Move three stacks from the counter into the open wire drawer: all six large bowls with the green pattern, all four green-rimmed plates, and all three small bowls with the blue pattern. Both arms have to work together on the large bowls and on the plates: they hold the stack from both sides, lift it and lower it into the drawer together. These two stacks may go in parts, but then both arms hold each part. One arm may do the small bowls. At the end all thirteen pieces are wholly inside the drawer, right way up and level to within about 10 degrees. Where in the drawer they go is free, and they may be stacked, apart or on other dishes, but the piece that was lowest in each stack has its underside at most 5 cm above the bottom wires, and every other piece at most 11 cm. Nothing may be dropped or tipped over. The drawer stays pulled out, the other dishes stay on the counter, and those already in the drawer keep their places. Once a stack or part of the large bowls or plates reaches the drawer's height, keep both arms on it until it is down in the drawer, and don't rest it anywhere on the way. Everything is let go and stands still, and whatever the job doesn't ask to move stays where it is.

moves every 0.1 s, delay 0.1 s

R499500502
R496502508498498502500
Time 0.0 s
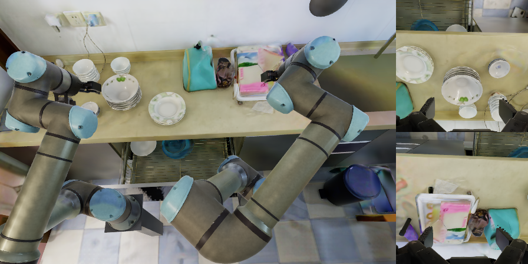C562 R570668391498587550400502492087 L392673382498589545400501495088

R492504517497495505500
R487507527494492508500
R481511536493490510500
R474516544490488512500
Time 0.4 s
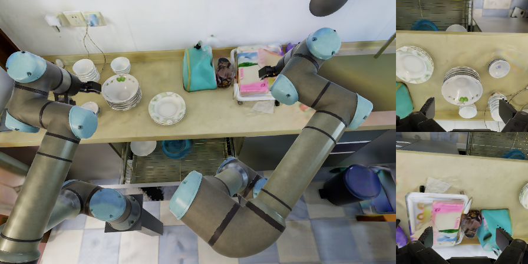C562 R566671400487589543402493484087 L392673382498589545400501495088

R466523550489487513500
R457529554487486513500
R448538556485485513500
R438546555483484513500
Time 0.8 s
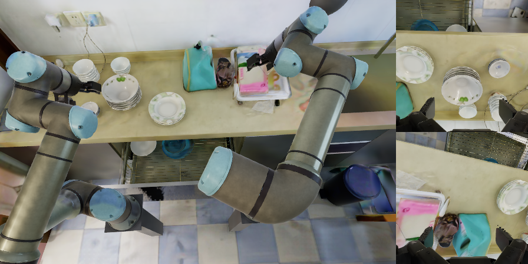C562 R551681418466591524408474470087 L392673382498589545400501495088

R429554552482484512500
R421561547481485510500
R415567539481485509500
R411572529480486507500
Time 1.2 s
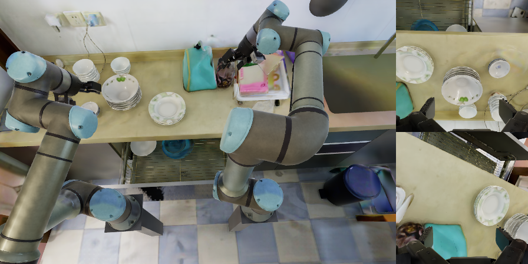C562 R527699434453589498418456463087 L392673382498589545400501495088

R411574519481486506500
R414573510482488504500
R420570501484489503500
R429564495486491502500
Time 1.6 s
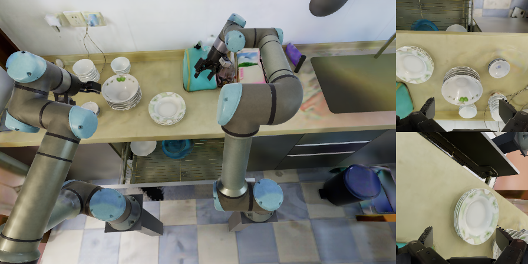C562 R491728439451581467429441462087 L392673382498589545400501495088

R442554491488492501500
R457541491491494501500
R473525494494496500500
R489511497
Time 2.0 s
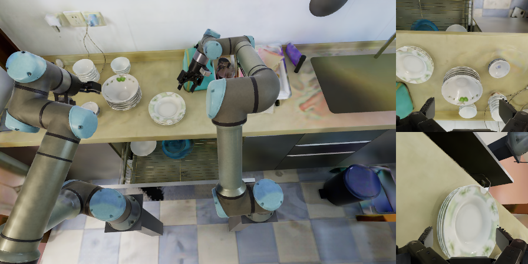C562 R474745436454575453432436464087 L392673382498589545400501495088

R497503499
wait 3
L503504503499500499500
L513514513498500495500
L526529526495499490500
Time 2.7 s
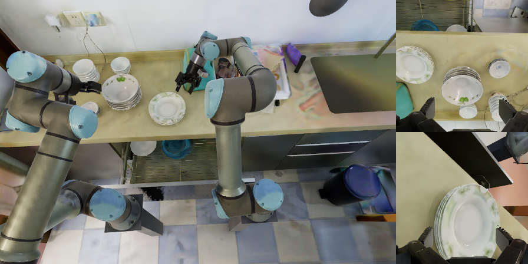C562 R473745435454575453432436464087 L393674384500590545400502495088

L537546538492498485500
L545560545489498481500
L548571547488497478500
L549578544487497475500
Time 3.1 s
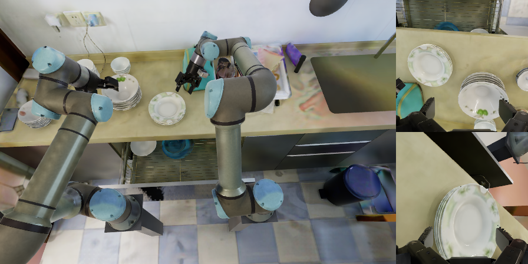C562 R473745435454575453432436464087 L406691397516592536403521492088

L546583538486496474500
L541583531486496473500
L535579522486495474500
L528571513487495475500
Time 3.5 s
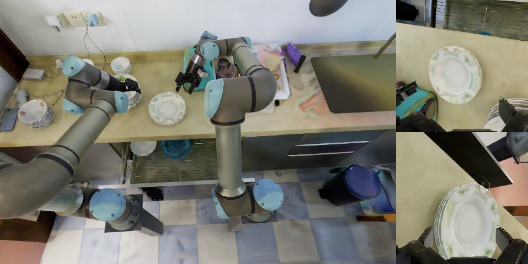C562 R473745435454575453432436464087 L423724412549584522417553480088

L522561505488496477500
L516550499490496480500
L511536497492497485500
L506522497495498491500
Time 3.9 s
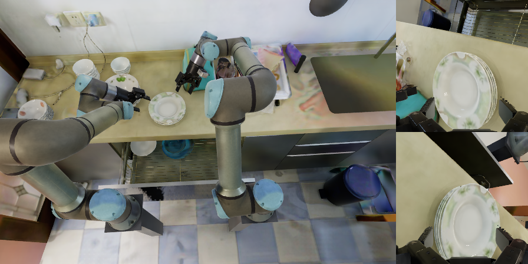C562 R473745435454575453432436464087 L430743413569571515435569468088

L502509499498499496500
L500502499
hold
hold
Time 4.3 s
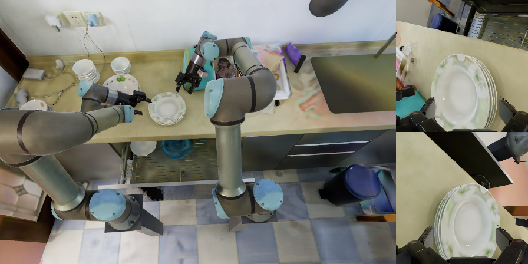C562 R473745435454575453432436464087 L431745413571569514438571467088

hold
R500506500500500500474 L500506500500500500473
R499512500500500500474 L501512500500500500473
R499516499500500500474 L501517500500500500475
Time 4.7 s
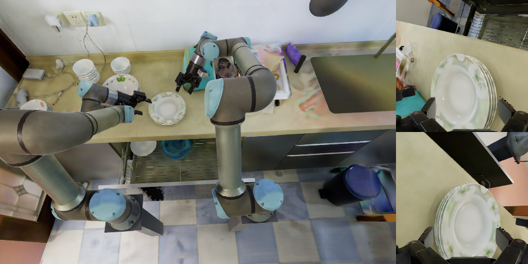C562 R473747435454575453432436464072 L431747413571569515438571467071

R499516499500500500489 L501517500499500500491
R499516499 L502517500
R499517499 L502518500
R498517499 L502517500
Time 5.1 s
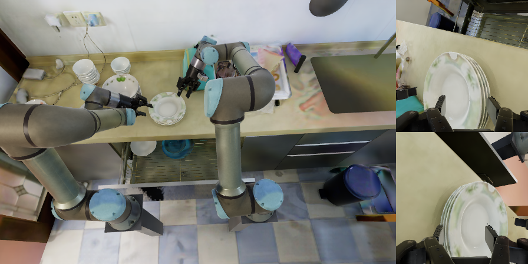C562 R473753435454575453432436464061 L431753413571569514438571466061

R499516499 L502517500
R498516499 L503517500
R498516498 L503517500
R497516498 L503517500
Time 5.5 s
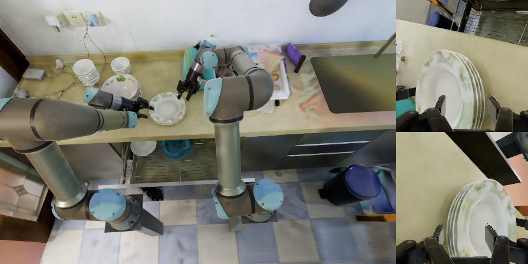C562 R472759435454575453432436464061 L432759413571569514438571466061

R495514497 L505515502
R494512497 L507513502
R494509497 L507509503
R495507497 L506507503
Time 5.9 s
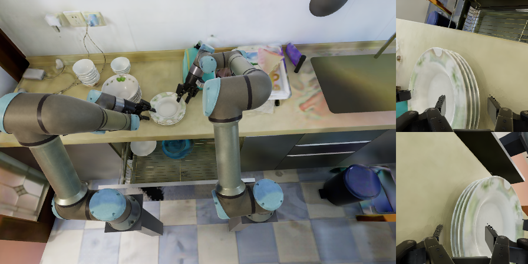C562 R471764434454575453432436464061 L433763414571569514438571466061

R496505498 L505505503
R496504498 L504504503
R498503499 L503503502
R498502499 L503503502
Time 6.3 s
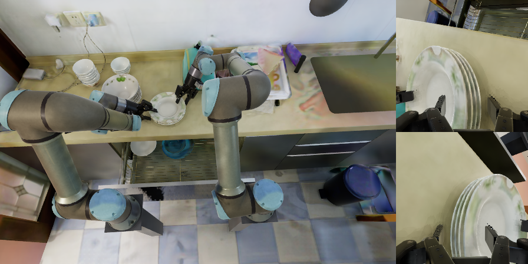C562 R469765433454575453432436464061 L435765415571569514438571466061

R499501500500500500460 L502501501500501501460
R499500500500500500460 L501501501500501501460
R500500500500500501460 L501500500500501500460
R500500500500501501460 L501499501501500500460
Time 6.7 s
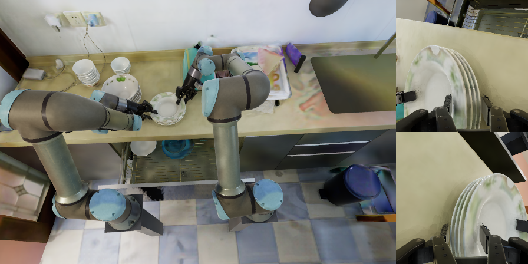C562 R469766433454575453432436464042 L435765415571570513437570466040

R500500500500501500462 L500500500500500500464
R500500500500500500462 L500500500500500500464
R500496500501500500462 L501497500500500500464
R500493500 L501494500
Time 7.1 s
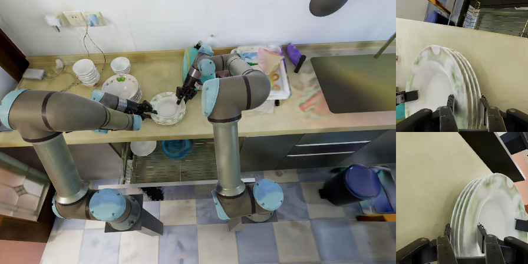C562 R469766433453575453433435464038 L435765415571569513437570467037

R500488500 L500488500
R500483501 L501484500
R500480502 L501481501
R500479502 L501481501
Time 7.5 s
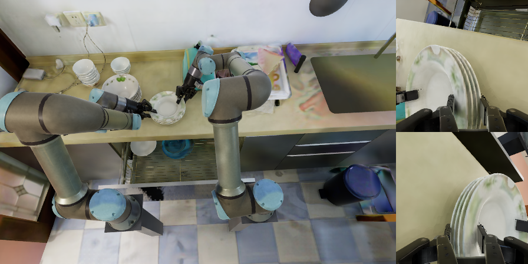C562 R469762432453575453432435464038 L435761415571570514437570466037

R500480502 L501482501
R501486502 L501488501
R501492502 L501494502
R500496502 L501498501
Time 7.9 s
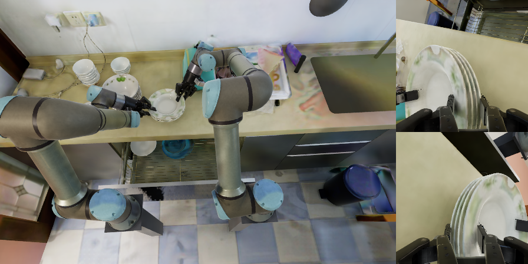C562 R469758432453575453432435464038 L435757415571570514437570466037

R500496502 L501498501
R500497502 L501498501
R500497501 L501498501
R500497501 L501498501
R500498501
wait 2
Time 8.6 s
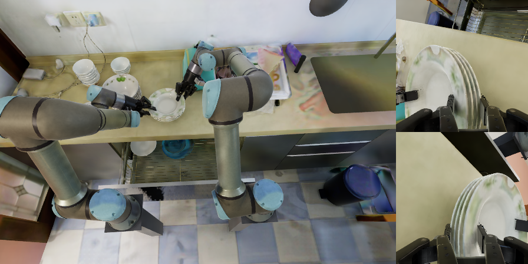C562 R469757433453575453432436464038 L435756415571569514437570467037

hold
R499499494 L499500494
R498499488 L498500488
R497500483 L497500483
R497501483 L497501483
R497501483 L497501483
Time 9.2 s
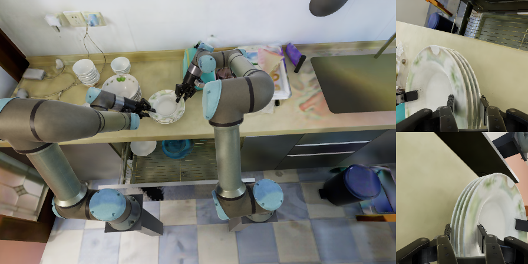C562 R469757429453575453432436464038 L435756411571569514437571467037

R497500483 L497500483
R496500483 L497500483
R496500483 L496500484
R496501483 L496501484
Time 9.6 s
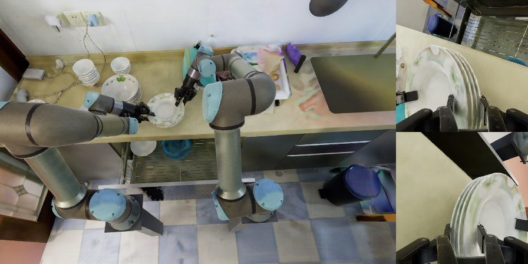C562 R468757422453575454432436464038 L434756404571569514437570467037

R496500483 L497501483
R496500483 L497501483
R496500483 L497500483
R496500483 L497500483
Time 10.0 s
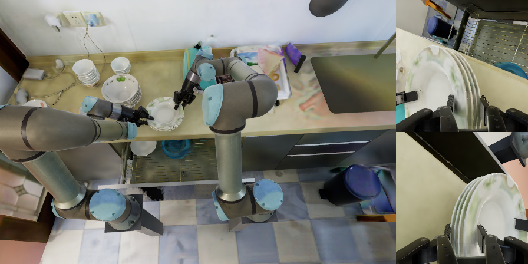C562 R467757417453575454432436464038 L433756398571569514437571467037

R496501482 L497500483
R496501483 L497501483
R496501483499499500490 L496501484
R496500483 L497500484
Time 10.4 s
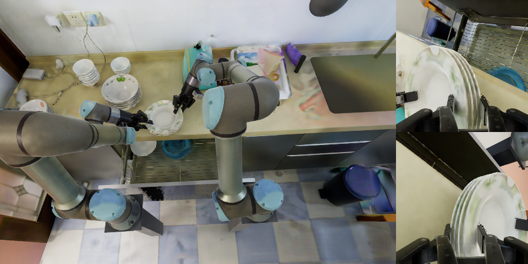C562 R467757411453575453432436464038 L433756392571569514437570467037

R497500482 L497500484
R497501482 L497500484
R497501482 L496501484
R496501482 L496501484
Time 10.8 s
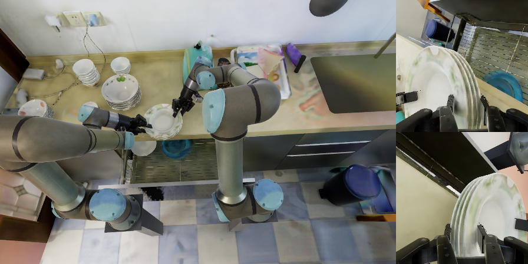C562 R466757405454575453433436464038 L432756387571569514437570467037

R497501482500501500490 L497501484
R497501482 L497501485500501500490
R497501482500502500490 L497501485
R497502482 L496501485500502500490
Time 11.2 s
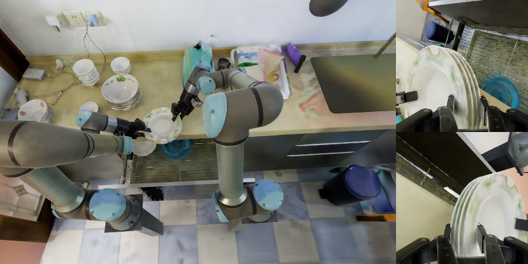C562 R465757400453575454432436465038 L431756382571569513437571467037

R497502482500502500490 L496502485
R497502482 L497502486500502500490
R498502482500502500490 L497502486499502500490
R498502482499503500490 L497502487499503500490
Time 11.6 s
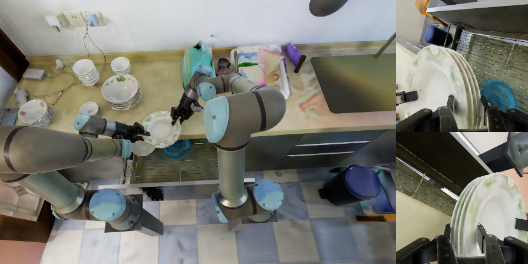C562 R465757393452575455431436466038 L430757376571570511436570469037

R498503482499503500490 L496502487500503500490
R498503482499503500490 L497503487500504500490
R497503482500503500490 L497503487500503500490
R498503482500504500490 L497503488500504500490
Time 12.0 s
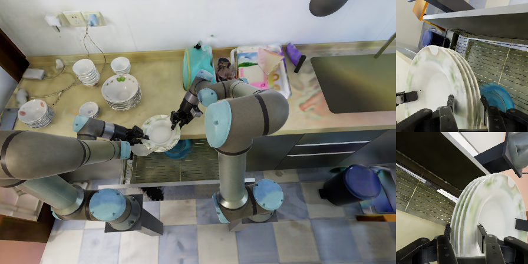C562 R465758388450575456430436469037 L430757372571570509435570471037

R498504482500504500490 L497504489500504500490
R498504482500504501490 L497504489500505499490
R498504483500505500490 L497504490500505499490
R498504483500505500490 L497503490500505499490
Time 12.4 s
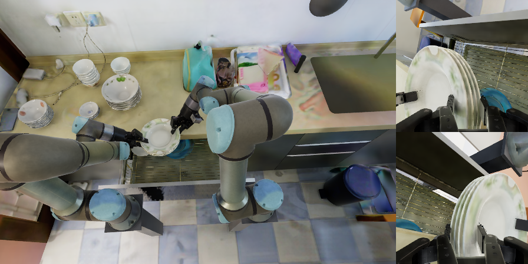C562 R465759381448575460428436473037 L428759368572569504434571476037

R498504483499505500490 L497504490499505500490
R498504483500504501490 L497504490500505500490
R498504483500504501490 L497504490500504500490
R498505484500505500490 L498504491500504500490
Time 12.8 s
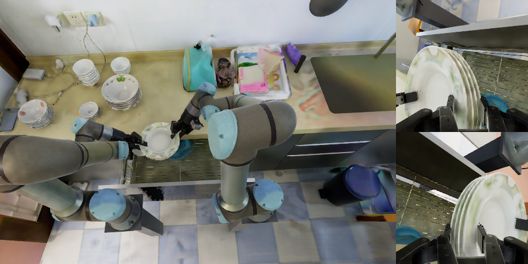C562 R465761376446575463427436477037 L428760365572569500432571479037

R498506483499505500490 L498506490499504500490
R498506483499505500490 L498507491500505500490
R497506483500504501490 L497507491500505500490
R497507483500505500490 L497507491500505500490
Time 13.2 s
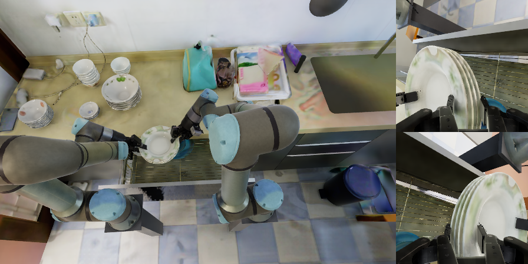C562 R465763370443575467425436483037 L427762361572569495431570484037

R497507484500504500490 L497507491499505500490
R498507485500505500490 L498508492500505500490
R498508486500504501490 L498509493500504500490
R498510485499504501490 L498510492500504500490
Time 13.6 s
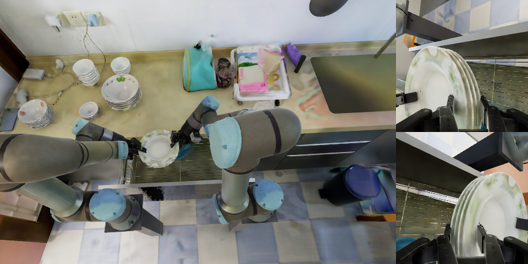C562 R464765365441576471424436487037 L426765358571570491430570489037

R497510485499504501490 L498511492499504500490
R497512486499504500490 L498512492499504500490
R497513488500504500490 L499513493499504499490
R497514489500503500490 L499514494500504499490
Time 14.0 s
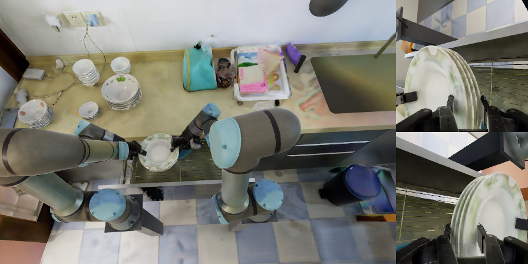C562 R464769361440575473424436491037 L426769356571570487429570492037

R498514489500503501490 L499514494500504499490
R498514491500503501490 L499514496
R497515492 L499515497499502500490
R498516494499502500490 L499516498
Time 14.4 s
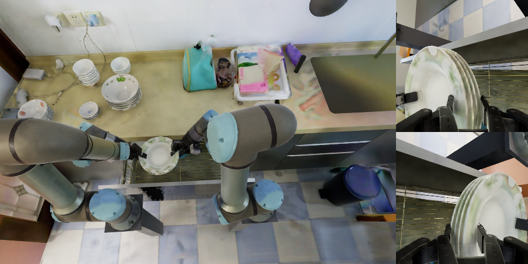C562 R464774358439575476423436494037 L425774355570569485429571495037

R498516494 L499516498499502500490
R498517496 L500516499
R498517498 L500517499
R499517500 L501517500
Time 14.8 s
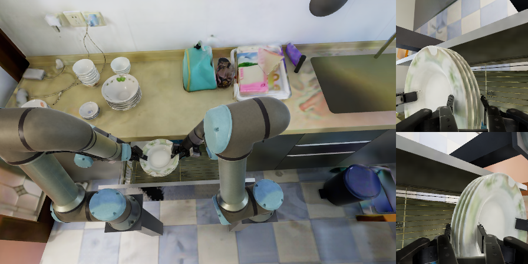C562 R463780357439575477423436495037 L425780355570570483429570496037

R499517500 L501517500
R499517500500501501490 L501517500
R499517500 L500517500
R499517500 L500516500
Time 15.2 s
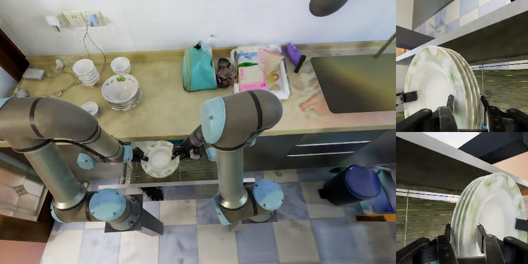C562 R464786357438575477423436496037 L425786355570570483429570496037

R498517500 L500516500
R499517500 L501516500
R499516500 L501516500
R499516499 L501516499
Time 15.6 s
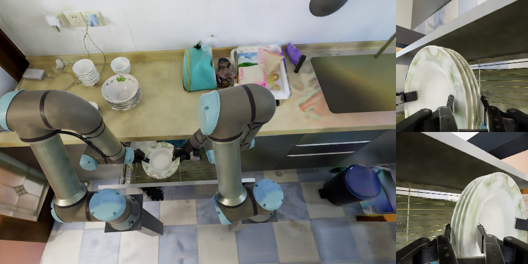C562 R463792358438575477424436496037 L425792356570570483429570496037

R499517499 L500517499
R499517499 L500517499
R499517499 L500517499
R499517499 L500516499
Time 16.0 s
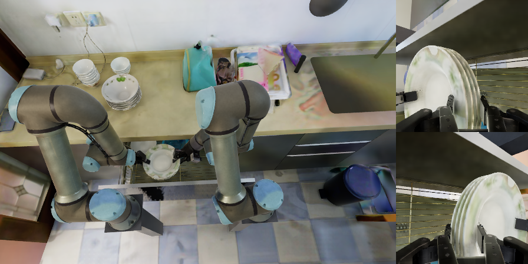C562 R463797358438575477424436496037 L425797356570570483429570496037

R499517499 L500517498
R499517499 L501517498
R499517498 L501517498
R499517499 L500516499
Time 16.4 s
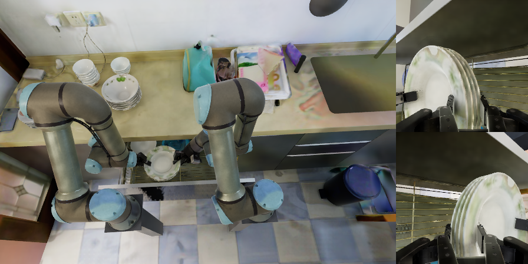C562 R463804358438575477424436496037 L425804356570570483429570496037

R499517499 L500516499
R499517499 L500516498
R499517498 L501517498
R499517498 L501517498
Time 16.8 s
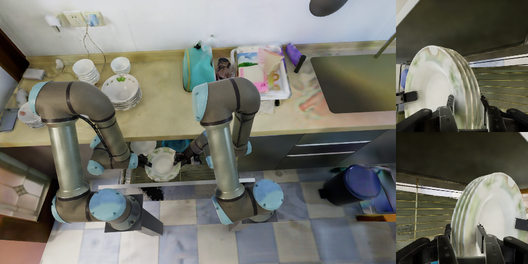C562 R463809358438575477424436496037 L425809356570570483429570496037

R499517498 L501517498
R499516498 L500516498
R499517498 L500516498
R499517498 L500516498
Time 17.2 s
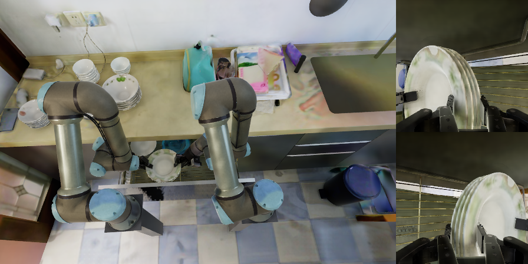C562 R463816358438575477424436496037 L425816356570570483429570496037

R499517498 L500517498
R499517498 L500517498
R499517498 L500517498
R499517498 L500517498
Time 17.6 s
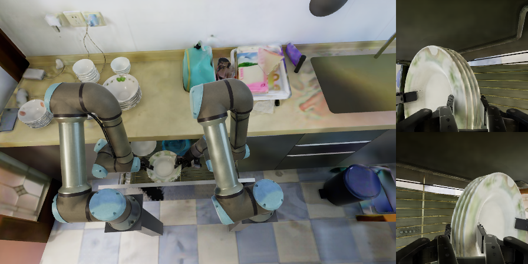C562 R463822358438575477424436496037 L425822356570570483429570496037

R499517498 L501516498
R499517498 L501517498
R499517498 L500516498
R499517498 L500517498
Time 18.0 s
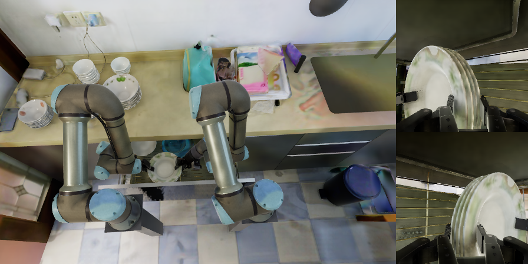C562 R463828358438575477424436496037 L425828356570570483429570496037

R499516498 L500516498
R499515498 L501515498
R499514498 L501513498
R499513498 L501512498
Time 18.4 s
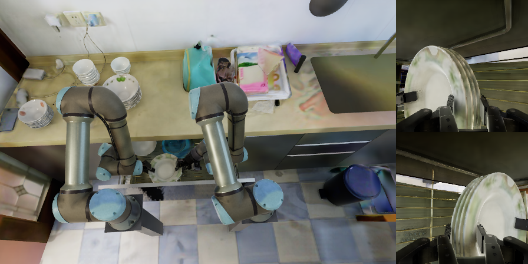C562 R463833358438575477424436496037 L425833356570570483429570496037

R499512497 L501511498
R499510497 L501510498
R499509497 L501509498
R499507498 L500507498
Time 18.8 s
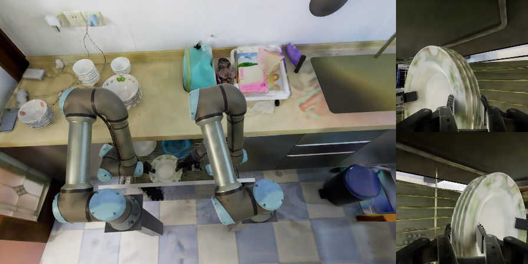C562 R463837358438575477424436496037 L425837356570570483429570496037

R499507498 L500506498
R499506498 L501506498
R499507497 L501506497
R499506497 L501506498
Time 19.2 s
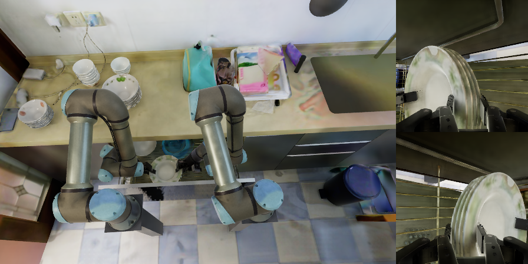C562 R463839358438575477424436496037 L425839356570570483429570496037

R499505498 L500505498
R499505498 L501505498
R499504498 L501504498
R499504497 L501504498
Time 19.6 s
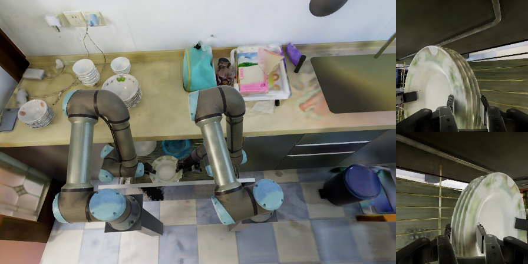C562 R463841358438575477424436496037 L425841356570570483429570496037

R499504497 L501503498
R499504497 L501503498
R499503498 L501503498
R499503498 L501503498
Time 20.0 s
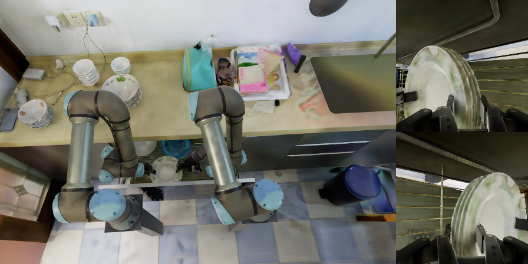C562 R463842358438575477424436496037 L425842356570570483429570496037

R499503497 L501503498
R499504497 L501503497
R499503497 L501502498
R499503498 L500503498
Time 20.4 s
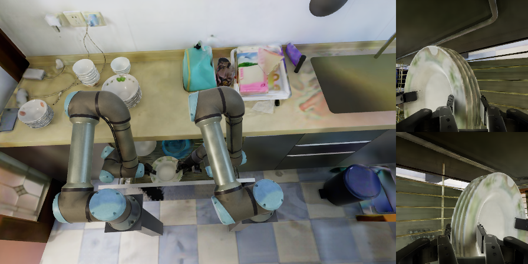C562 R463843358438575477424436496037 L425843356570570483429570496037

R499503498 L500503498
R499503497 L501503498
R499503497 L501502497
R499502498 L501501498
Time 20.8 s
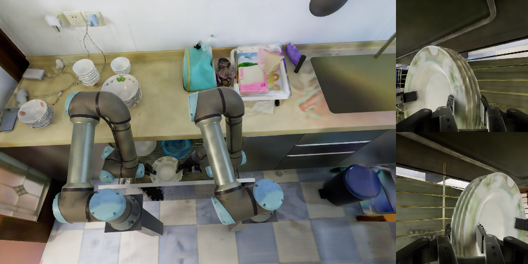C562 R463844358438575477424436496037 L425844356570570483429570496037

R499501498 L501501498
R499501497 L501500498
R500501497 L501500497
R499501497 L501500497
R499500497 L501500497
R499500497 L501500497
R499500497 L501500498
R499500498 L501500498
R499500498 L501500497
R499500497 L501500497
R499500497 L501500498
R499500498 L501500498
R499500498500500500514 L500500498500501500514
R499500498 L500499498
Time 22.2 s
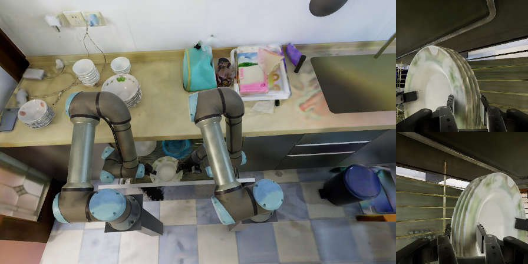C562 R463844358438575477424436496037 L425844356570570483429570496037

R499500498500500500509 L501499498500501500509
R500500497499499500506 L500499498
R501501497499499500504 L500500497499500500504
R501500498500500500506 L499500498499500500507
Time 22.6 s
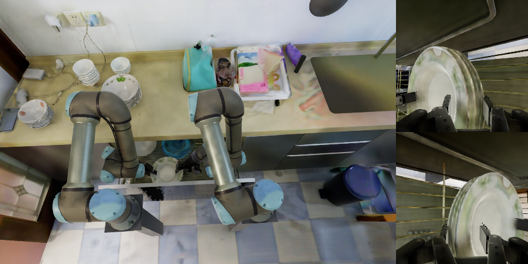C562 R463844357438575476424436496045 L425844356570570483429570497047

R504495500500500500507 L495496498499500500506
R509492499 L491492499
R511488500 L488488499
R509487500 L490487500
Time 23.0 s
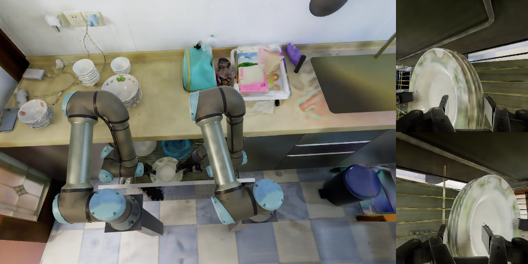C562 R464842358438575477424435496052 L423842355570569482429570496053

R507485500 L492486500
R504484500 L496485500
R502484500 L498484499
R501484500 L499484499
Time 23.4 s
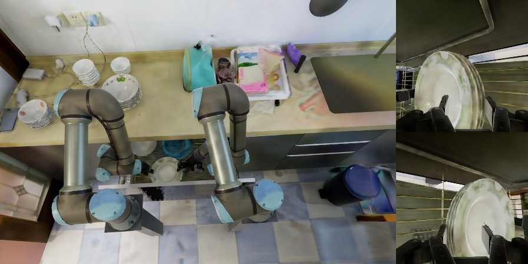C562 R466836358438575477424435496052 L421836355570569482429570496053

R501484499 L499484499
R501483500 L499484500
R501484500 L499484500
R501484500 L499484500
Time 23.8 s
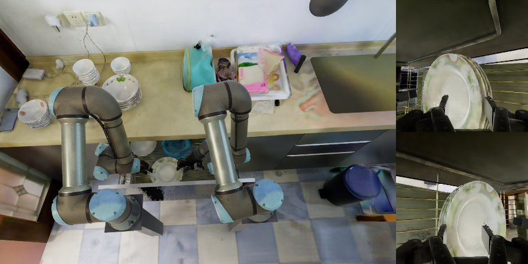C562 R467831358438575477424435496052 L421831355570569482429570496053

R501484500 L499484499
R501484500 L499484499
R501484500 L500484499
R501484499 L500484500
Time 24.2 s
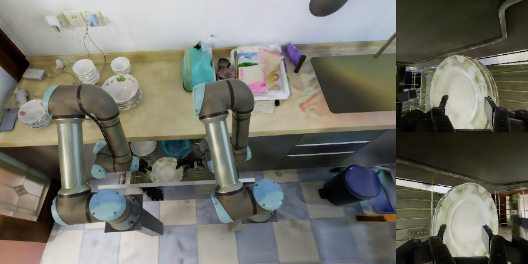C562 R467824358438575477424435496052 L421824355570569482429570496053

R501483500 L500483500
R501484500 L500483500
R501484500 L500483499
R501484499 L500484499
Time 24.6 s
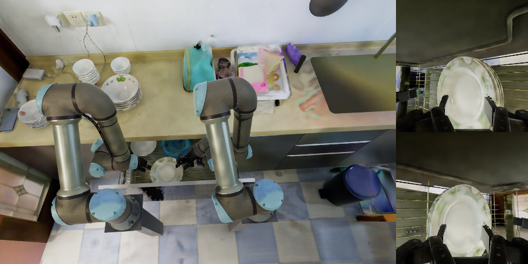C562 R467818358438575477424435496052 L421818355570569482429570496053

R500484500 L500484499
R500484500 L499484500
R500484500 L499484500
R501483499 L500484500
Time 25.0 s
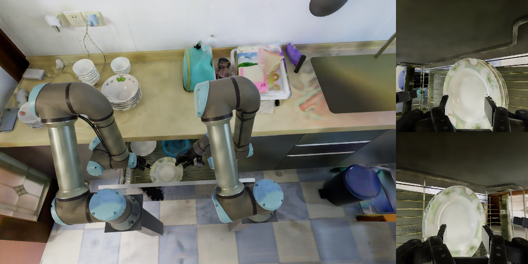C562 R467813358438575477424435496052 L421813355570569482429570496053

R501483499 L500484499
R501484499 L500484499
R501484499 L500484499
R501484500 L500484500
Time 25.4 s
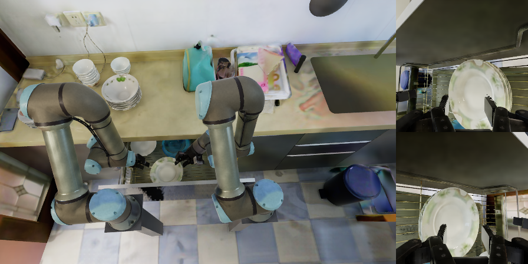C562 R467806358438575477424435496052 L421806355570569482429570496053

R501484500 L500484500
R500484500500500500510 L500484500500500500510
R500484499500500500510 L500484499500500500510
R500483499500500500510 L500484499500500500509
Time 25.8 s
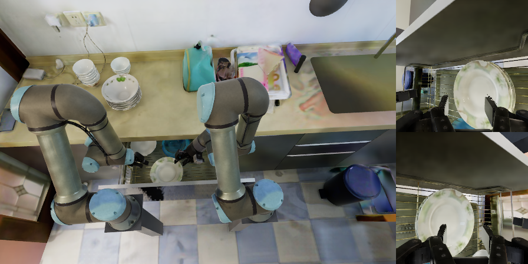C562 R467801358438575477424435496057 L421801355570569482429570496059

R501484499 L499484499
R501484499 L499484499
R501484499 L499483500
R500483500 L500483500
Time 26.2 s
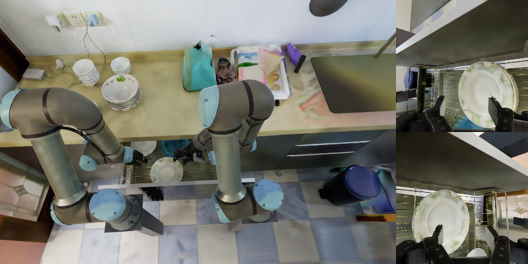C562 R467794358438575477424435496062 L421794355570569482429570496063

R500484500 L500484500
R500484500500500500506 L500484499500500500506
R500484499500500500506 L500484499500500500506
R500483499500500500506 L500484499500500500506
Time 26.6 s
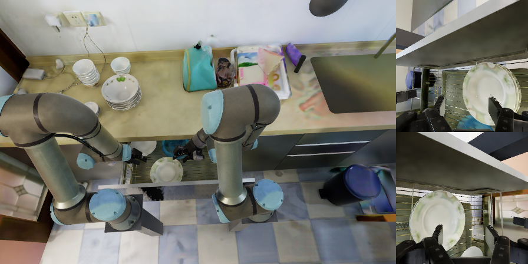C562 R467788358438575477424435496068 L421788355570569483429570496069

R501483499 L500484500
R501484499 L500484500
R501484499 L500483500
R500484499 L500484500
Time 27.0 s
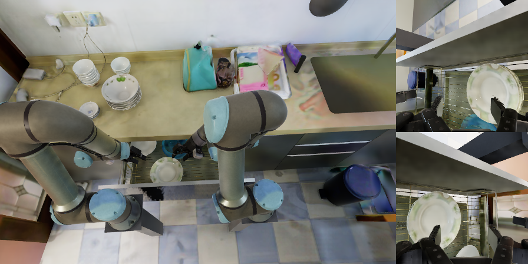C562 R467782358438575477424435496068 L421782355570569482429570496069

R500483499 L500484501
R500484500500500499507 L499484501500500500506
R500484500500500499507 L499483501500500500506
R500484500500500500506 L500483500500500500505
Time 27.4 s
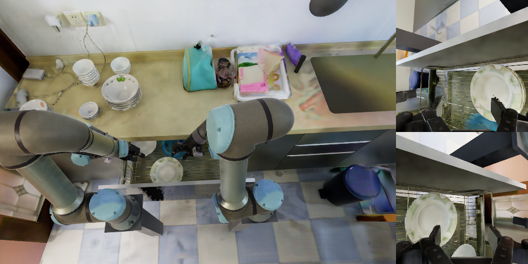C562 R467777358438575477423436496074 L421776355570569482429571496075

R500483499 L500484500
R500483499 L500484501
R501483500 L500484501
R501484500 L500483501
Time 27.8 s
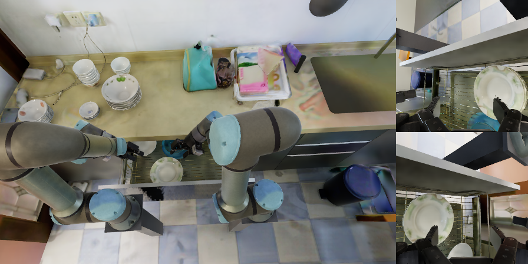C562 R467771358438575477424435496075 L421771355570569482429571496075

R501484500 L500483500
R500484500500499500506 L500483501500500500507
R500483500500499500506 L500484501500500500507
R500483500500500500506 L500484501500500500506
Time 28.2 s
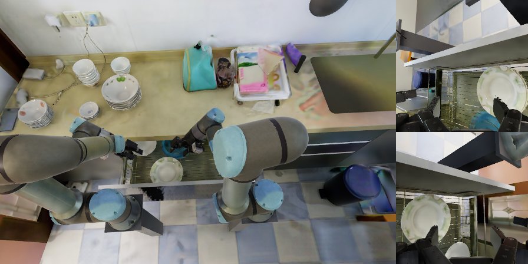C562 R467765358438575477424435496077 L421765355570569482429571496079

R501484500 L500484500
R501484500 L500483500
R500483500 L499483501
R500483500 L499483501
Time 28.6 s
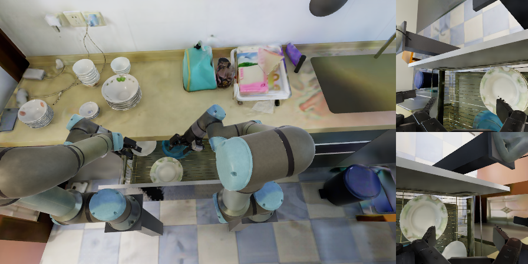C562 R467759358438575477424435496081 L421758355570569482429571496082

R500484499 L500484501
R500484499500499499507 L500484500500500500506
R500483499500499499507 L500484501500500500506
R500483500500499500506 L500483501500500500505
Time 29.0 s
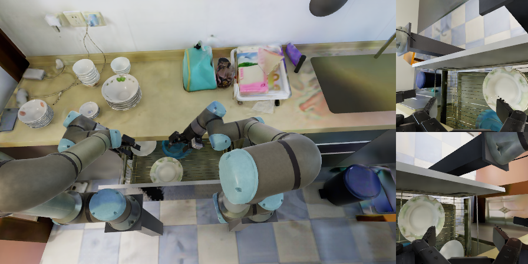C562 R467753358438575477424436496083 L421753355570569482429571496085

R501484499 L500483501
R501484500 L500483500
R501483500 L499483500
R500483500 L499483500
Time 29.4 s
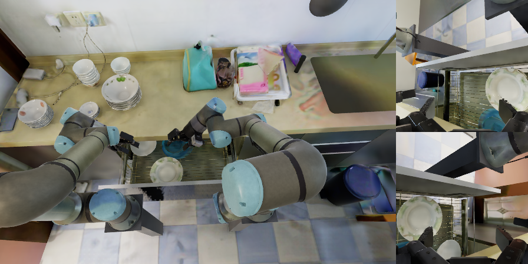C562 R467747358438575477424435495087 L421747355570569482429571496088

R500485500 L500485501
R500492500 L500491501
R500497499 L500497501
hold
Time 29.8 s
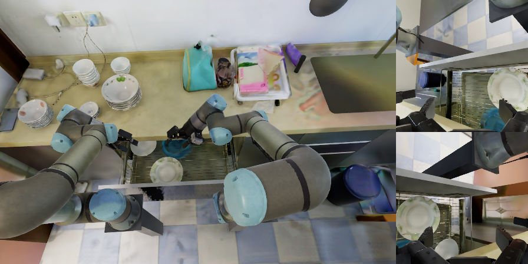C562 R467743358438575477424435495087 L421743355570569482429571496088

hold
R499499503
R495494513
R488487528500500502500
R481481542500501503500
R474478555500501504500
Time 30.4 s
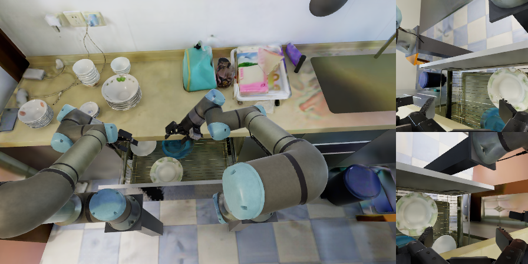C562 R463739366436574478425434495087 L421743355570569482429571496088

R468476565499500505500
R463476574499499506500
R459478578499500506500
R456481581500500506500
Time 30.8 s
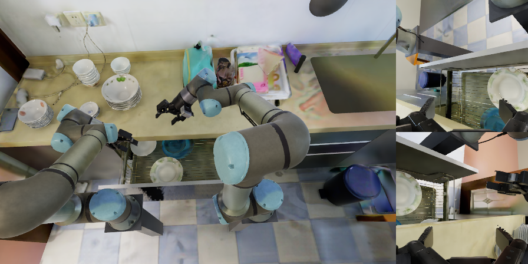C562 R449730392431569477430429496087 L421743355570569482429571496088

R454486580500500506500
R452490578500499507500
R452495573499499507500
R454499567499499507500
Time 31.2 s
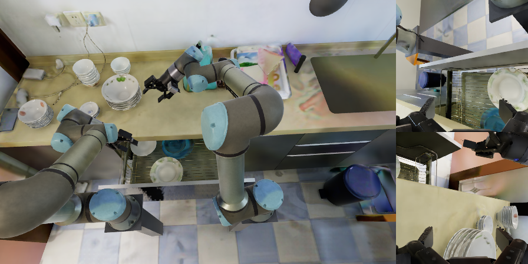C562 R433725417426564477435424495087 L421743355570569482429571496088

R457503560499499506500
R461506551499499505500
R466507542499499504500
R472508532499500504500
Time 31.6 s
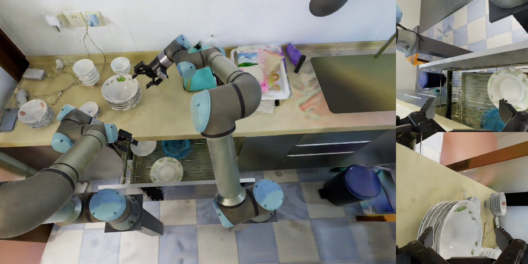C562 R416726440422557476442419496087 L421743355570569482429571496088

R479507523499500503500
R487506513
R494503506
R498502501
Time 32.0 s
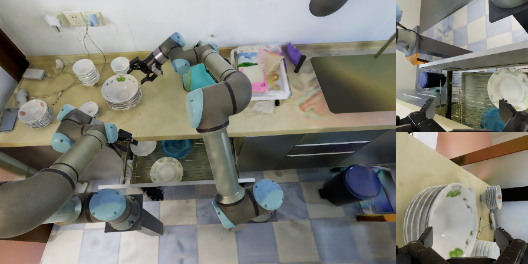C562 R410727446420555475444417496087 L421743355570569482429571496088

hold
R500502499
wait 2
L499499502
L498495510
L495490522
L492485535500500499500
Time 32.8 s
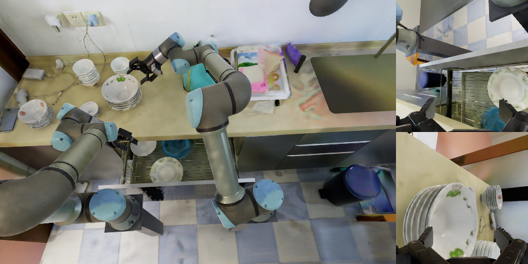C562 R410728446420555475444417496087 L420741359570569482429571496088

L488481545500500498500
L485478555500500497500
L481477562500500497500
L477478568500500497500
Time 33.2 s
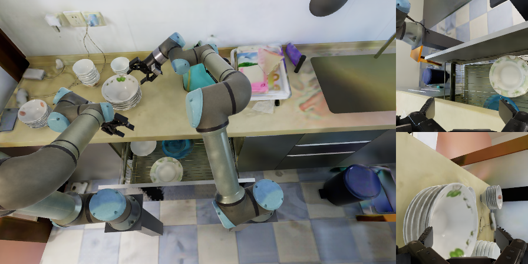C562 R410728446420555475444417496087 L414734377572567482431573496088

L472480570500499497500
L468482572500499496500
L464484572500499496500
L461488571500500495500
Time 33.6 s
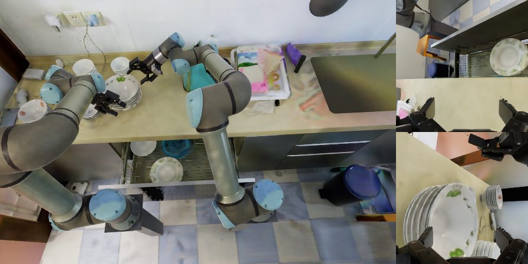C562 R410728446420555475444417496087 L403727403575564482435576496088

L459492567500499496500
L458496562500499495500
L458499556500499496500
L458503549500499496500
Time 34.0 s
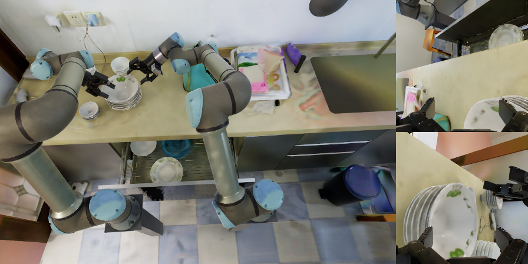C562 R410728446420555475444417496087 L387724426579559483439579496088

L460505542501499496500
L463507534501499496500
L468507529501499497500
L474507522500499498500
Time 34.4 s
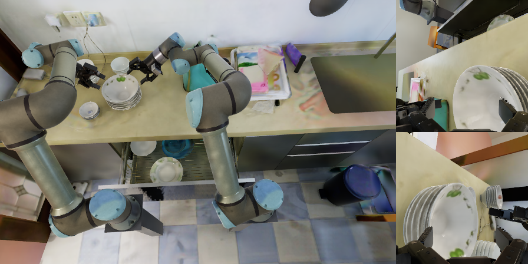C562 R410728446420555475444417496087 L373726439581556484443582496088

L480506515
L487504508500499498500
L494502503
L498501501
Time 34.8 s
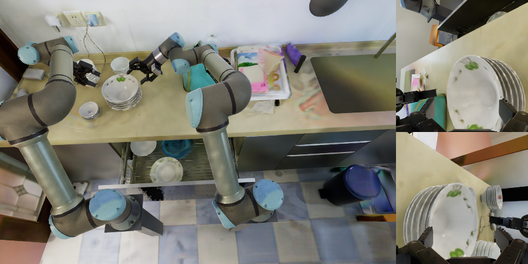C562 R410728446420555475444417496087 L368728443582555485444583496088

hold
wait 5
R500506500 L500506500
R500512500 L500512500
R500516501 L500517499
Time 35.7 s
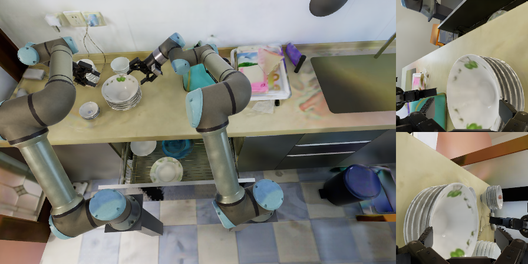C562 R410730446420555475444417496087 L368730443583554486445583496088

R500516501 L500517499
R501516500 L500517499
R501516500 L500517500
R501516500 L500517500
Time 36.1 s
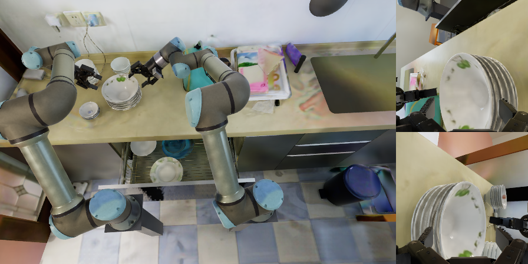C562 R410736446420555475444417496087 L368736443583554486445583496088

R500516501 L500517499
R500516501 L500517499
R500516501 L500517499
R501517501 L500517499
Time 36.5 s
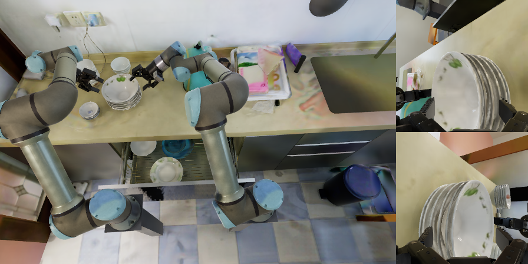C562 R410742446420555475444417496087 L368742443583554486445583496088

R501517501 L500517499
R501516501 L500517499
R501516501 L500517500
R501516501 L500517499
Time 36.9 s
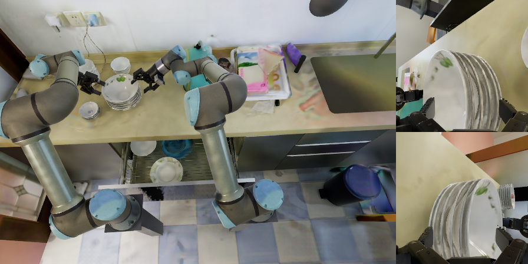C562 R410747446420555475444417496087 L368747443583554486445583496088

R501516501 L500517499
R498515501 L503516499
R496515501 L505516500
R494511501 L507512500
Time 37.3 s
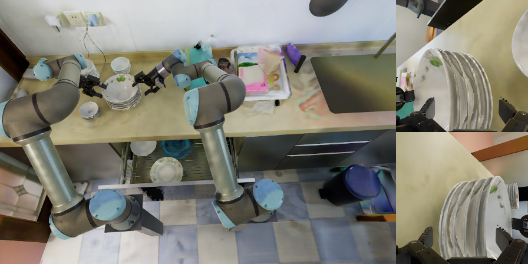C562 R409754446420555475444417497087 L368753443583554486445583496088

R493507500 L509509500
R493504501 L509506499
R493504500 L508505500
R494503501 L507503500
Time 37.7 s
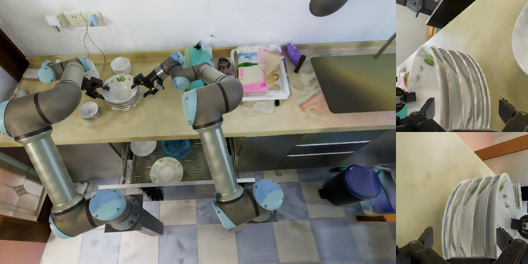C562 R407756446420555475444417497087 L370756443583554486445583496088

R495503500 L506501500
R496502501 L505501500
R497501501 L503499500
R499499501500499501460 L502498500500501501460
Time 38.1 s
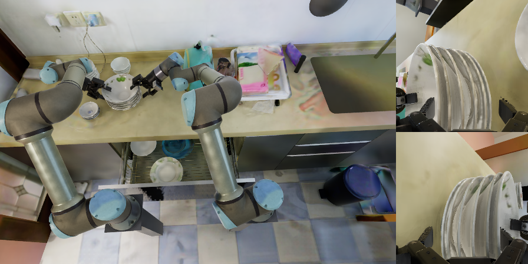C562 R405757446420555475444417497087 L372757443583554486445583496088

R501498501500499501460 L501498500500501501460
R502498501500500500460 L500497500500501501460
R503498502500501500460 L499497500500500500460
R503499501500501499460 L499498500500500500460
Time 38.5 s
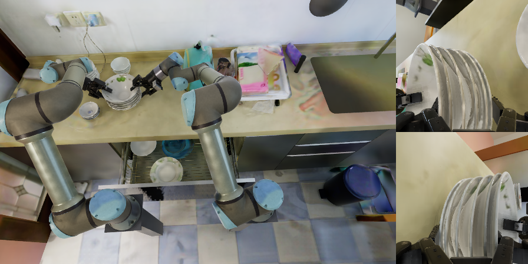C562 R405757446420555475444417496068 L372757443582555485444583496067

R502498501500500500460 L499498500500500500460
R502495501500500500460 L499496500500500500460
R501492501 L499493500
R501486502 L499487500
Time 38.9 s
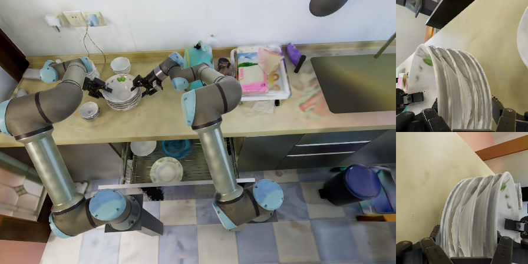C562 R406757445420555474444417497067 L372756443582554485444583495067

R500480502 L499482501
R500476503 L500479501
R500476503 L500479501
R500477503 L500480501
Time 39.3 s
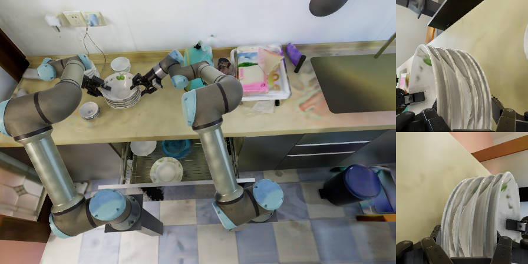C562 R406752445421555474444417497066 L372751443582555485444583495067

R500482502 L500486501
R500489502 L500492501
R500493502 L500496501
R500493502 L500496501
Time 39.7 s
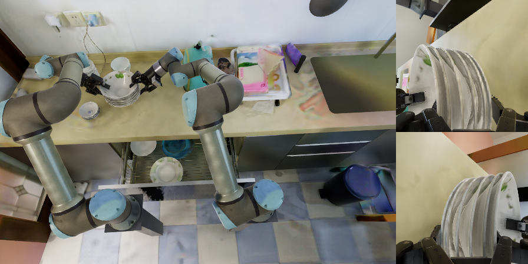C562 R406749445421555474444417497066 L372749443582555485444583495067

R500493502 L500496501
R500493502 L500496501
R500494502 L500497500
R500495501
R500497501
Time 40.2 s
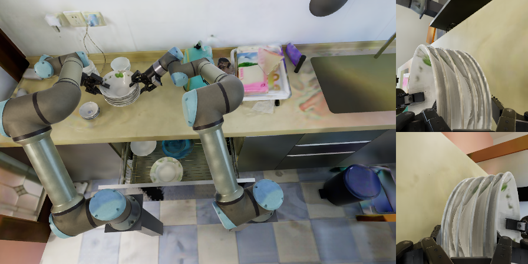C562 R406748446420555474444417497066 L372748443582555485444583496067

hold
hold
hold
R501500494 L502501494
R503500488 L504501489
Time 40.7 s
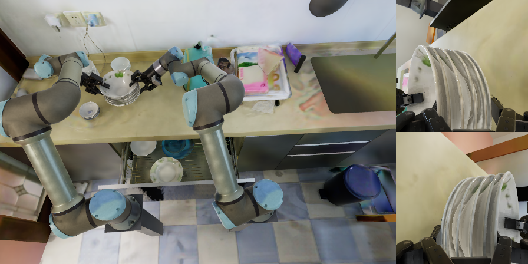C562 R406748446420555475444417496066 L372748443582555485444583496066

R504500484 L505500484
R504499484 L505499485
R503499483 L504499484
R503500482 L505500484
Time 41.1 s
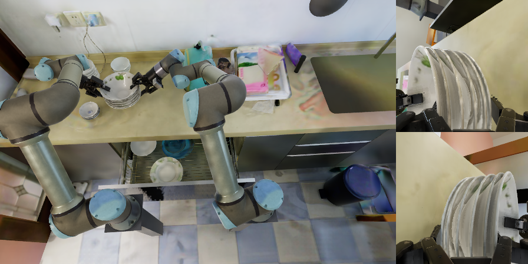C562 R408748441420554475445417496066 L374748438582555485444583496066

R503500483 L505500484
R504500483 L505500485
R504500483 L505499485
R503500483 L505500485
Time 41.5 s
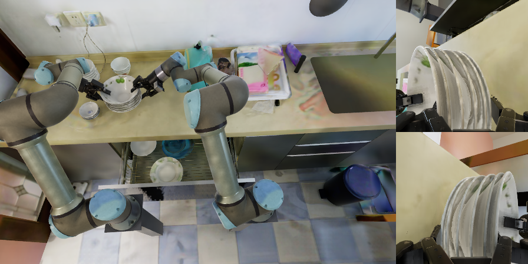C562 R410748435420554475445417496066 L376748432582555485444583496066

R503500483 L505500484
R503500483 L505500484
R503500482 L505500484
R503500483 L505500485
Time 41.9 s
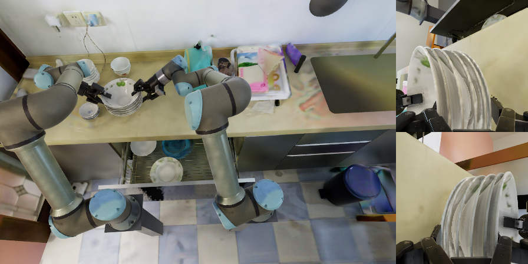C562 R412748429420554475445417497066 L378748426582555485444583496066

R504500482 L505500484
R503500483 L505500485
R503500482 L505500484
R503500483 L505500485
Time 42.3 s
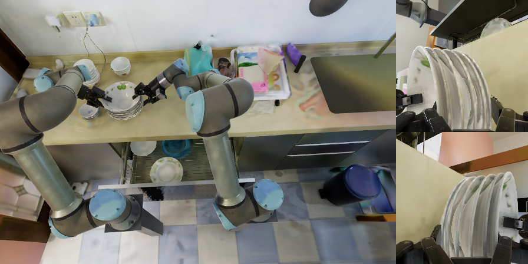C562 R413748423420554475445417497066 L379748420582555485444583496066

R504500482 L505500484
R504500483 L505500485
R503500483 L505500485
R503501483 L505500485
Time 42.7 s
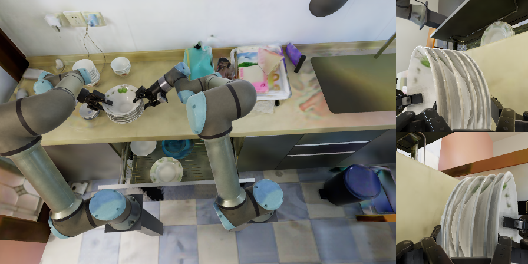C562 R415748418420554475445417496066 L381748415582555485444583496066

R503501483 L505500484
R504501482 L505500484
R504500483 L506500484
R504501483 L506500485
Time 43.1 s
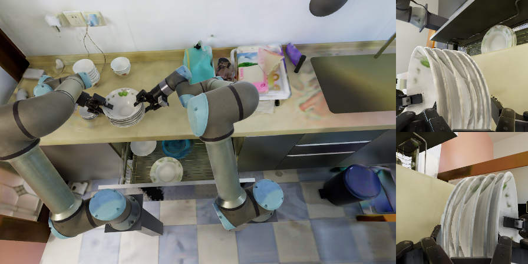C562 R417748413420554475445417496066 L383748410582555485444583496066

R504501483 L506500485
R504501482 L506500485
R504501482 L506500484
R504501482 L506501485
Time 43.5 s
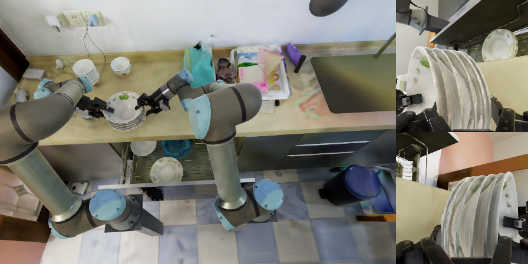C562 R419748406420554475445417496066 L385748403582555485444583496066

R504502482 L506501485
R504502483 L506501485
R504502483 L507500485
R505502483 L507501485
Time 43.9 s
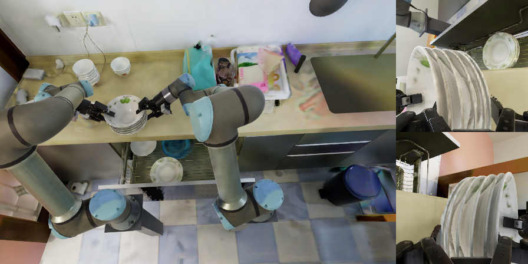C562 R421748401420554475445417496066 L387748398582555485444583496066

R505502483 L507501485
R505502483 L507501486
R505502483 L508501486
R506502483 L508501486
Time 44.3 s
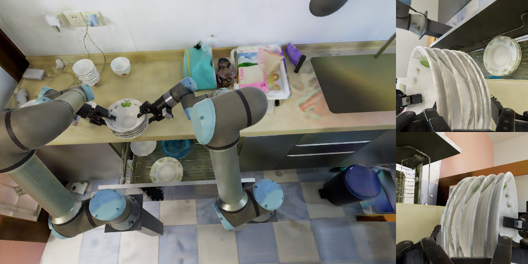C562 R424748395420554475445417496066 L389748392582555485444583496066

R506502483 L508501485
R506502484 L508501486
R506503484 L508501486
R506503484 L508502486
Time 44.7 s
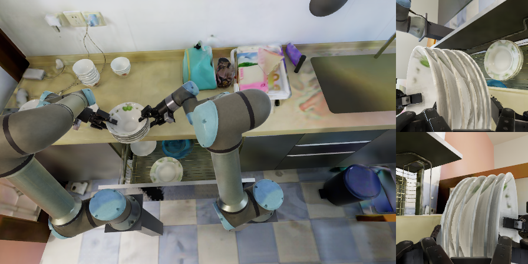C562 R426749390420554475445417496066 L392749387582555485444583496065

R506503484 L508502486
R506503484 L509502486
R506502485 L509501486
R506502484 L509501486
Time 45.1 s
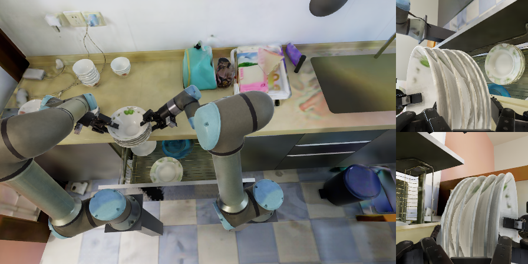C562 R429750384420554475445417496066 L394750382582555485444583496065

R506502484 L509501486
R506503484 L509502486
R506503484 L509502486
R507503484 L509502487
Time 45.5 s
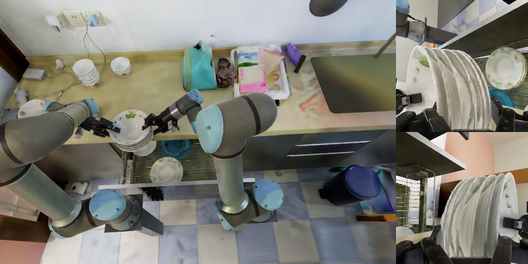C562 R431750379420554475445417496066 L397751376582555485444583496065

R507503484 L509502486
R507503485 L509502487
R506504485 L509503486
R506504485 L509503486
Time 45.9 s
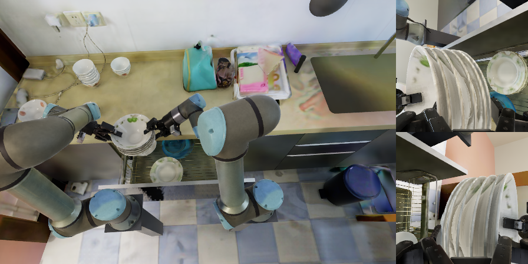C562 R434751374420555475444417496066 L400751371582555485444583496065

R506504484500501500490 L509503486500501500490
R506503484 L509502487
R507504485 L509504487
R507506485 L510505487
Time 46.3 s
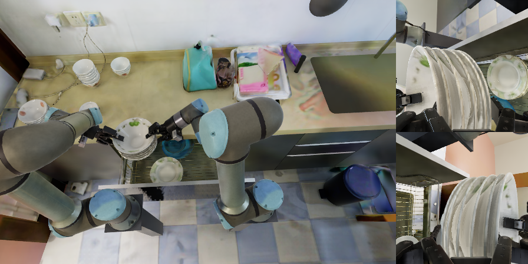C562 R437753369420555476444417497066 L402753366582556485443582497065

R507507486 L510506487
R507506486 L510505487
R507506486 L510505487
R507507486 L510507488
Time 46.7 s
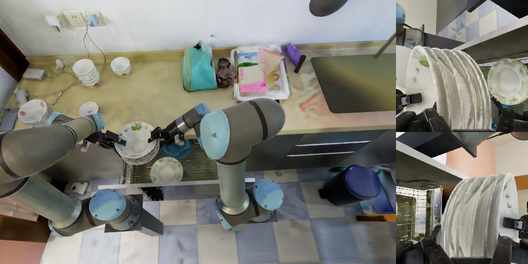C562 R439755365420555476444417497066 L405755362582556485443582497065

R507509487 L510508489
R507510488 L510509490
R507510488 L510509490
R507512489 L510510491
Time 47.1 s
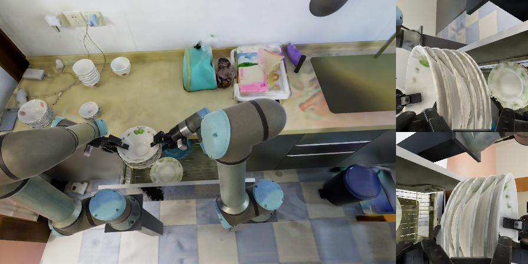C562 R442758360420555476444417496066 L408758358582556485443582497065

R507513491 L510512492
R507514492 L510513494
R507514491 L510513493
R506514493 L509513495
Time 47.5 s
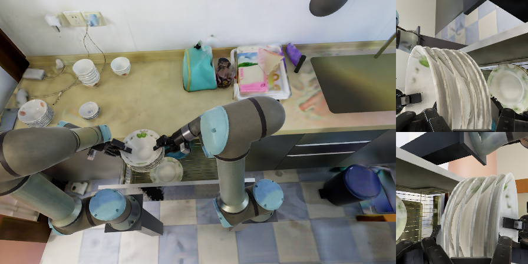C562 R445762358420555476444417496066 L410762355582556485443582497065

R506515495 L509514497
R506516497 L508515499
R506516496 L508515498
R505516497 L507515499
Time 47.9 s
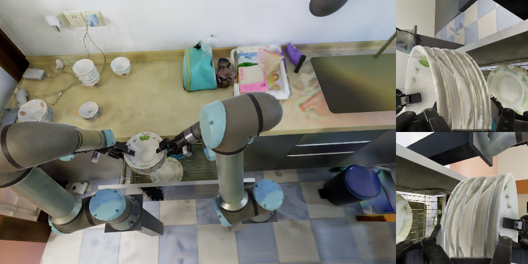C562 R448767357420555476444417496066 L413768354582556485443582497065

R504517499 L507515500
R504517500 L507516502
R504517500 L507516502
R504517500 L507516502
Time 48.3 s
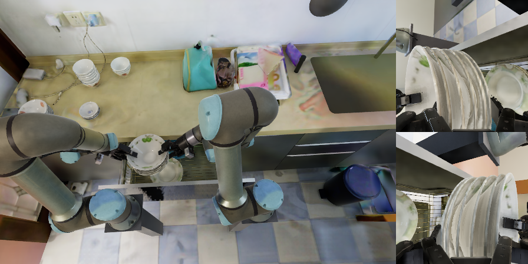C562 R449773357420555476444417496066 L415773355582556485443582497065

R504517500 L507515501
R504517500 L507515501
R504516500 L507515501
R504516499 L507515501
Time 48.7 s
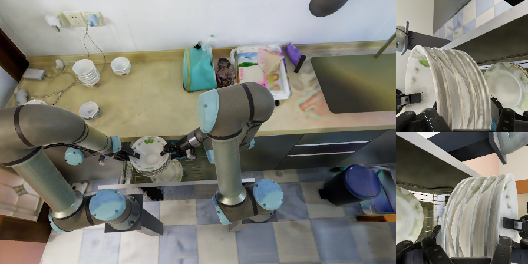C562 R451778358420555476444417496066 L416778355582556485443582497065

R504516498 L507515500
R504517498 L507516500
R504517498 L507516499
R504517498 L507516500
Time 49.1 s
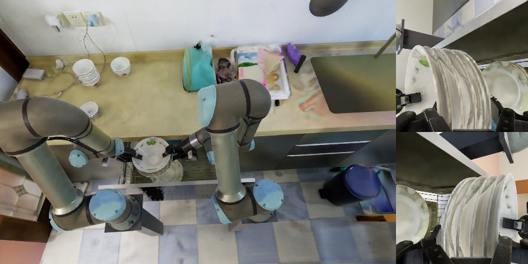C562 R452784358420555476444417496066 L418784356582556485443582497065

R504517498 L507515499
R504517498 L507516500
R504517498 L507515499
R504517498 L507515500
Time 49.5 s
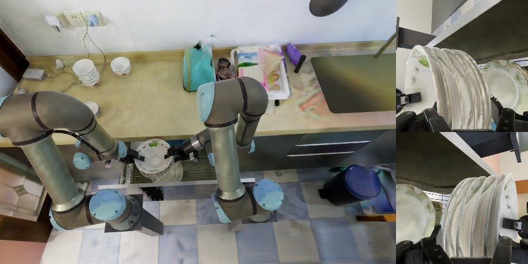C562 R454790358420555476444417496066 L420791356582556485443582497065

R504517498 L507515500
R505517498 L507515499
R505517498 L507515500
R505517498 L507516500
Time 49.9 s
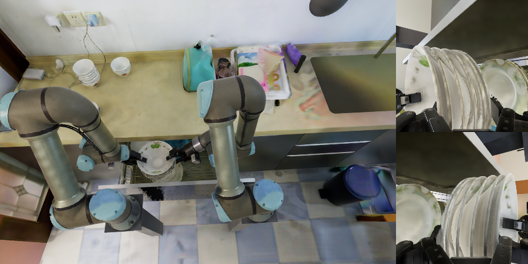C562 R456796358420555476445417496066 L422796356582556485443582497065

R504517498 L506516500
R504517498 L506516500
R504517498 L506515500
R504517497 L506516499
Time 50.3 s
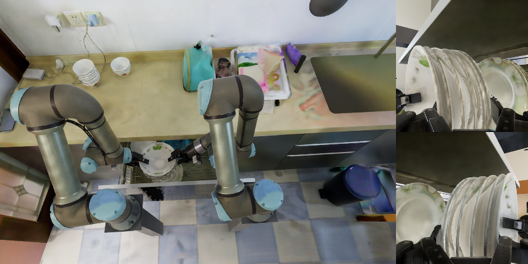C562 R458802359420555476444417496066 L423802356582556485443582497065

R504517497 L506516499
R503517497 L506516499
R503517498 L506516500
R503517498 L505516500
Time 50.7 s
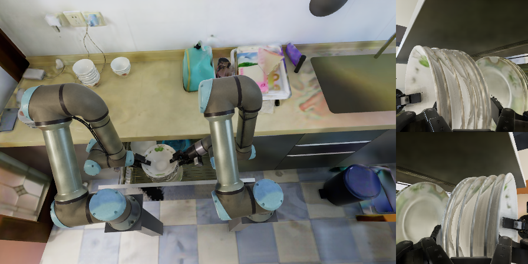C562 R459808359420555476444417496066 L425808356582556485443582497065

R504517497 L506516500
R504517497 L506516500
R503517497 L505515499
R502511497 L504510500
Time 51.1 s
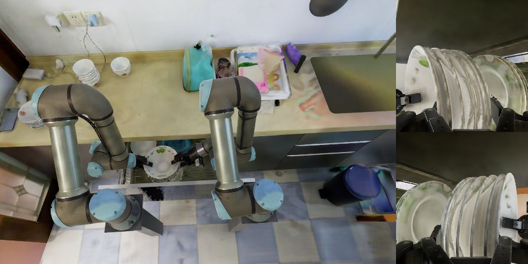C562 R460813359420555476444417496066 L426814356582556485443582497065

R501510497 L503509499
R501511497 L503509500
R500514496 L502512499
R500512496 L502511500
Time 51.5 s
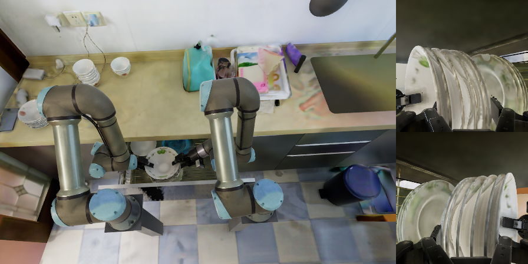C562 R461817359420555476444417496066 L426817356582556485443582497065

R500511496 L502510500
R500510497 L502509500
R500509497 L502508499
R500508497 L502507499
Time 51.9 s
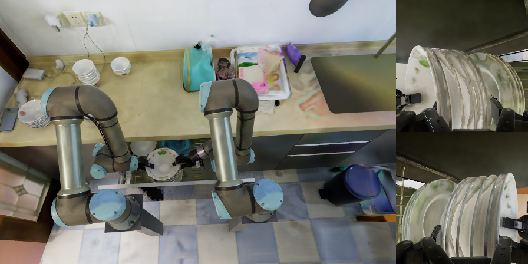C562 R461820359420555476444417496066 L426821356582556485443582497065

R501507496 L502506499
R501507496 L502506500
R500507497 L502505500
R500506497 L502505500
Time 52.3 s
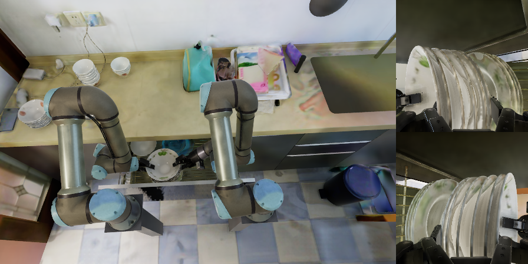C562 R461822359420555476445417496066 L427823356582555485443582497065

R500506497 L502504499
R500505496 L502504499
R500505496 L502504500
R500504496 L502503500
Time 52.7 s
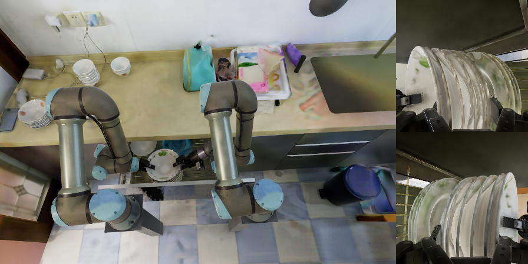C562 R461824359420555476444417496066 L427824356582556485443582497065

R500504496 L502503500
R500504496 L502503499
R500504496 L502503499
R500504496 L502503499
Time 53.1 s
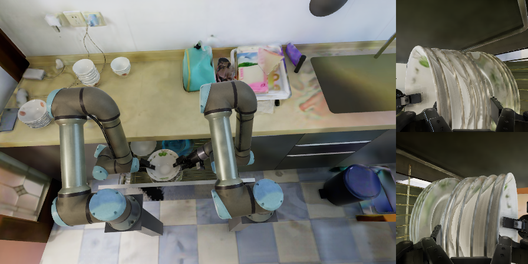C562 R461825359420555476444417496066 L427825356582556485443582497065

R500504497 L502503500
R500504497 L502503500
R500504497 L502503500
R500503496 L502502499
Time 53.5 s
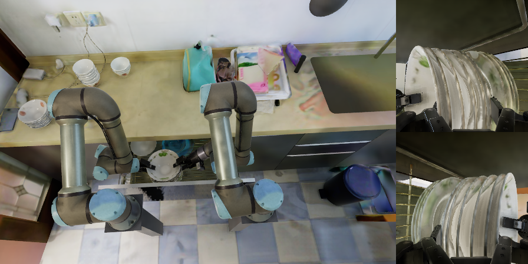C562 R461826359420555476444417496066 L427826356582556485443582497065

R500503496 L502502499
R500503496 L502502499
R500503496 L501502499
R500502496 L501501500
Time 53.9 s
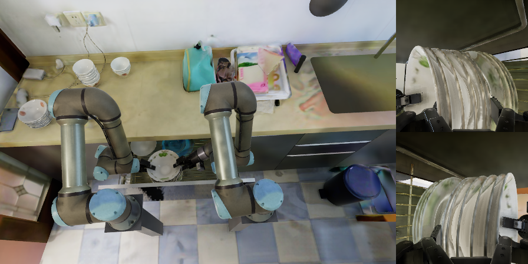C562 R461827359420555476444417496066 L427827356582556485443582497065

R500501497
R500501497
R499501497
R499501496
R500501496
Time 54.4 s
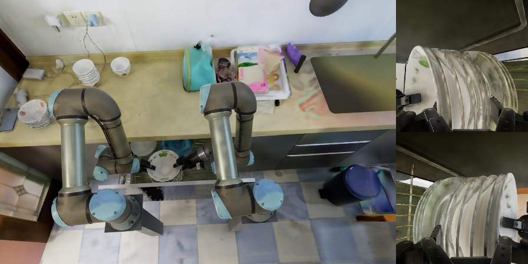C562 R461827359420555476444417496066 L427827356582556484443582497065

R500501496
R500501496
R500501496
R500501496
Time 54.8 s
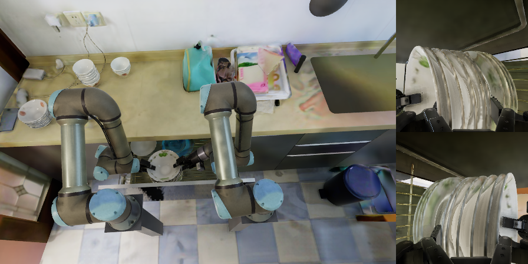C562 R461827359420555476444417496066 L427827356582556484443582497065

R500501496
R500501496
R500501496499500500514 L501499499500501499514
R500501496 L501499500
R500500496499500500510 L501499500500501499510
R500501496499500499508
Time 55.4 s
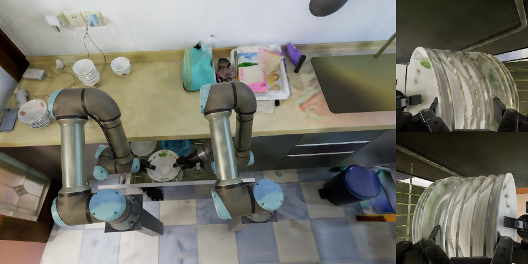C562 R461826359419554476445417496080 L427827356582555484444583497079

R501502496499500499504 L500501500500500500504
R501502497499500499508 L501501500500500500508
R505498497499500500508 L496497499500500500507
R510494498 L491493498
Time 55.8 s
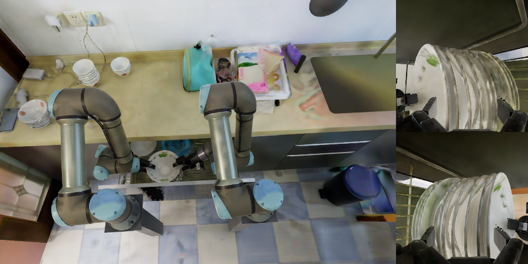C562 R461826359420555476444417496083 L427827356582555484444583497083

R514491500 L486490499
R512489501 L488488500
R509487500 L490487500
R505485501 L495485499
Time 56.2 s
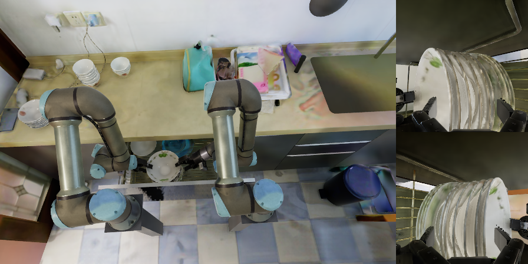C562 R465823358420554476445417497084 L423823356582555484444583497083

R503484501 L498484499
R501484501 L500483499
R501483500 L499483499
R500484500 L499484499
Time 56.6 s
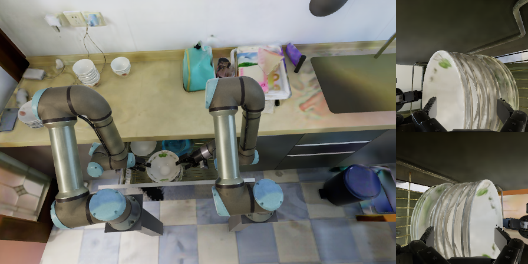C562 R466817358420554476445417497084 L423817356582555484444583497083

R501484500 L499484499
R501484500 L500483500
R501484500 L500483499
R500484500 L499484499
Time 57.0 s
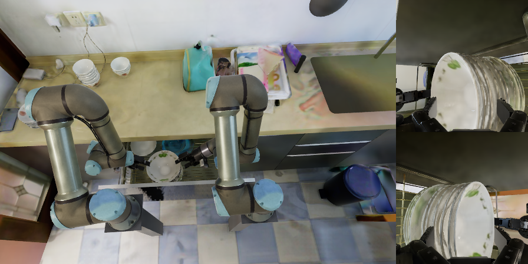C562 R466811358420554476445417497084 L422811356582555484444583497083

R500484500 L499484499
R500483500 L499484500
R500483500 L499484500
R500484500 L499484499
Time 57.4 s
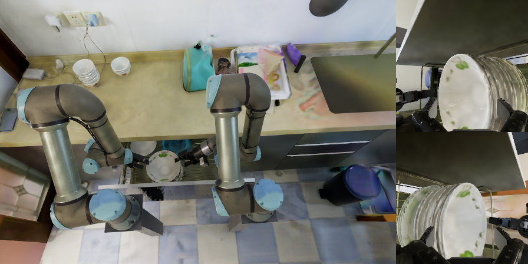C562 R466805359420554476445417497084 L422806356582555484444583497083

R500484499 L499484499
R501484499 L499484499
R501483500 L499484499
R500484500500500500490 L499485499
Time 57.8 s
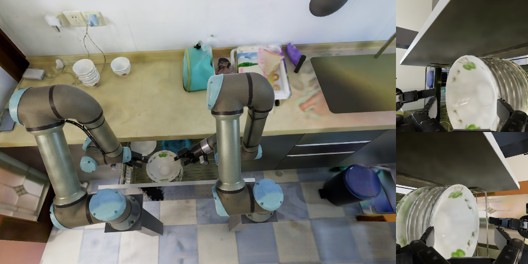C562 R466799358420554476445417497084 L422799356582555484444583497083

R500484501500500499490 L498486499
R500484500500500499490 L497487499
R501483500 L497487499
R501484499 L497487499
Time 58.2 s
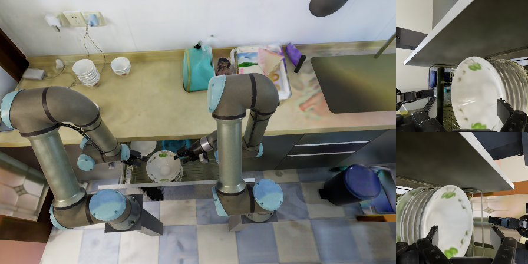C562 R466793359420555476444417497074 L422795356582555484444583497083

R500484499 L497487499
R500484500 L497487499
R500484500500500500483 L497488499
R501484500500500500483 L496489499
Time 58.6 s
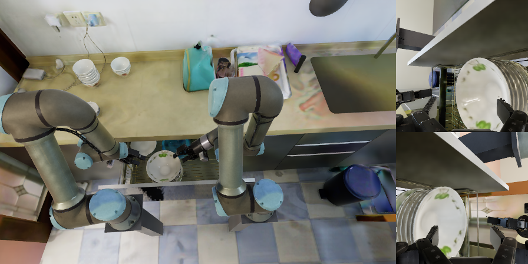C562 R466787359420555476444417497074 L421789356582555484444583497083

R501484500500500500483 L496490499
R500483500 L496490500
R500484500 L496489500
R500484500 L495489500
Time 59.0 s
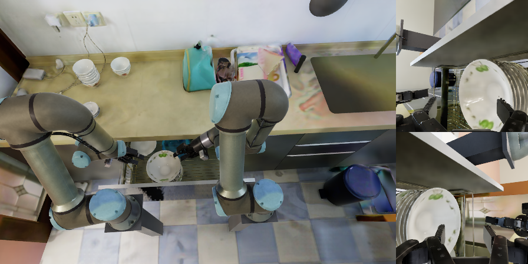C562 R466782359420555476444417497057 L420786356582555484444583497083

R500484500 L495489500
R500484500 L495490501
R500484500500500500481 L495489501500500500504
R500484499500500500481 L495490500
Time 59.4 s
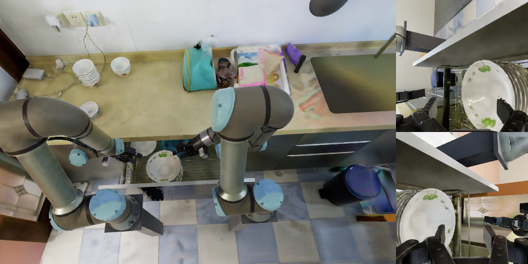C562 R466775359420555476444417497057 L418782356582555484444583497083

R500483500500500500481 L495489500
R500483500 L496490500
R500483500 L496489500
R500484500 L495490500
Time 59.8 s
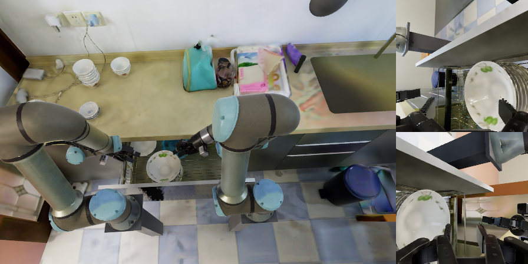C562 R466769358420555476444417497038 L417778356582554483444583497087

R500484500 L495489500
R500484500 L495490500
R500487500 L497492500
R500491500 L497495500
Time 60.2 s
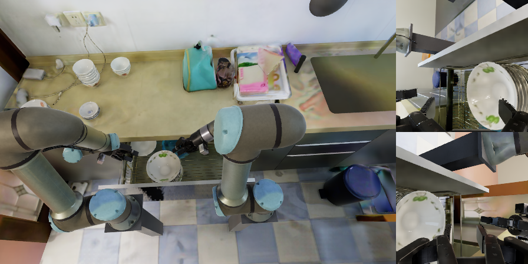C562 R466763358420555476444417497038 L415774356582554484444583497087

R500496500 L498498500
hold
hold
hold
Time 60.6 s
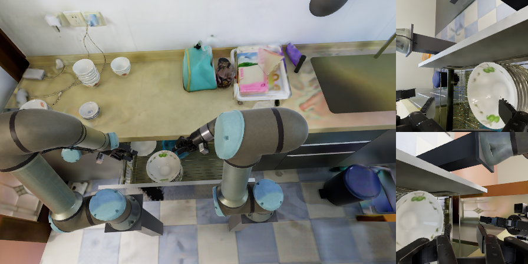C562 R466762359420555476444417497038 L415774356582555484444583497087

R500500503
R497500510
R494499520500499498500
R489499531500499497500
R484498541500499495500
R478499549500499495500
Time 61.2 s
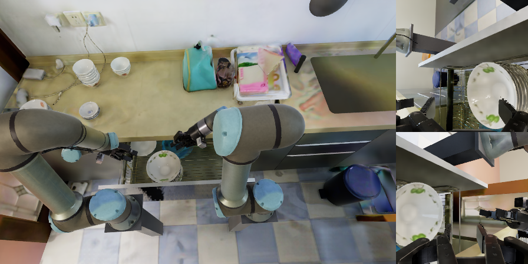C562 R462761369422557475442419496038 L415774356582555484444583497087

R471498555500499495500
R465498560500499494500
R457497562500499494500
R449496563500499494500
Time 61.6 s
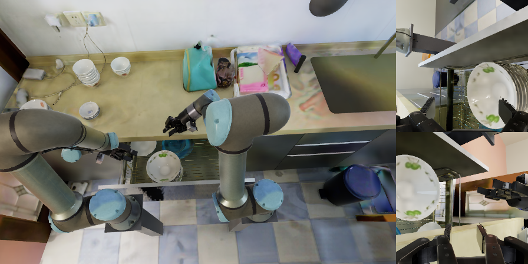C562 R451760387426562475437423495038 L415774356582555484444583497087

R441496561501500494500
R434496558501501494500
R429496553502501495500
R424495547502501496500
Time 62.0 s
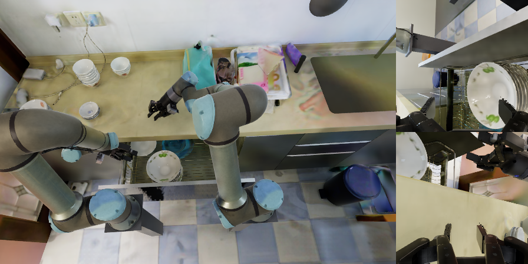C562 R425757411431568476431428493038 L415774356582555484444583497087

R421495540502502496500
R419495532501502497500
R420495524501503498500
R422495516501502499500
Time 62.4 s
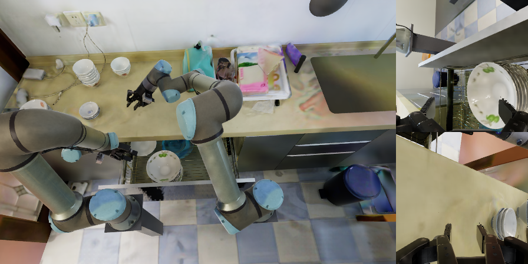C562 R395754423433571480428430493038 L415774356582555484444583497087

R427495509502503499500
R433496504
R441496499501503500500
R449497497
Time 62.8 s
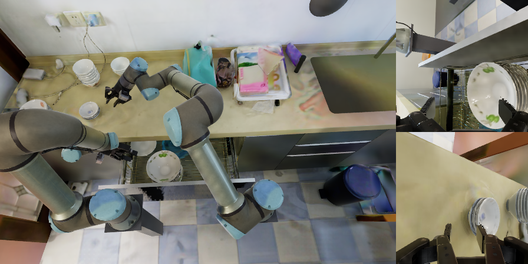C562 R373752425433572483428431494038 L415774356582555484444583497087

R459498495
R470500496501501500500
R482501496
R493503498
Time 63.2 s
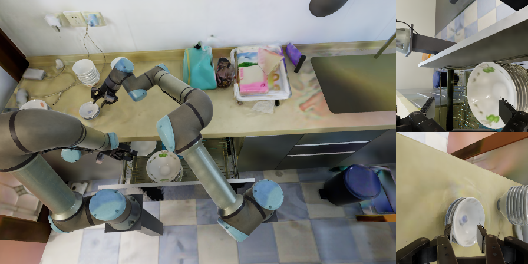C562 R358750423432572485428431495038 L415774356582555484444583497087

R498503500
R501504500
R501503500
R501503500
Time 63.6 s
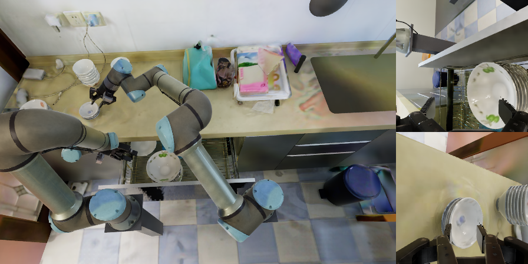C562 R357751422432572485428431495038 L415774356582555484444583497087

hold
hold
R500507501
R500513500
R500518500
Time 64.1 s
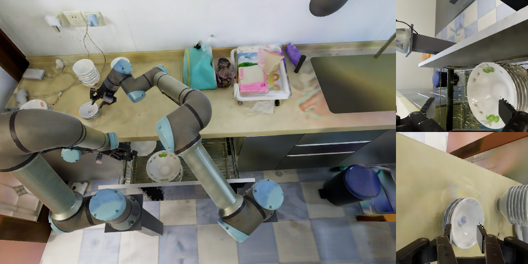C562 R357752423432572485428431495038 L415774356582555484444583497087

R500518500
R500518500
R500518500
R500518500
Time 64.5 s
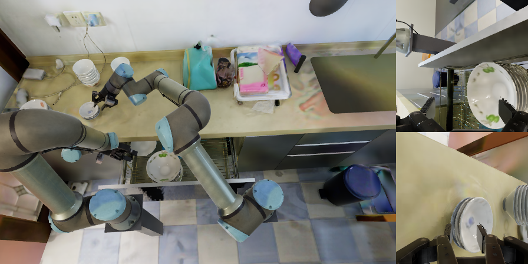C562 R357758423432572485428431495038 L415774356582555484444583497087

R499518500
R497516499
R494516499
R495509499
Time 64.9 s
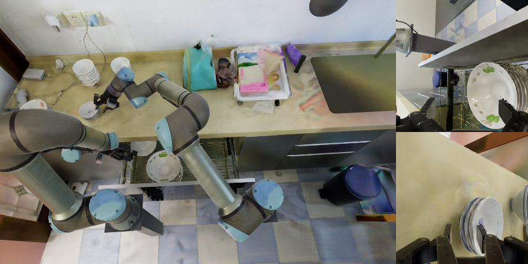C562 R356764422432572485428431495038 L415774356582555484444583497087

R496506500
R496504499
R494505499
R494506499
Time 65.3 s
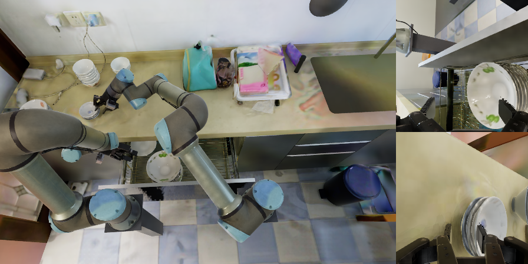C562 R355766422432572485428431495038 L415774356582555484444583497087

R495505500
R496505499
R497504499
R498503499
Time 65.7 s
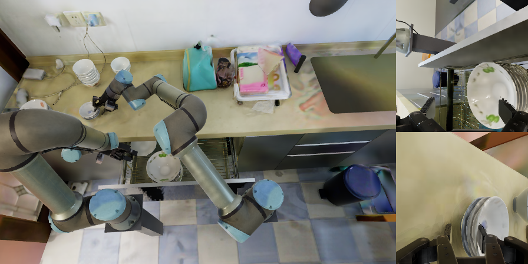C562 R353768422432572485428431495038 L415774356582555484444583497087

R499502500499500500461
R499501499499500500461
R499501499499500500462
R500501500500500500476
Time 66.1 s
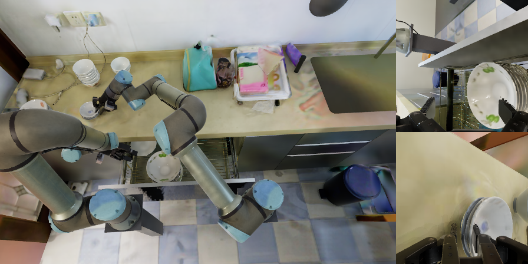C562 R353768422432572485428431495012 L415774356582555484444583497087

R500501500500500500488
R500501500500500500488
R501498500500500500488
R501495500
R500489500
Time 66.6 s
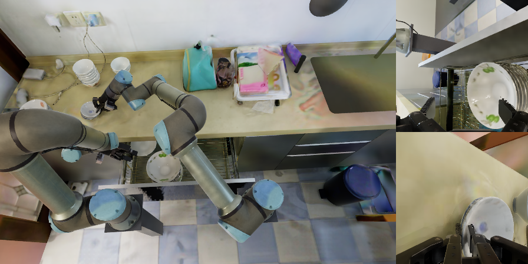C562 R353768422432572485428431495011 L415774356582555484444583497087

R500484500
R499479501
R499476501
R499477501
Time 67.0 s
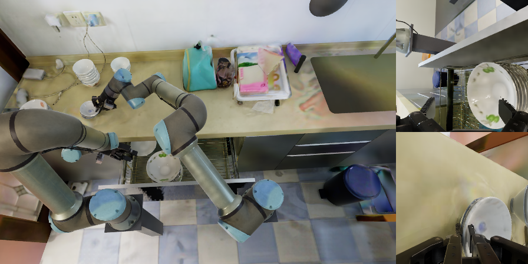C562 R353764422432572485428431496011 L415774356582555484444583497087

R499482501
R499489501
R499493501
R499493501
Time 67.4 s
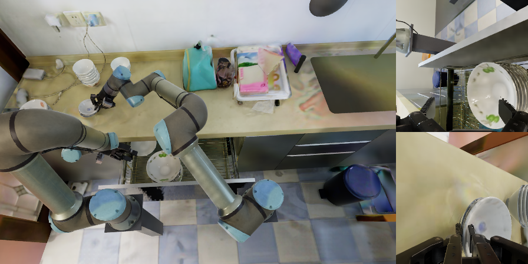C562 R353761422432572485428431495011 L415774356582555484444583497087

R499493501
R499493501
R499495500
R499496500
R500498500
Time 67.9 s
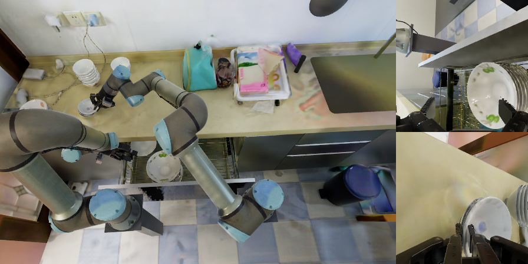C562 R353759422432572485428431495010 L415774356582555484444583497087

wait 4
R503500502
R512498507500500499490
R527496515501501498490
R544495522501501497490
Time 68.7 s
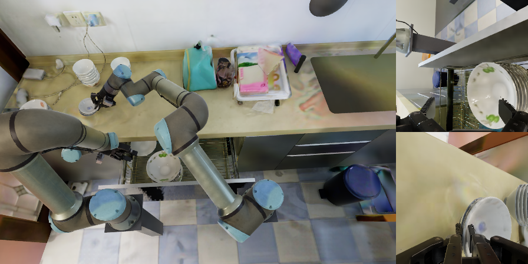C562 R355759424432572485428431495010 L415774356582555484444583497087

R559494527501501497490
R572492529501500497490
R585491527501500496490
R595490522502499496490
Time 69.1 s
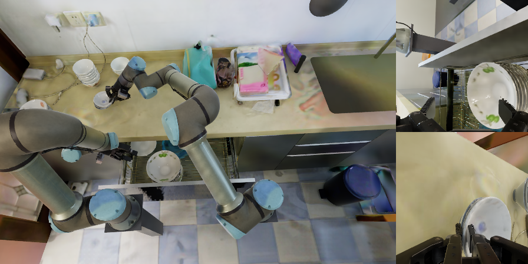C562 R381756435435575487425434494010 L415774356582555484444583497087

R605491515501499496490
R612492507501499496490
R616493496500500496490
R616494483
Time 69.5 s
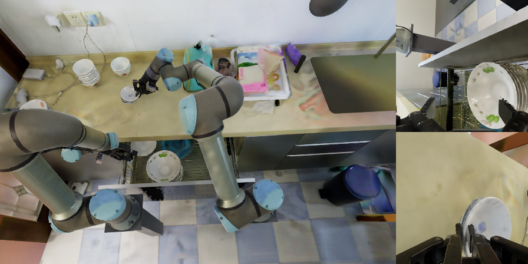C562 R420753439439578487422438492010 L415774356582555484444583497087

R615496471499499498490
R610499459
R603501448498498500490
R593504438
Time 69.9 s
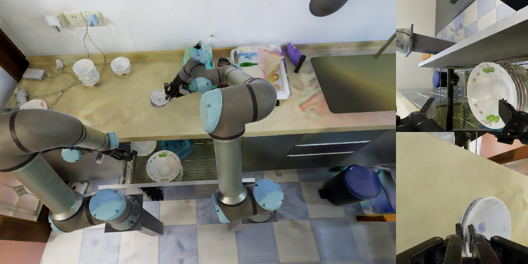C562 R462752427441579486421439492010 L415774356582555484444583497087

R582506430498499502490
R570509425
R558511424498499503490
R546512424499499504490
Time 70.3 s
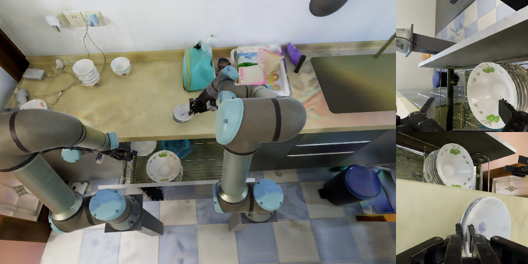C562 R489754401439578484422437492010 L415774356582555484444583497087

R535514427499499504490
R524514432500500504490
R517514440499500504490
R510512448500500504490
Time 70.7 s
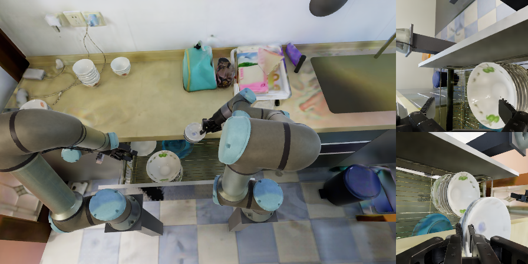C562 R501759377435574483426433492010 L415774356582555484444583497087

R506510459500500503490
R502508469
R501506481499500502490
R500503491
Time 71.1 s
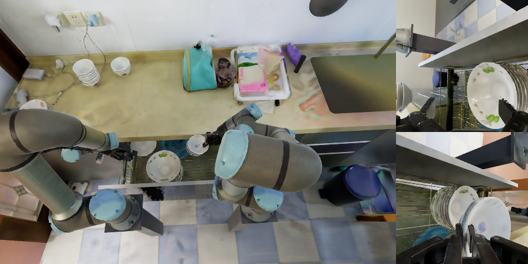C562 R502762364433572483428431492011 L415774356582555484444583497087

R500501497
hold
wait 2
R500507499
R500513499
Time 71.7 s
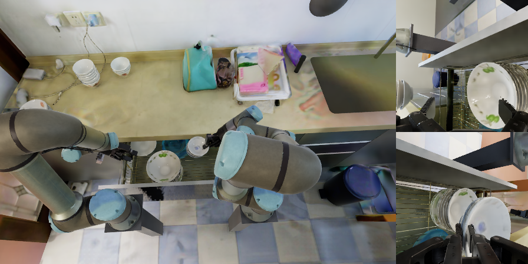C562 R503763364432571483429430492011 L415774356582555484444583497087

R500517500
R500517500
R500517500
R500517499
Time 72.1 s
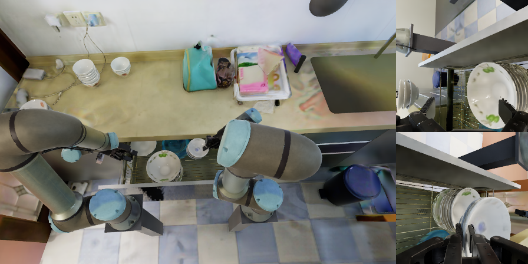C562 R503769364432571483429430492011 L415774356582555484444583497087

R500517500
R500517500
R500517500
R500516499
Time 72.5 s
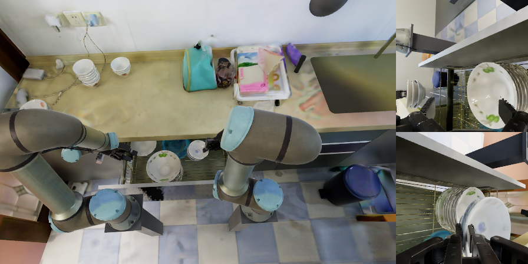C562 R503775364432571483429430492011 L415774356582555484444583497087

R500517499
R500517499
R500517499
R500517499
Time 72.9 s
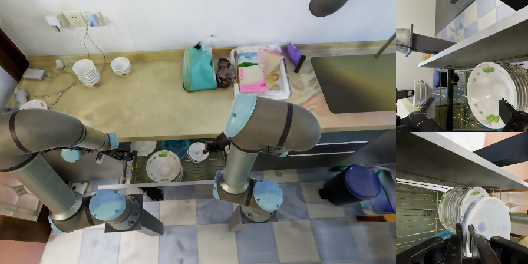C562 R503781364432571483429430492011 L415774356582555484444583497087

R500517500
R500517500
R500516500
R500516499
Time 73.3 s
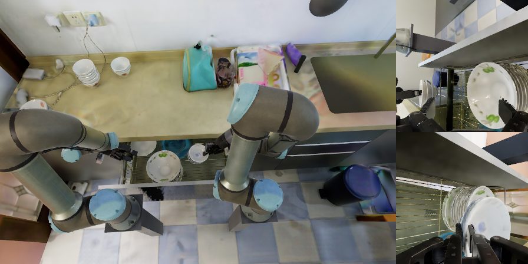C562 R503786364432571483429430492011 L415774356582555484444583497087

R500517499
R500517499
R500517499
R500517499
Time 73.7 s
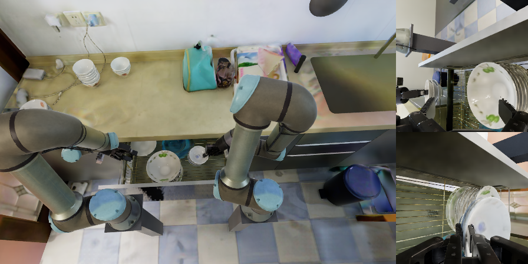C562 R503793364432571483429430492011 L415774356582555484444583497087

R500517499
R500517499
R500517500
R500517500
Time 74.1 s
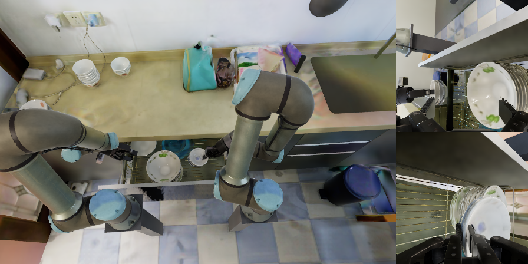C562 R503799364432571483429430492011 L415774356582555484444583497087

R500517500
R500517500
R500517500
R500517500
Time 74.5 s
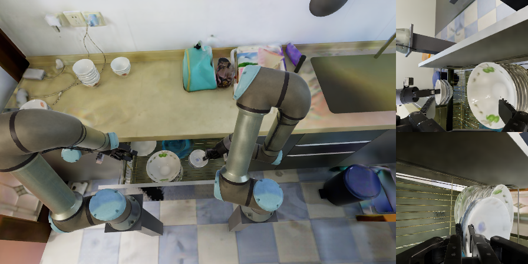C562 R503805364432571483429430492011 L415774356582555484444583497087

R500517499
R500517499
R500517499
R500516500
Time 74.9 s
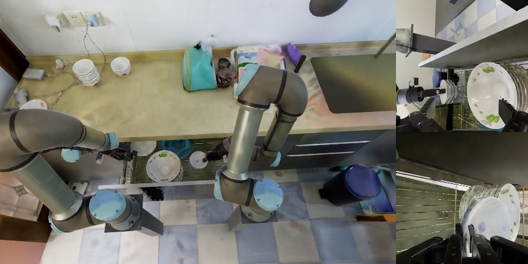C562 R503811364432571483429430492011 L415774356582555484444583497087

R500517500
R500517500
R500517499
R500517499
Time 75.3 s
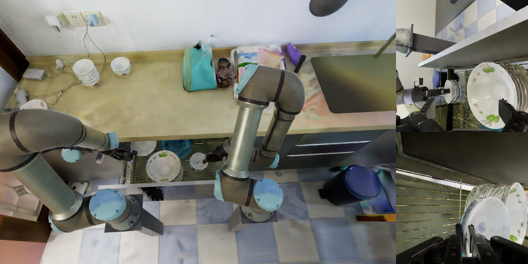C562 R503817364432571483429430492011 L415774356582555484444583497087

R500517499
R500517500
R500517500
R500517500
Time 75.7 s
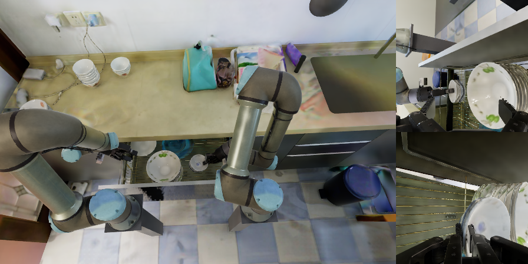C562 R503822364432571483429430492011 L415774356582555484444583497087

R500517499
R500517499
R500517499
R500517499
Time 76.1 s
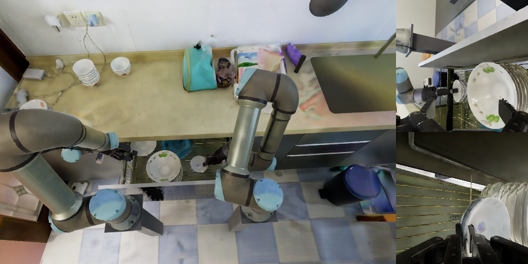C562 R503829364432571483429430492011 L415774356582555484444583497087

R500517499
R500516499
R500511500
R500510500
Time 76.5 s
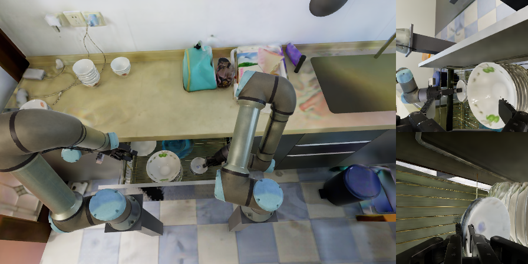C562 R503834364432571483429430492011 L415774356582555484444583497087

R500510500
R500512499
R500511499
R500510499
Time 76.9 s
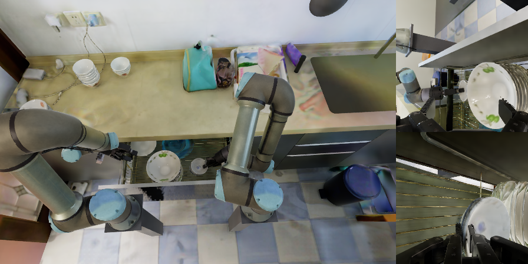C562 R503838364432571483429430492011 L415774356582555484444583497087

R500509499
R500508499
R500508499
R500507499
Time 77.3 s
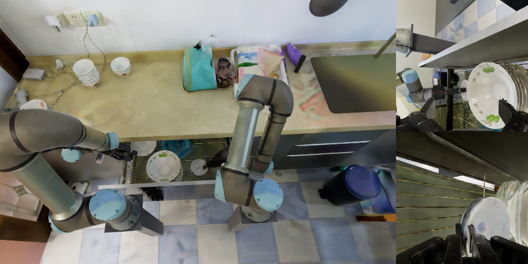C562 R503840364432571483429430492011 L415774356582555484444583497087

R500506500
R500506500
R500505500
R500505499
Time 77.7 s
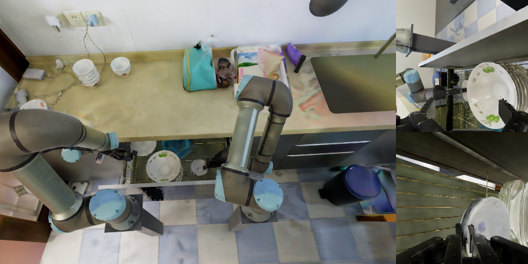C562 R503842364432571483429430492011 L415774356582555484444583497087

R500504499
R500504499
R500504499
R500504499
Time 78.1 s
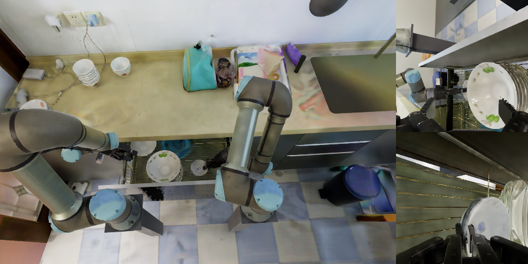C562 R503843364432571483429430492011 L415774356582555484444583497087

R500504499
R500503499
R500503499
R500503499
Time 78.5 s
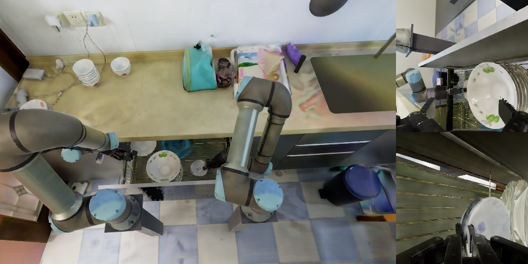C562 R503844364432571483429430492011 L415774356582555484444583497087

R500504500
R500504500
R500504499
R500503499
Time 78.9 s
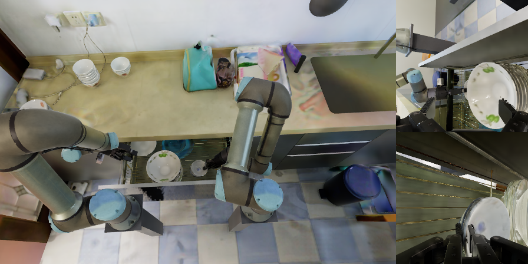C562 R503845364432571483429430492011 L415774356582555484444583497087

R500502499
hold
hold
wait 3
R500500500500500500514
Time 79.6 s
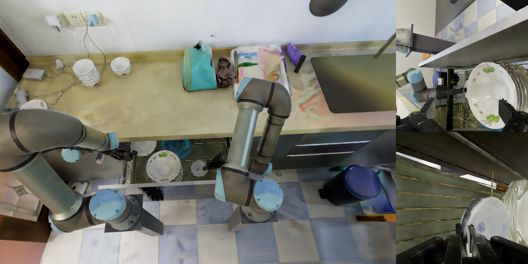C562 R503846364432571483429430492011 L415774356582555484444583497087

R500500500500500500505
R500500500500500500513
R500500500500500500506
R500500500500500500515
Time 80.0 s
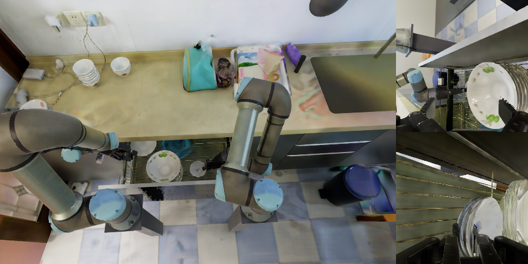C562 R503846364432571483429430492021 L415774356582555484444583497087

R500500500500500500512
R504495500500500500510
R508491500
R511487501
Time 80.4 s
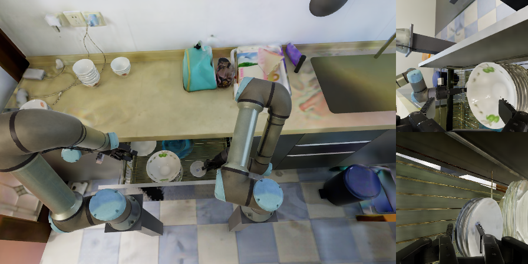C562 R504845364432571483429430493033 L415774356582555484444583497087

R509486501
R508485501
R504484501
R502484501
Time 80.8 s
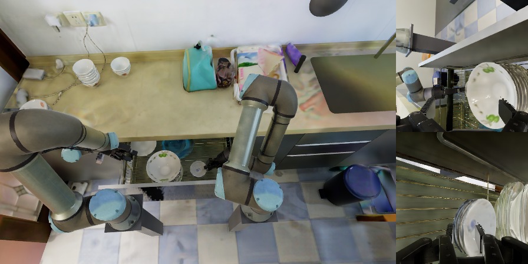C562 R506840364432571483429430493033 L415774356582555484444583497087

R500483501
R501483501
R501483501
R501483501
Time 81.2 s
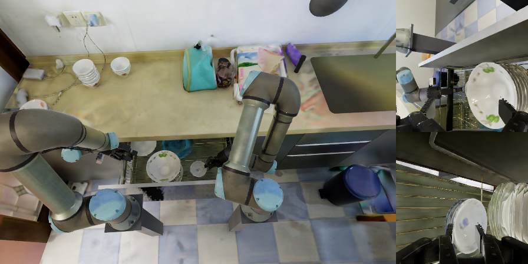C562 R507834364432571483429430493033 L415774356582555484444583497087

R500483500
R500483501
R500484500
R501483501
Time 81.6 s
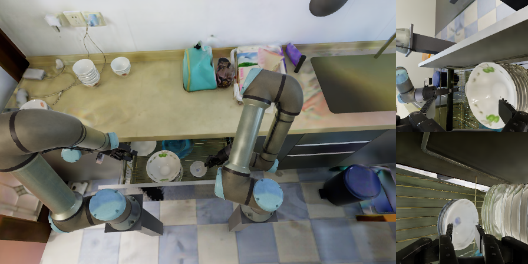C562 R507828364432571483429430493033 L415774356582555484444583497087

R500483500
R500483501
R500484501
R500483501
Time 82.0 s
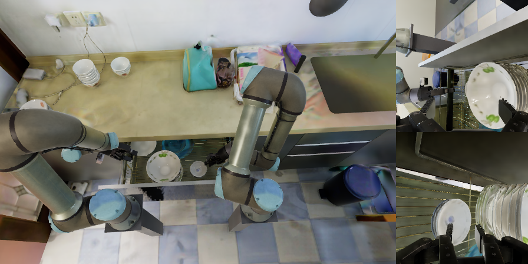C562 R507822364432571483429430493033 L415774356582555484444583497087

R500483501
R500483500
R500483500500500500521
R500483500500500500521
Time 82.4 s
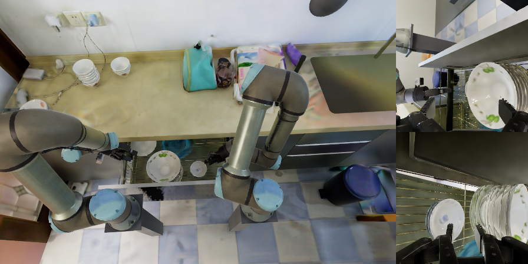C562 R507816364432571482429430493033 L415774356582555484444583497087

R500483501500500499521
R500483501501500499509
R500483501
R500483500
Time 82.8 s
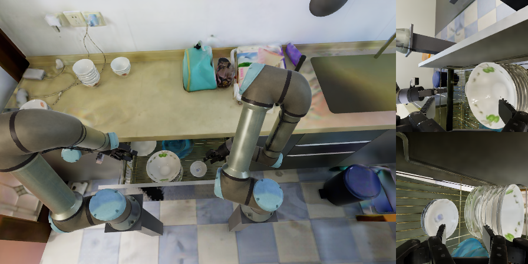C562 R507810364433572483428431492054 L415774356582555484444583497087

R500483501
R500483500
R501483501500500500531
R500483500500500500531
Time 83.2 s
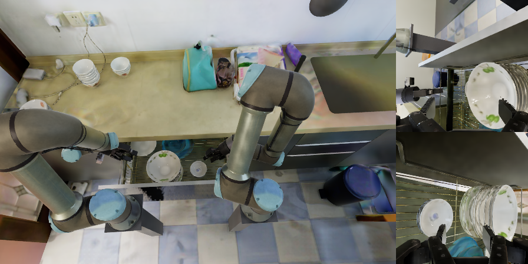C562 R507804364433572483428431492054 L415774356582555484444583497087

R500484501500500500531
R500484500500500500519
R500483501500500500507
R500483501
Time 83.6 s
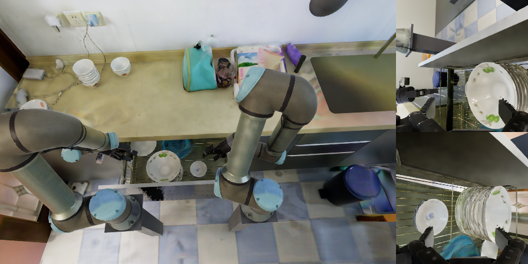C562 R507798364432572483428431493085 L415774356582555484444583497087

R500483501
R500483500
R500488500
R500493500
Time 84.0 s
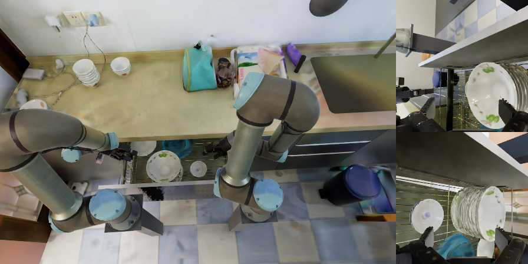C562 R507792364432572483428431493085 L415774356582555484444583497087

hold
hold
hold
hold
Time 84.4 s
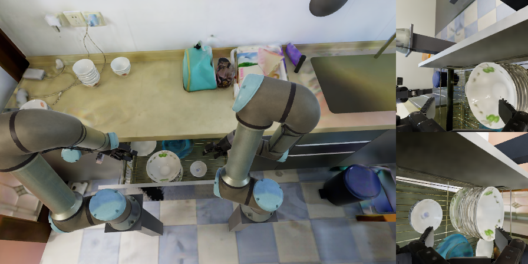C562 R507792364432572483428431493085 L415774356582555484444583497087

hold
hold
hold
hold
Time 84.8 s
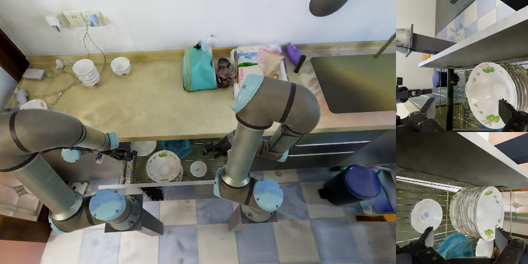C562 R507791364432572483428431493085 L415774356582555484444583497087

hold
hold
hold
hold
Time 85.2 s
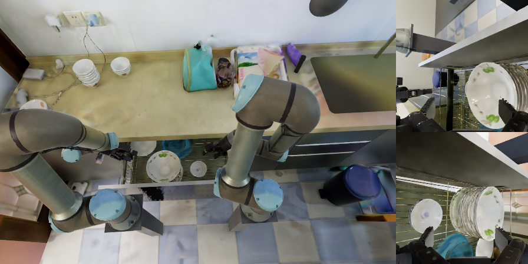C562 R507791364432572483428431493085 L415774356582555484444583497087

hold
hold
hold
hold
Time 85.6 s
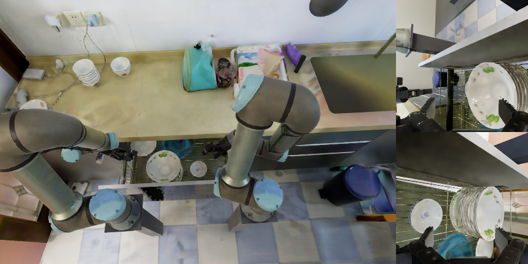C562 R507791364432572483428431493085 L415774356582555484444583497087

done
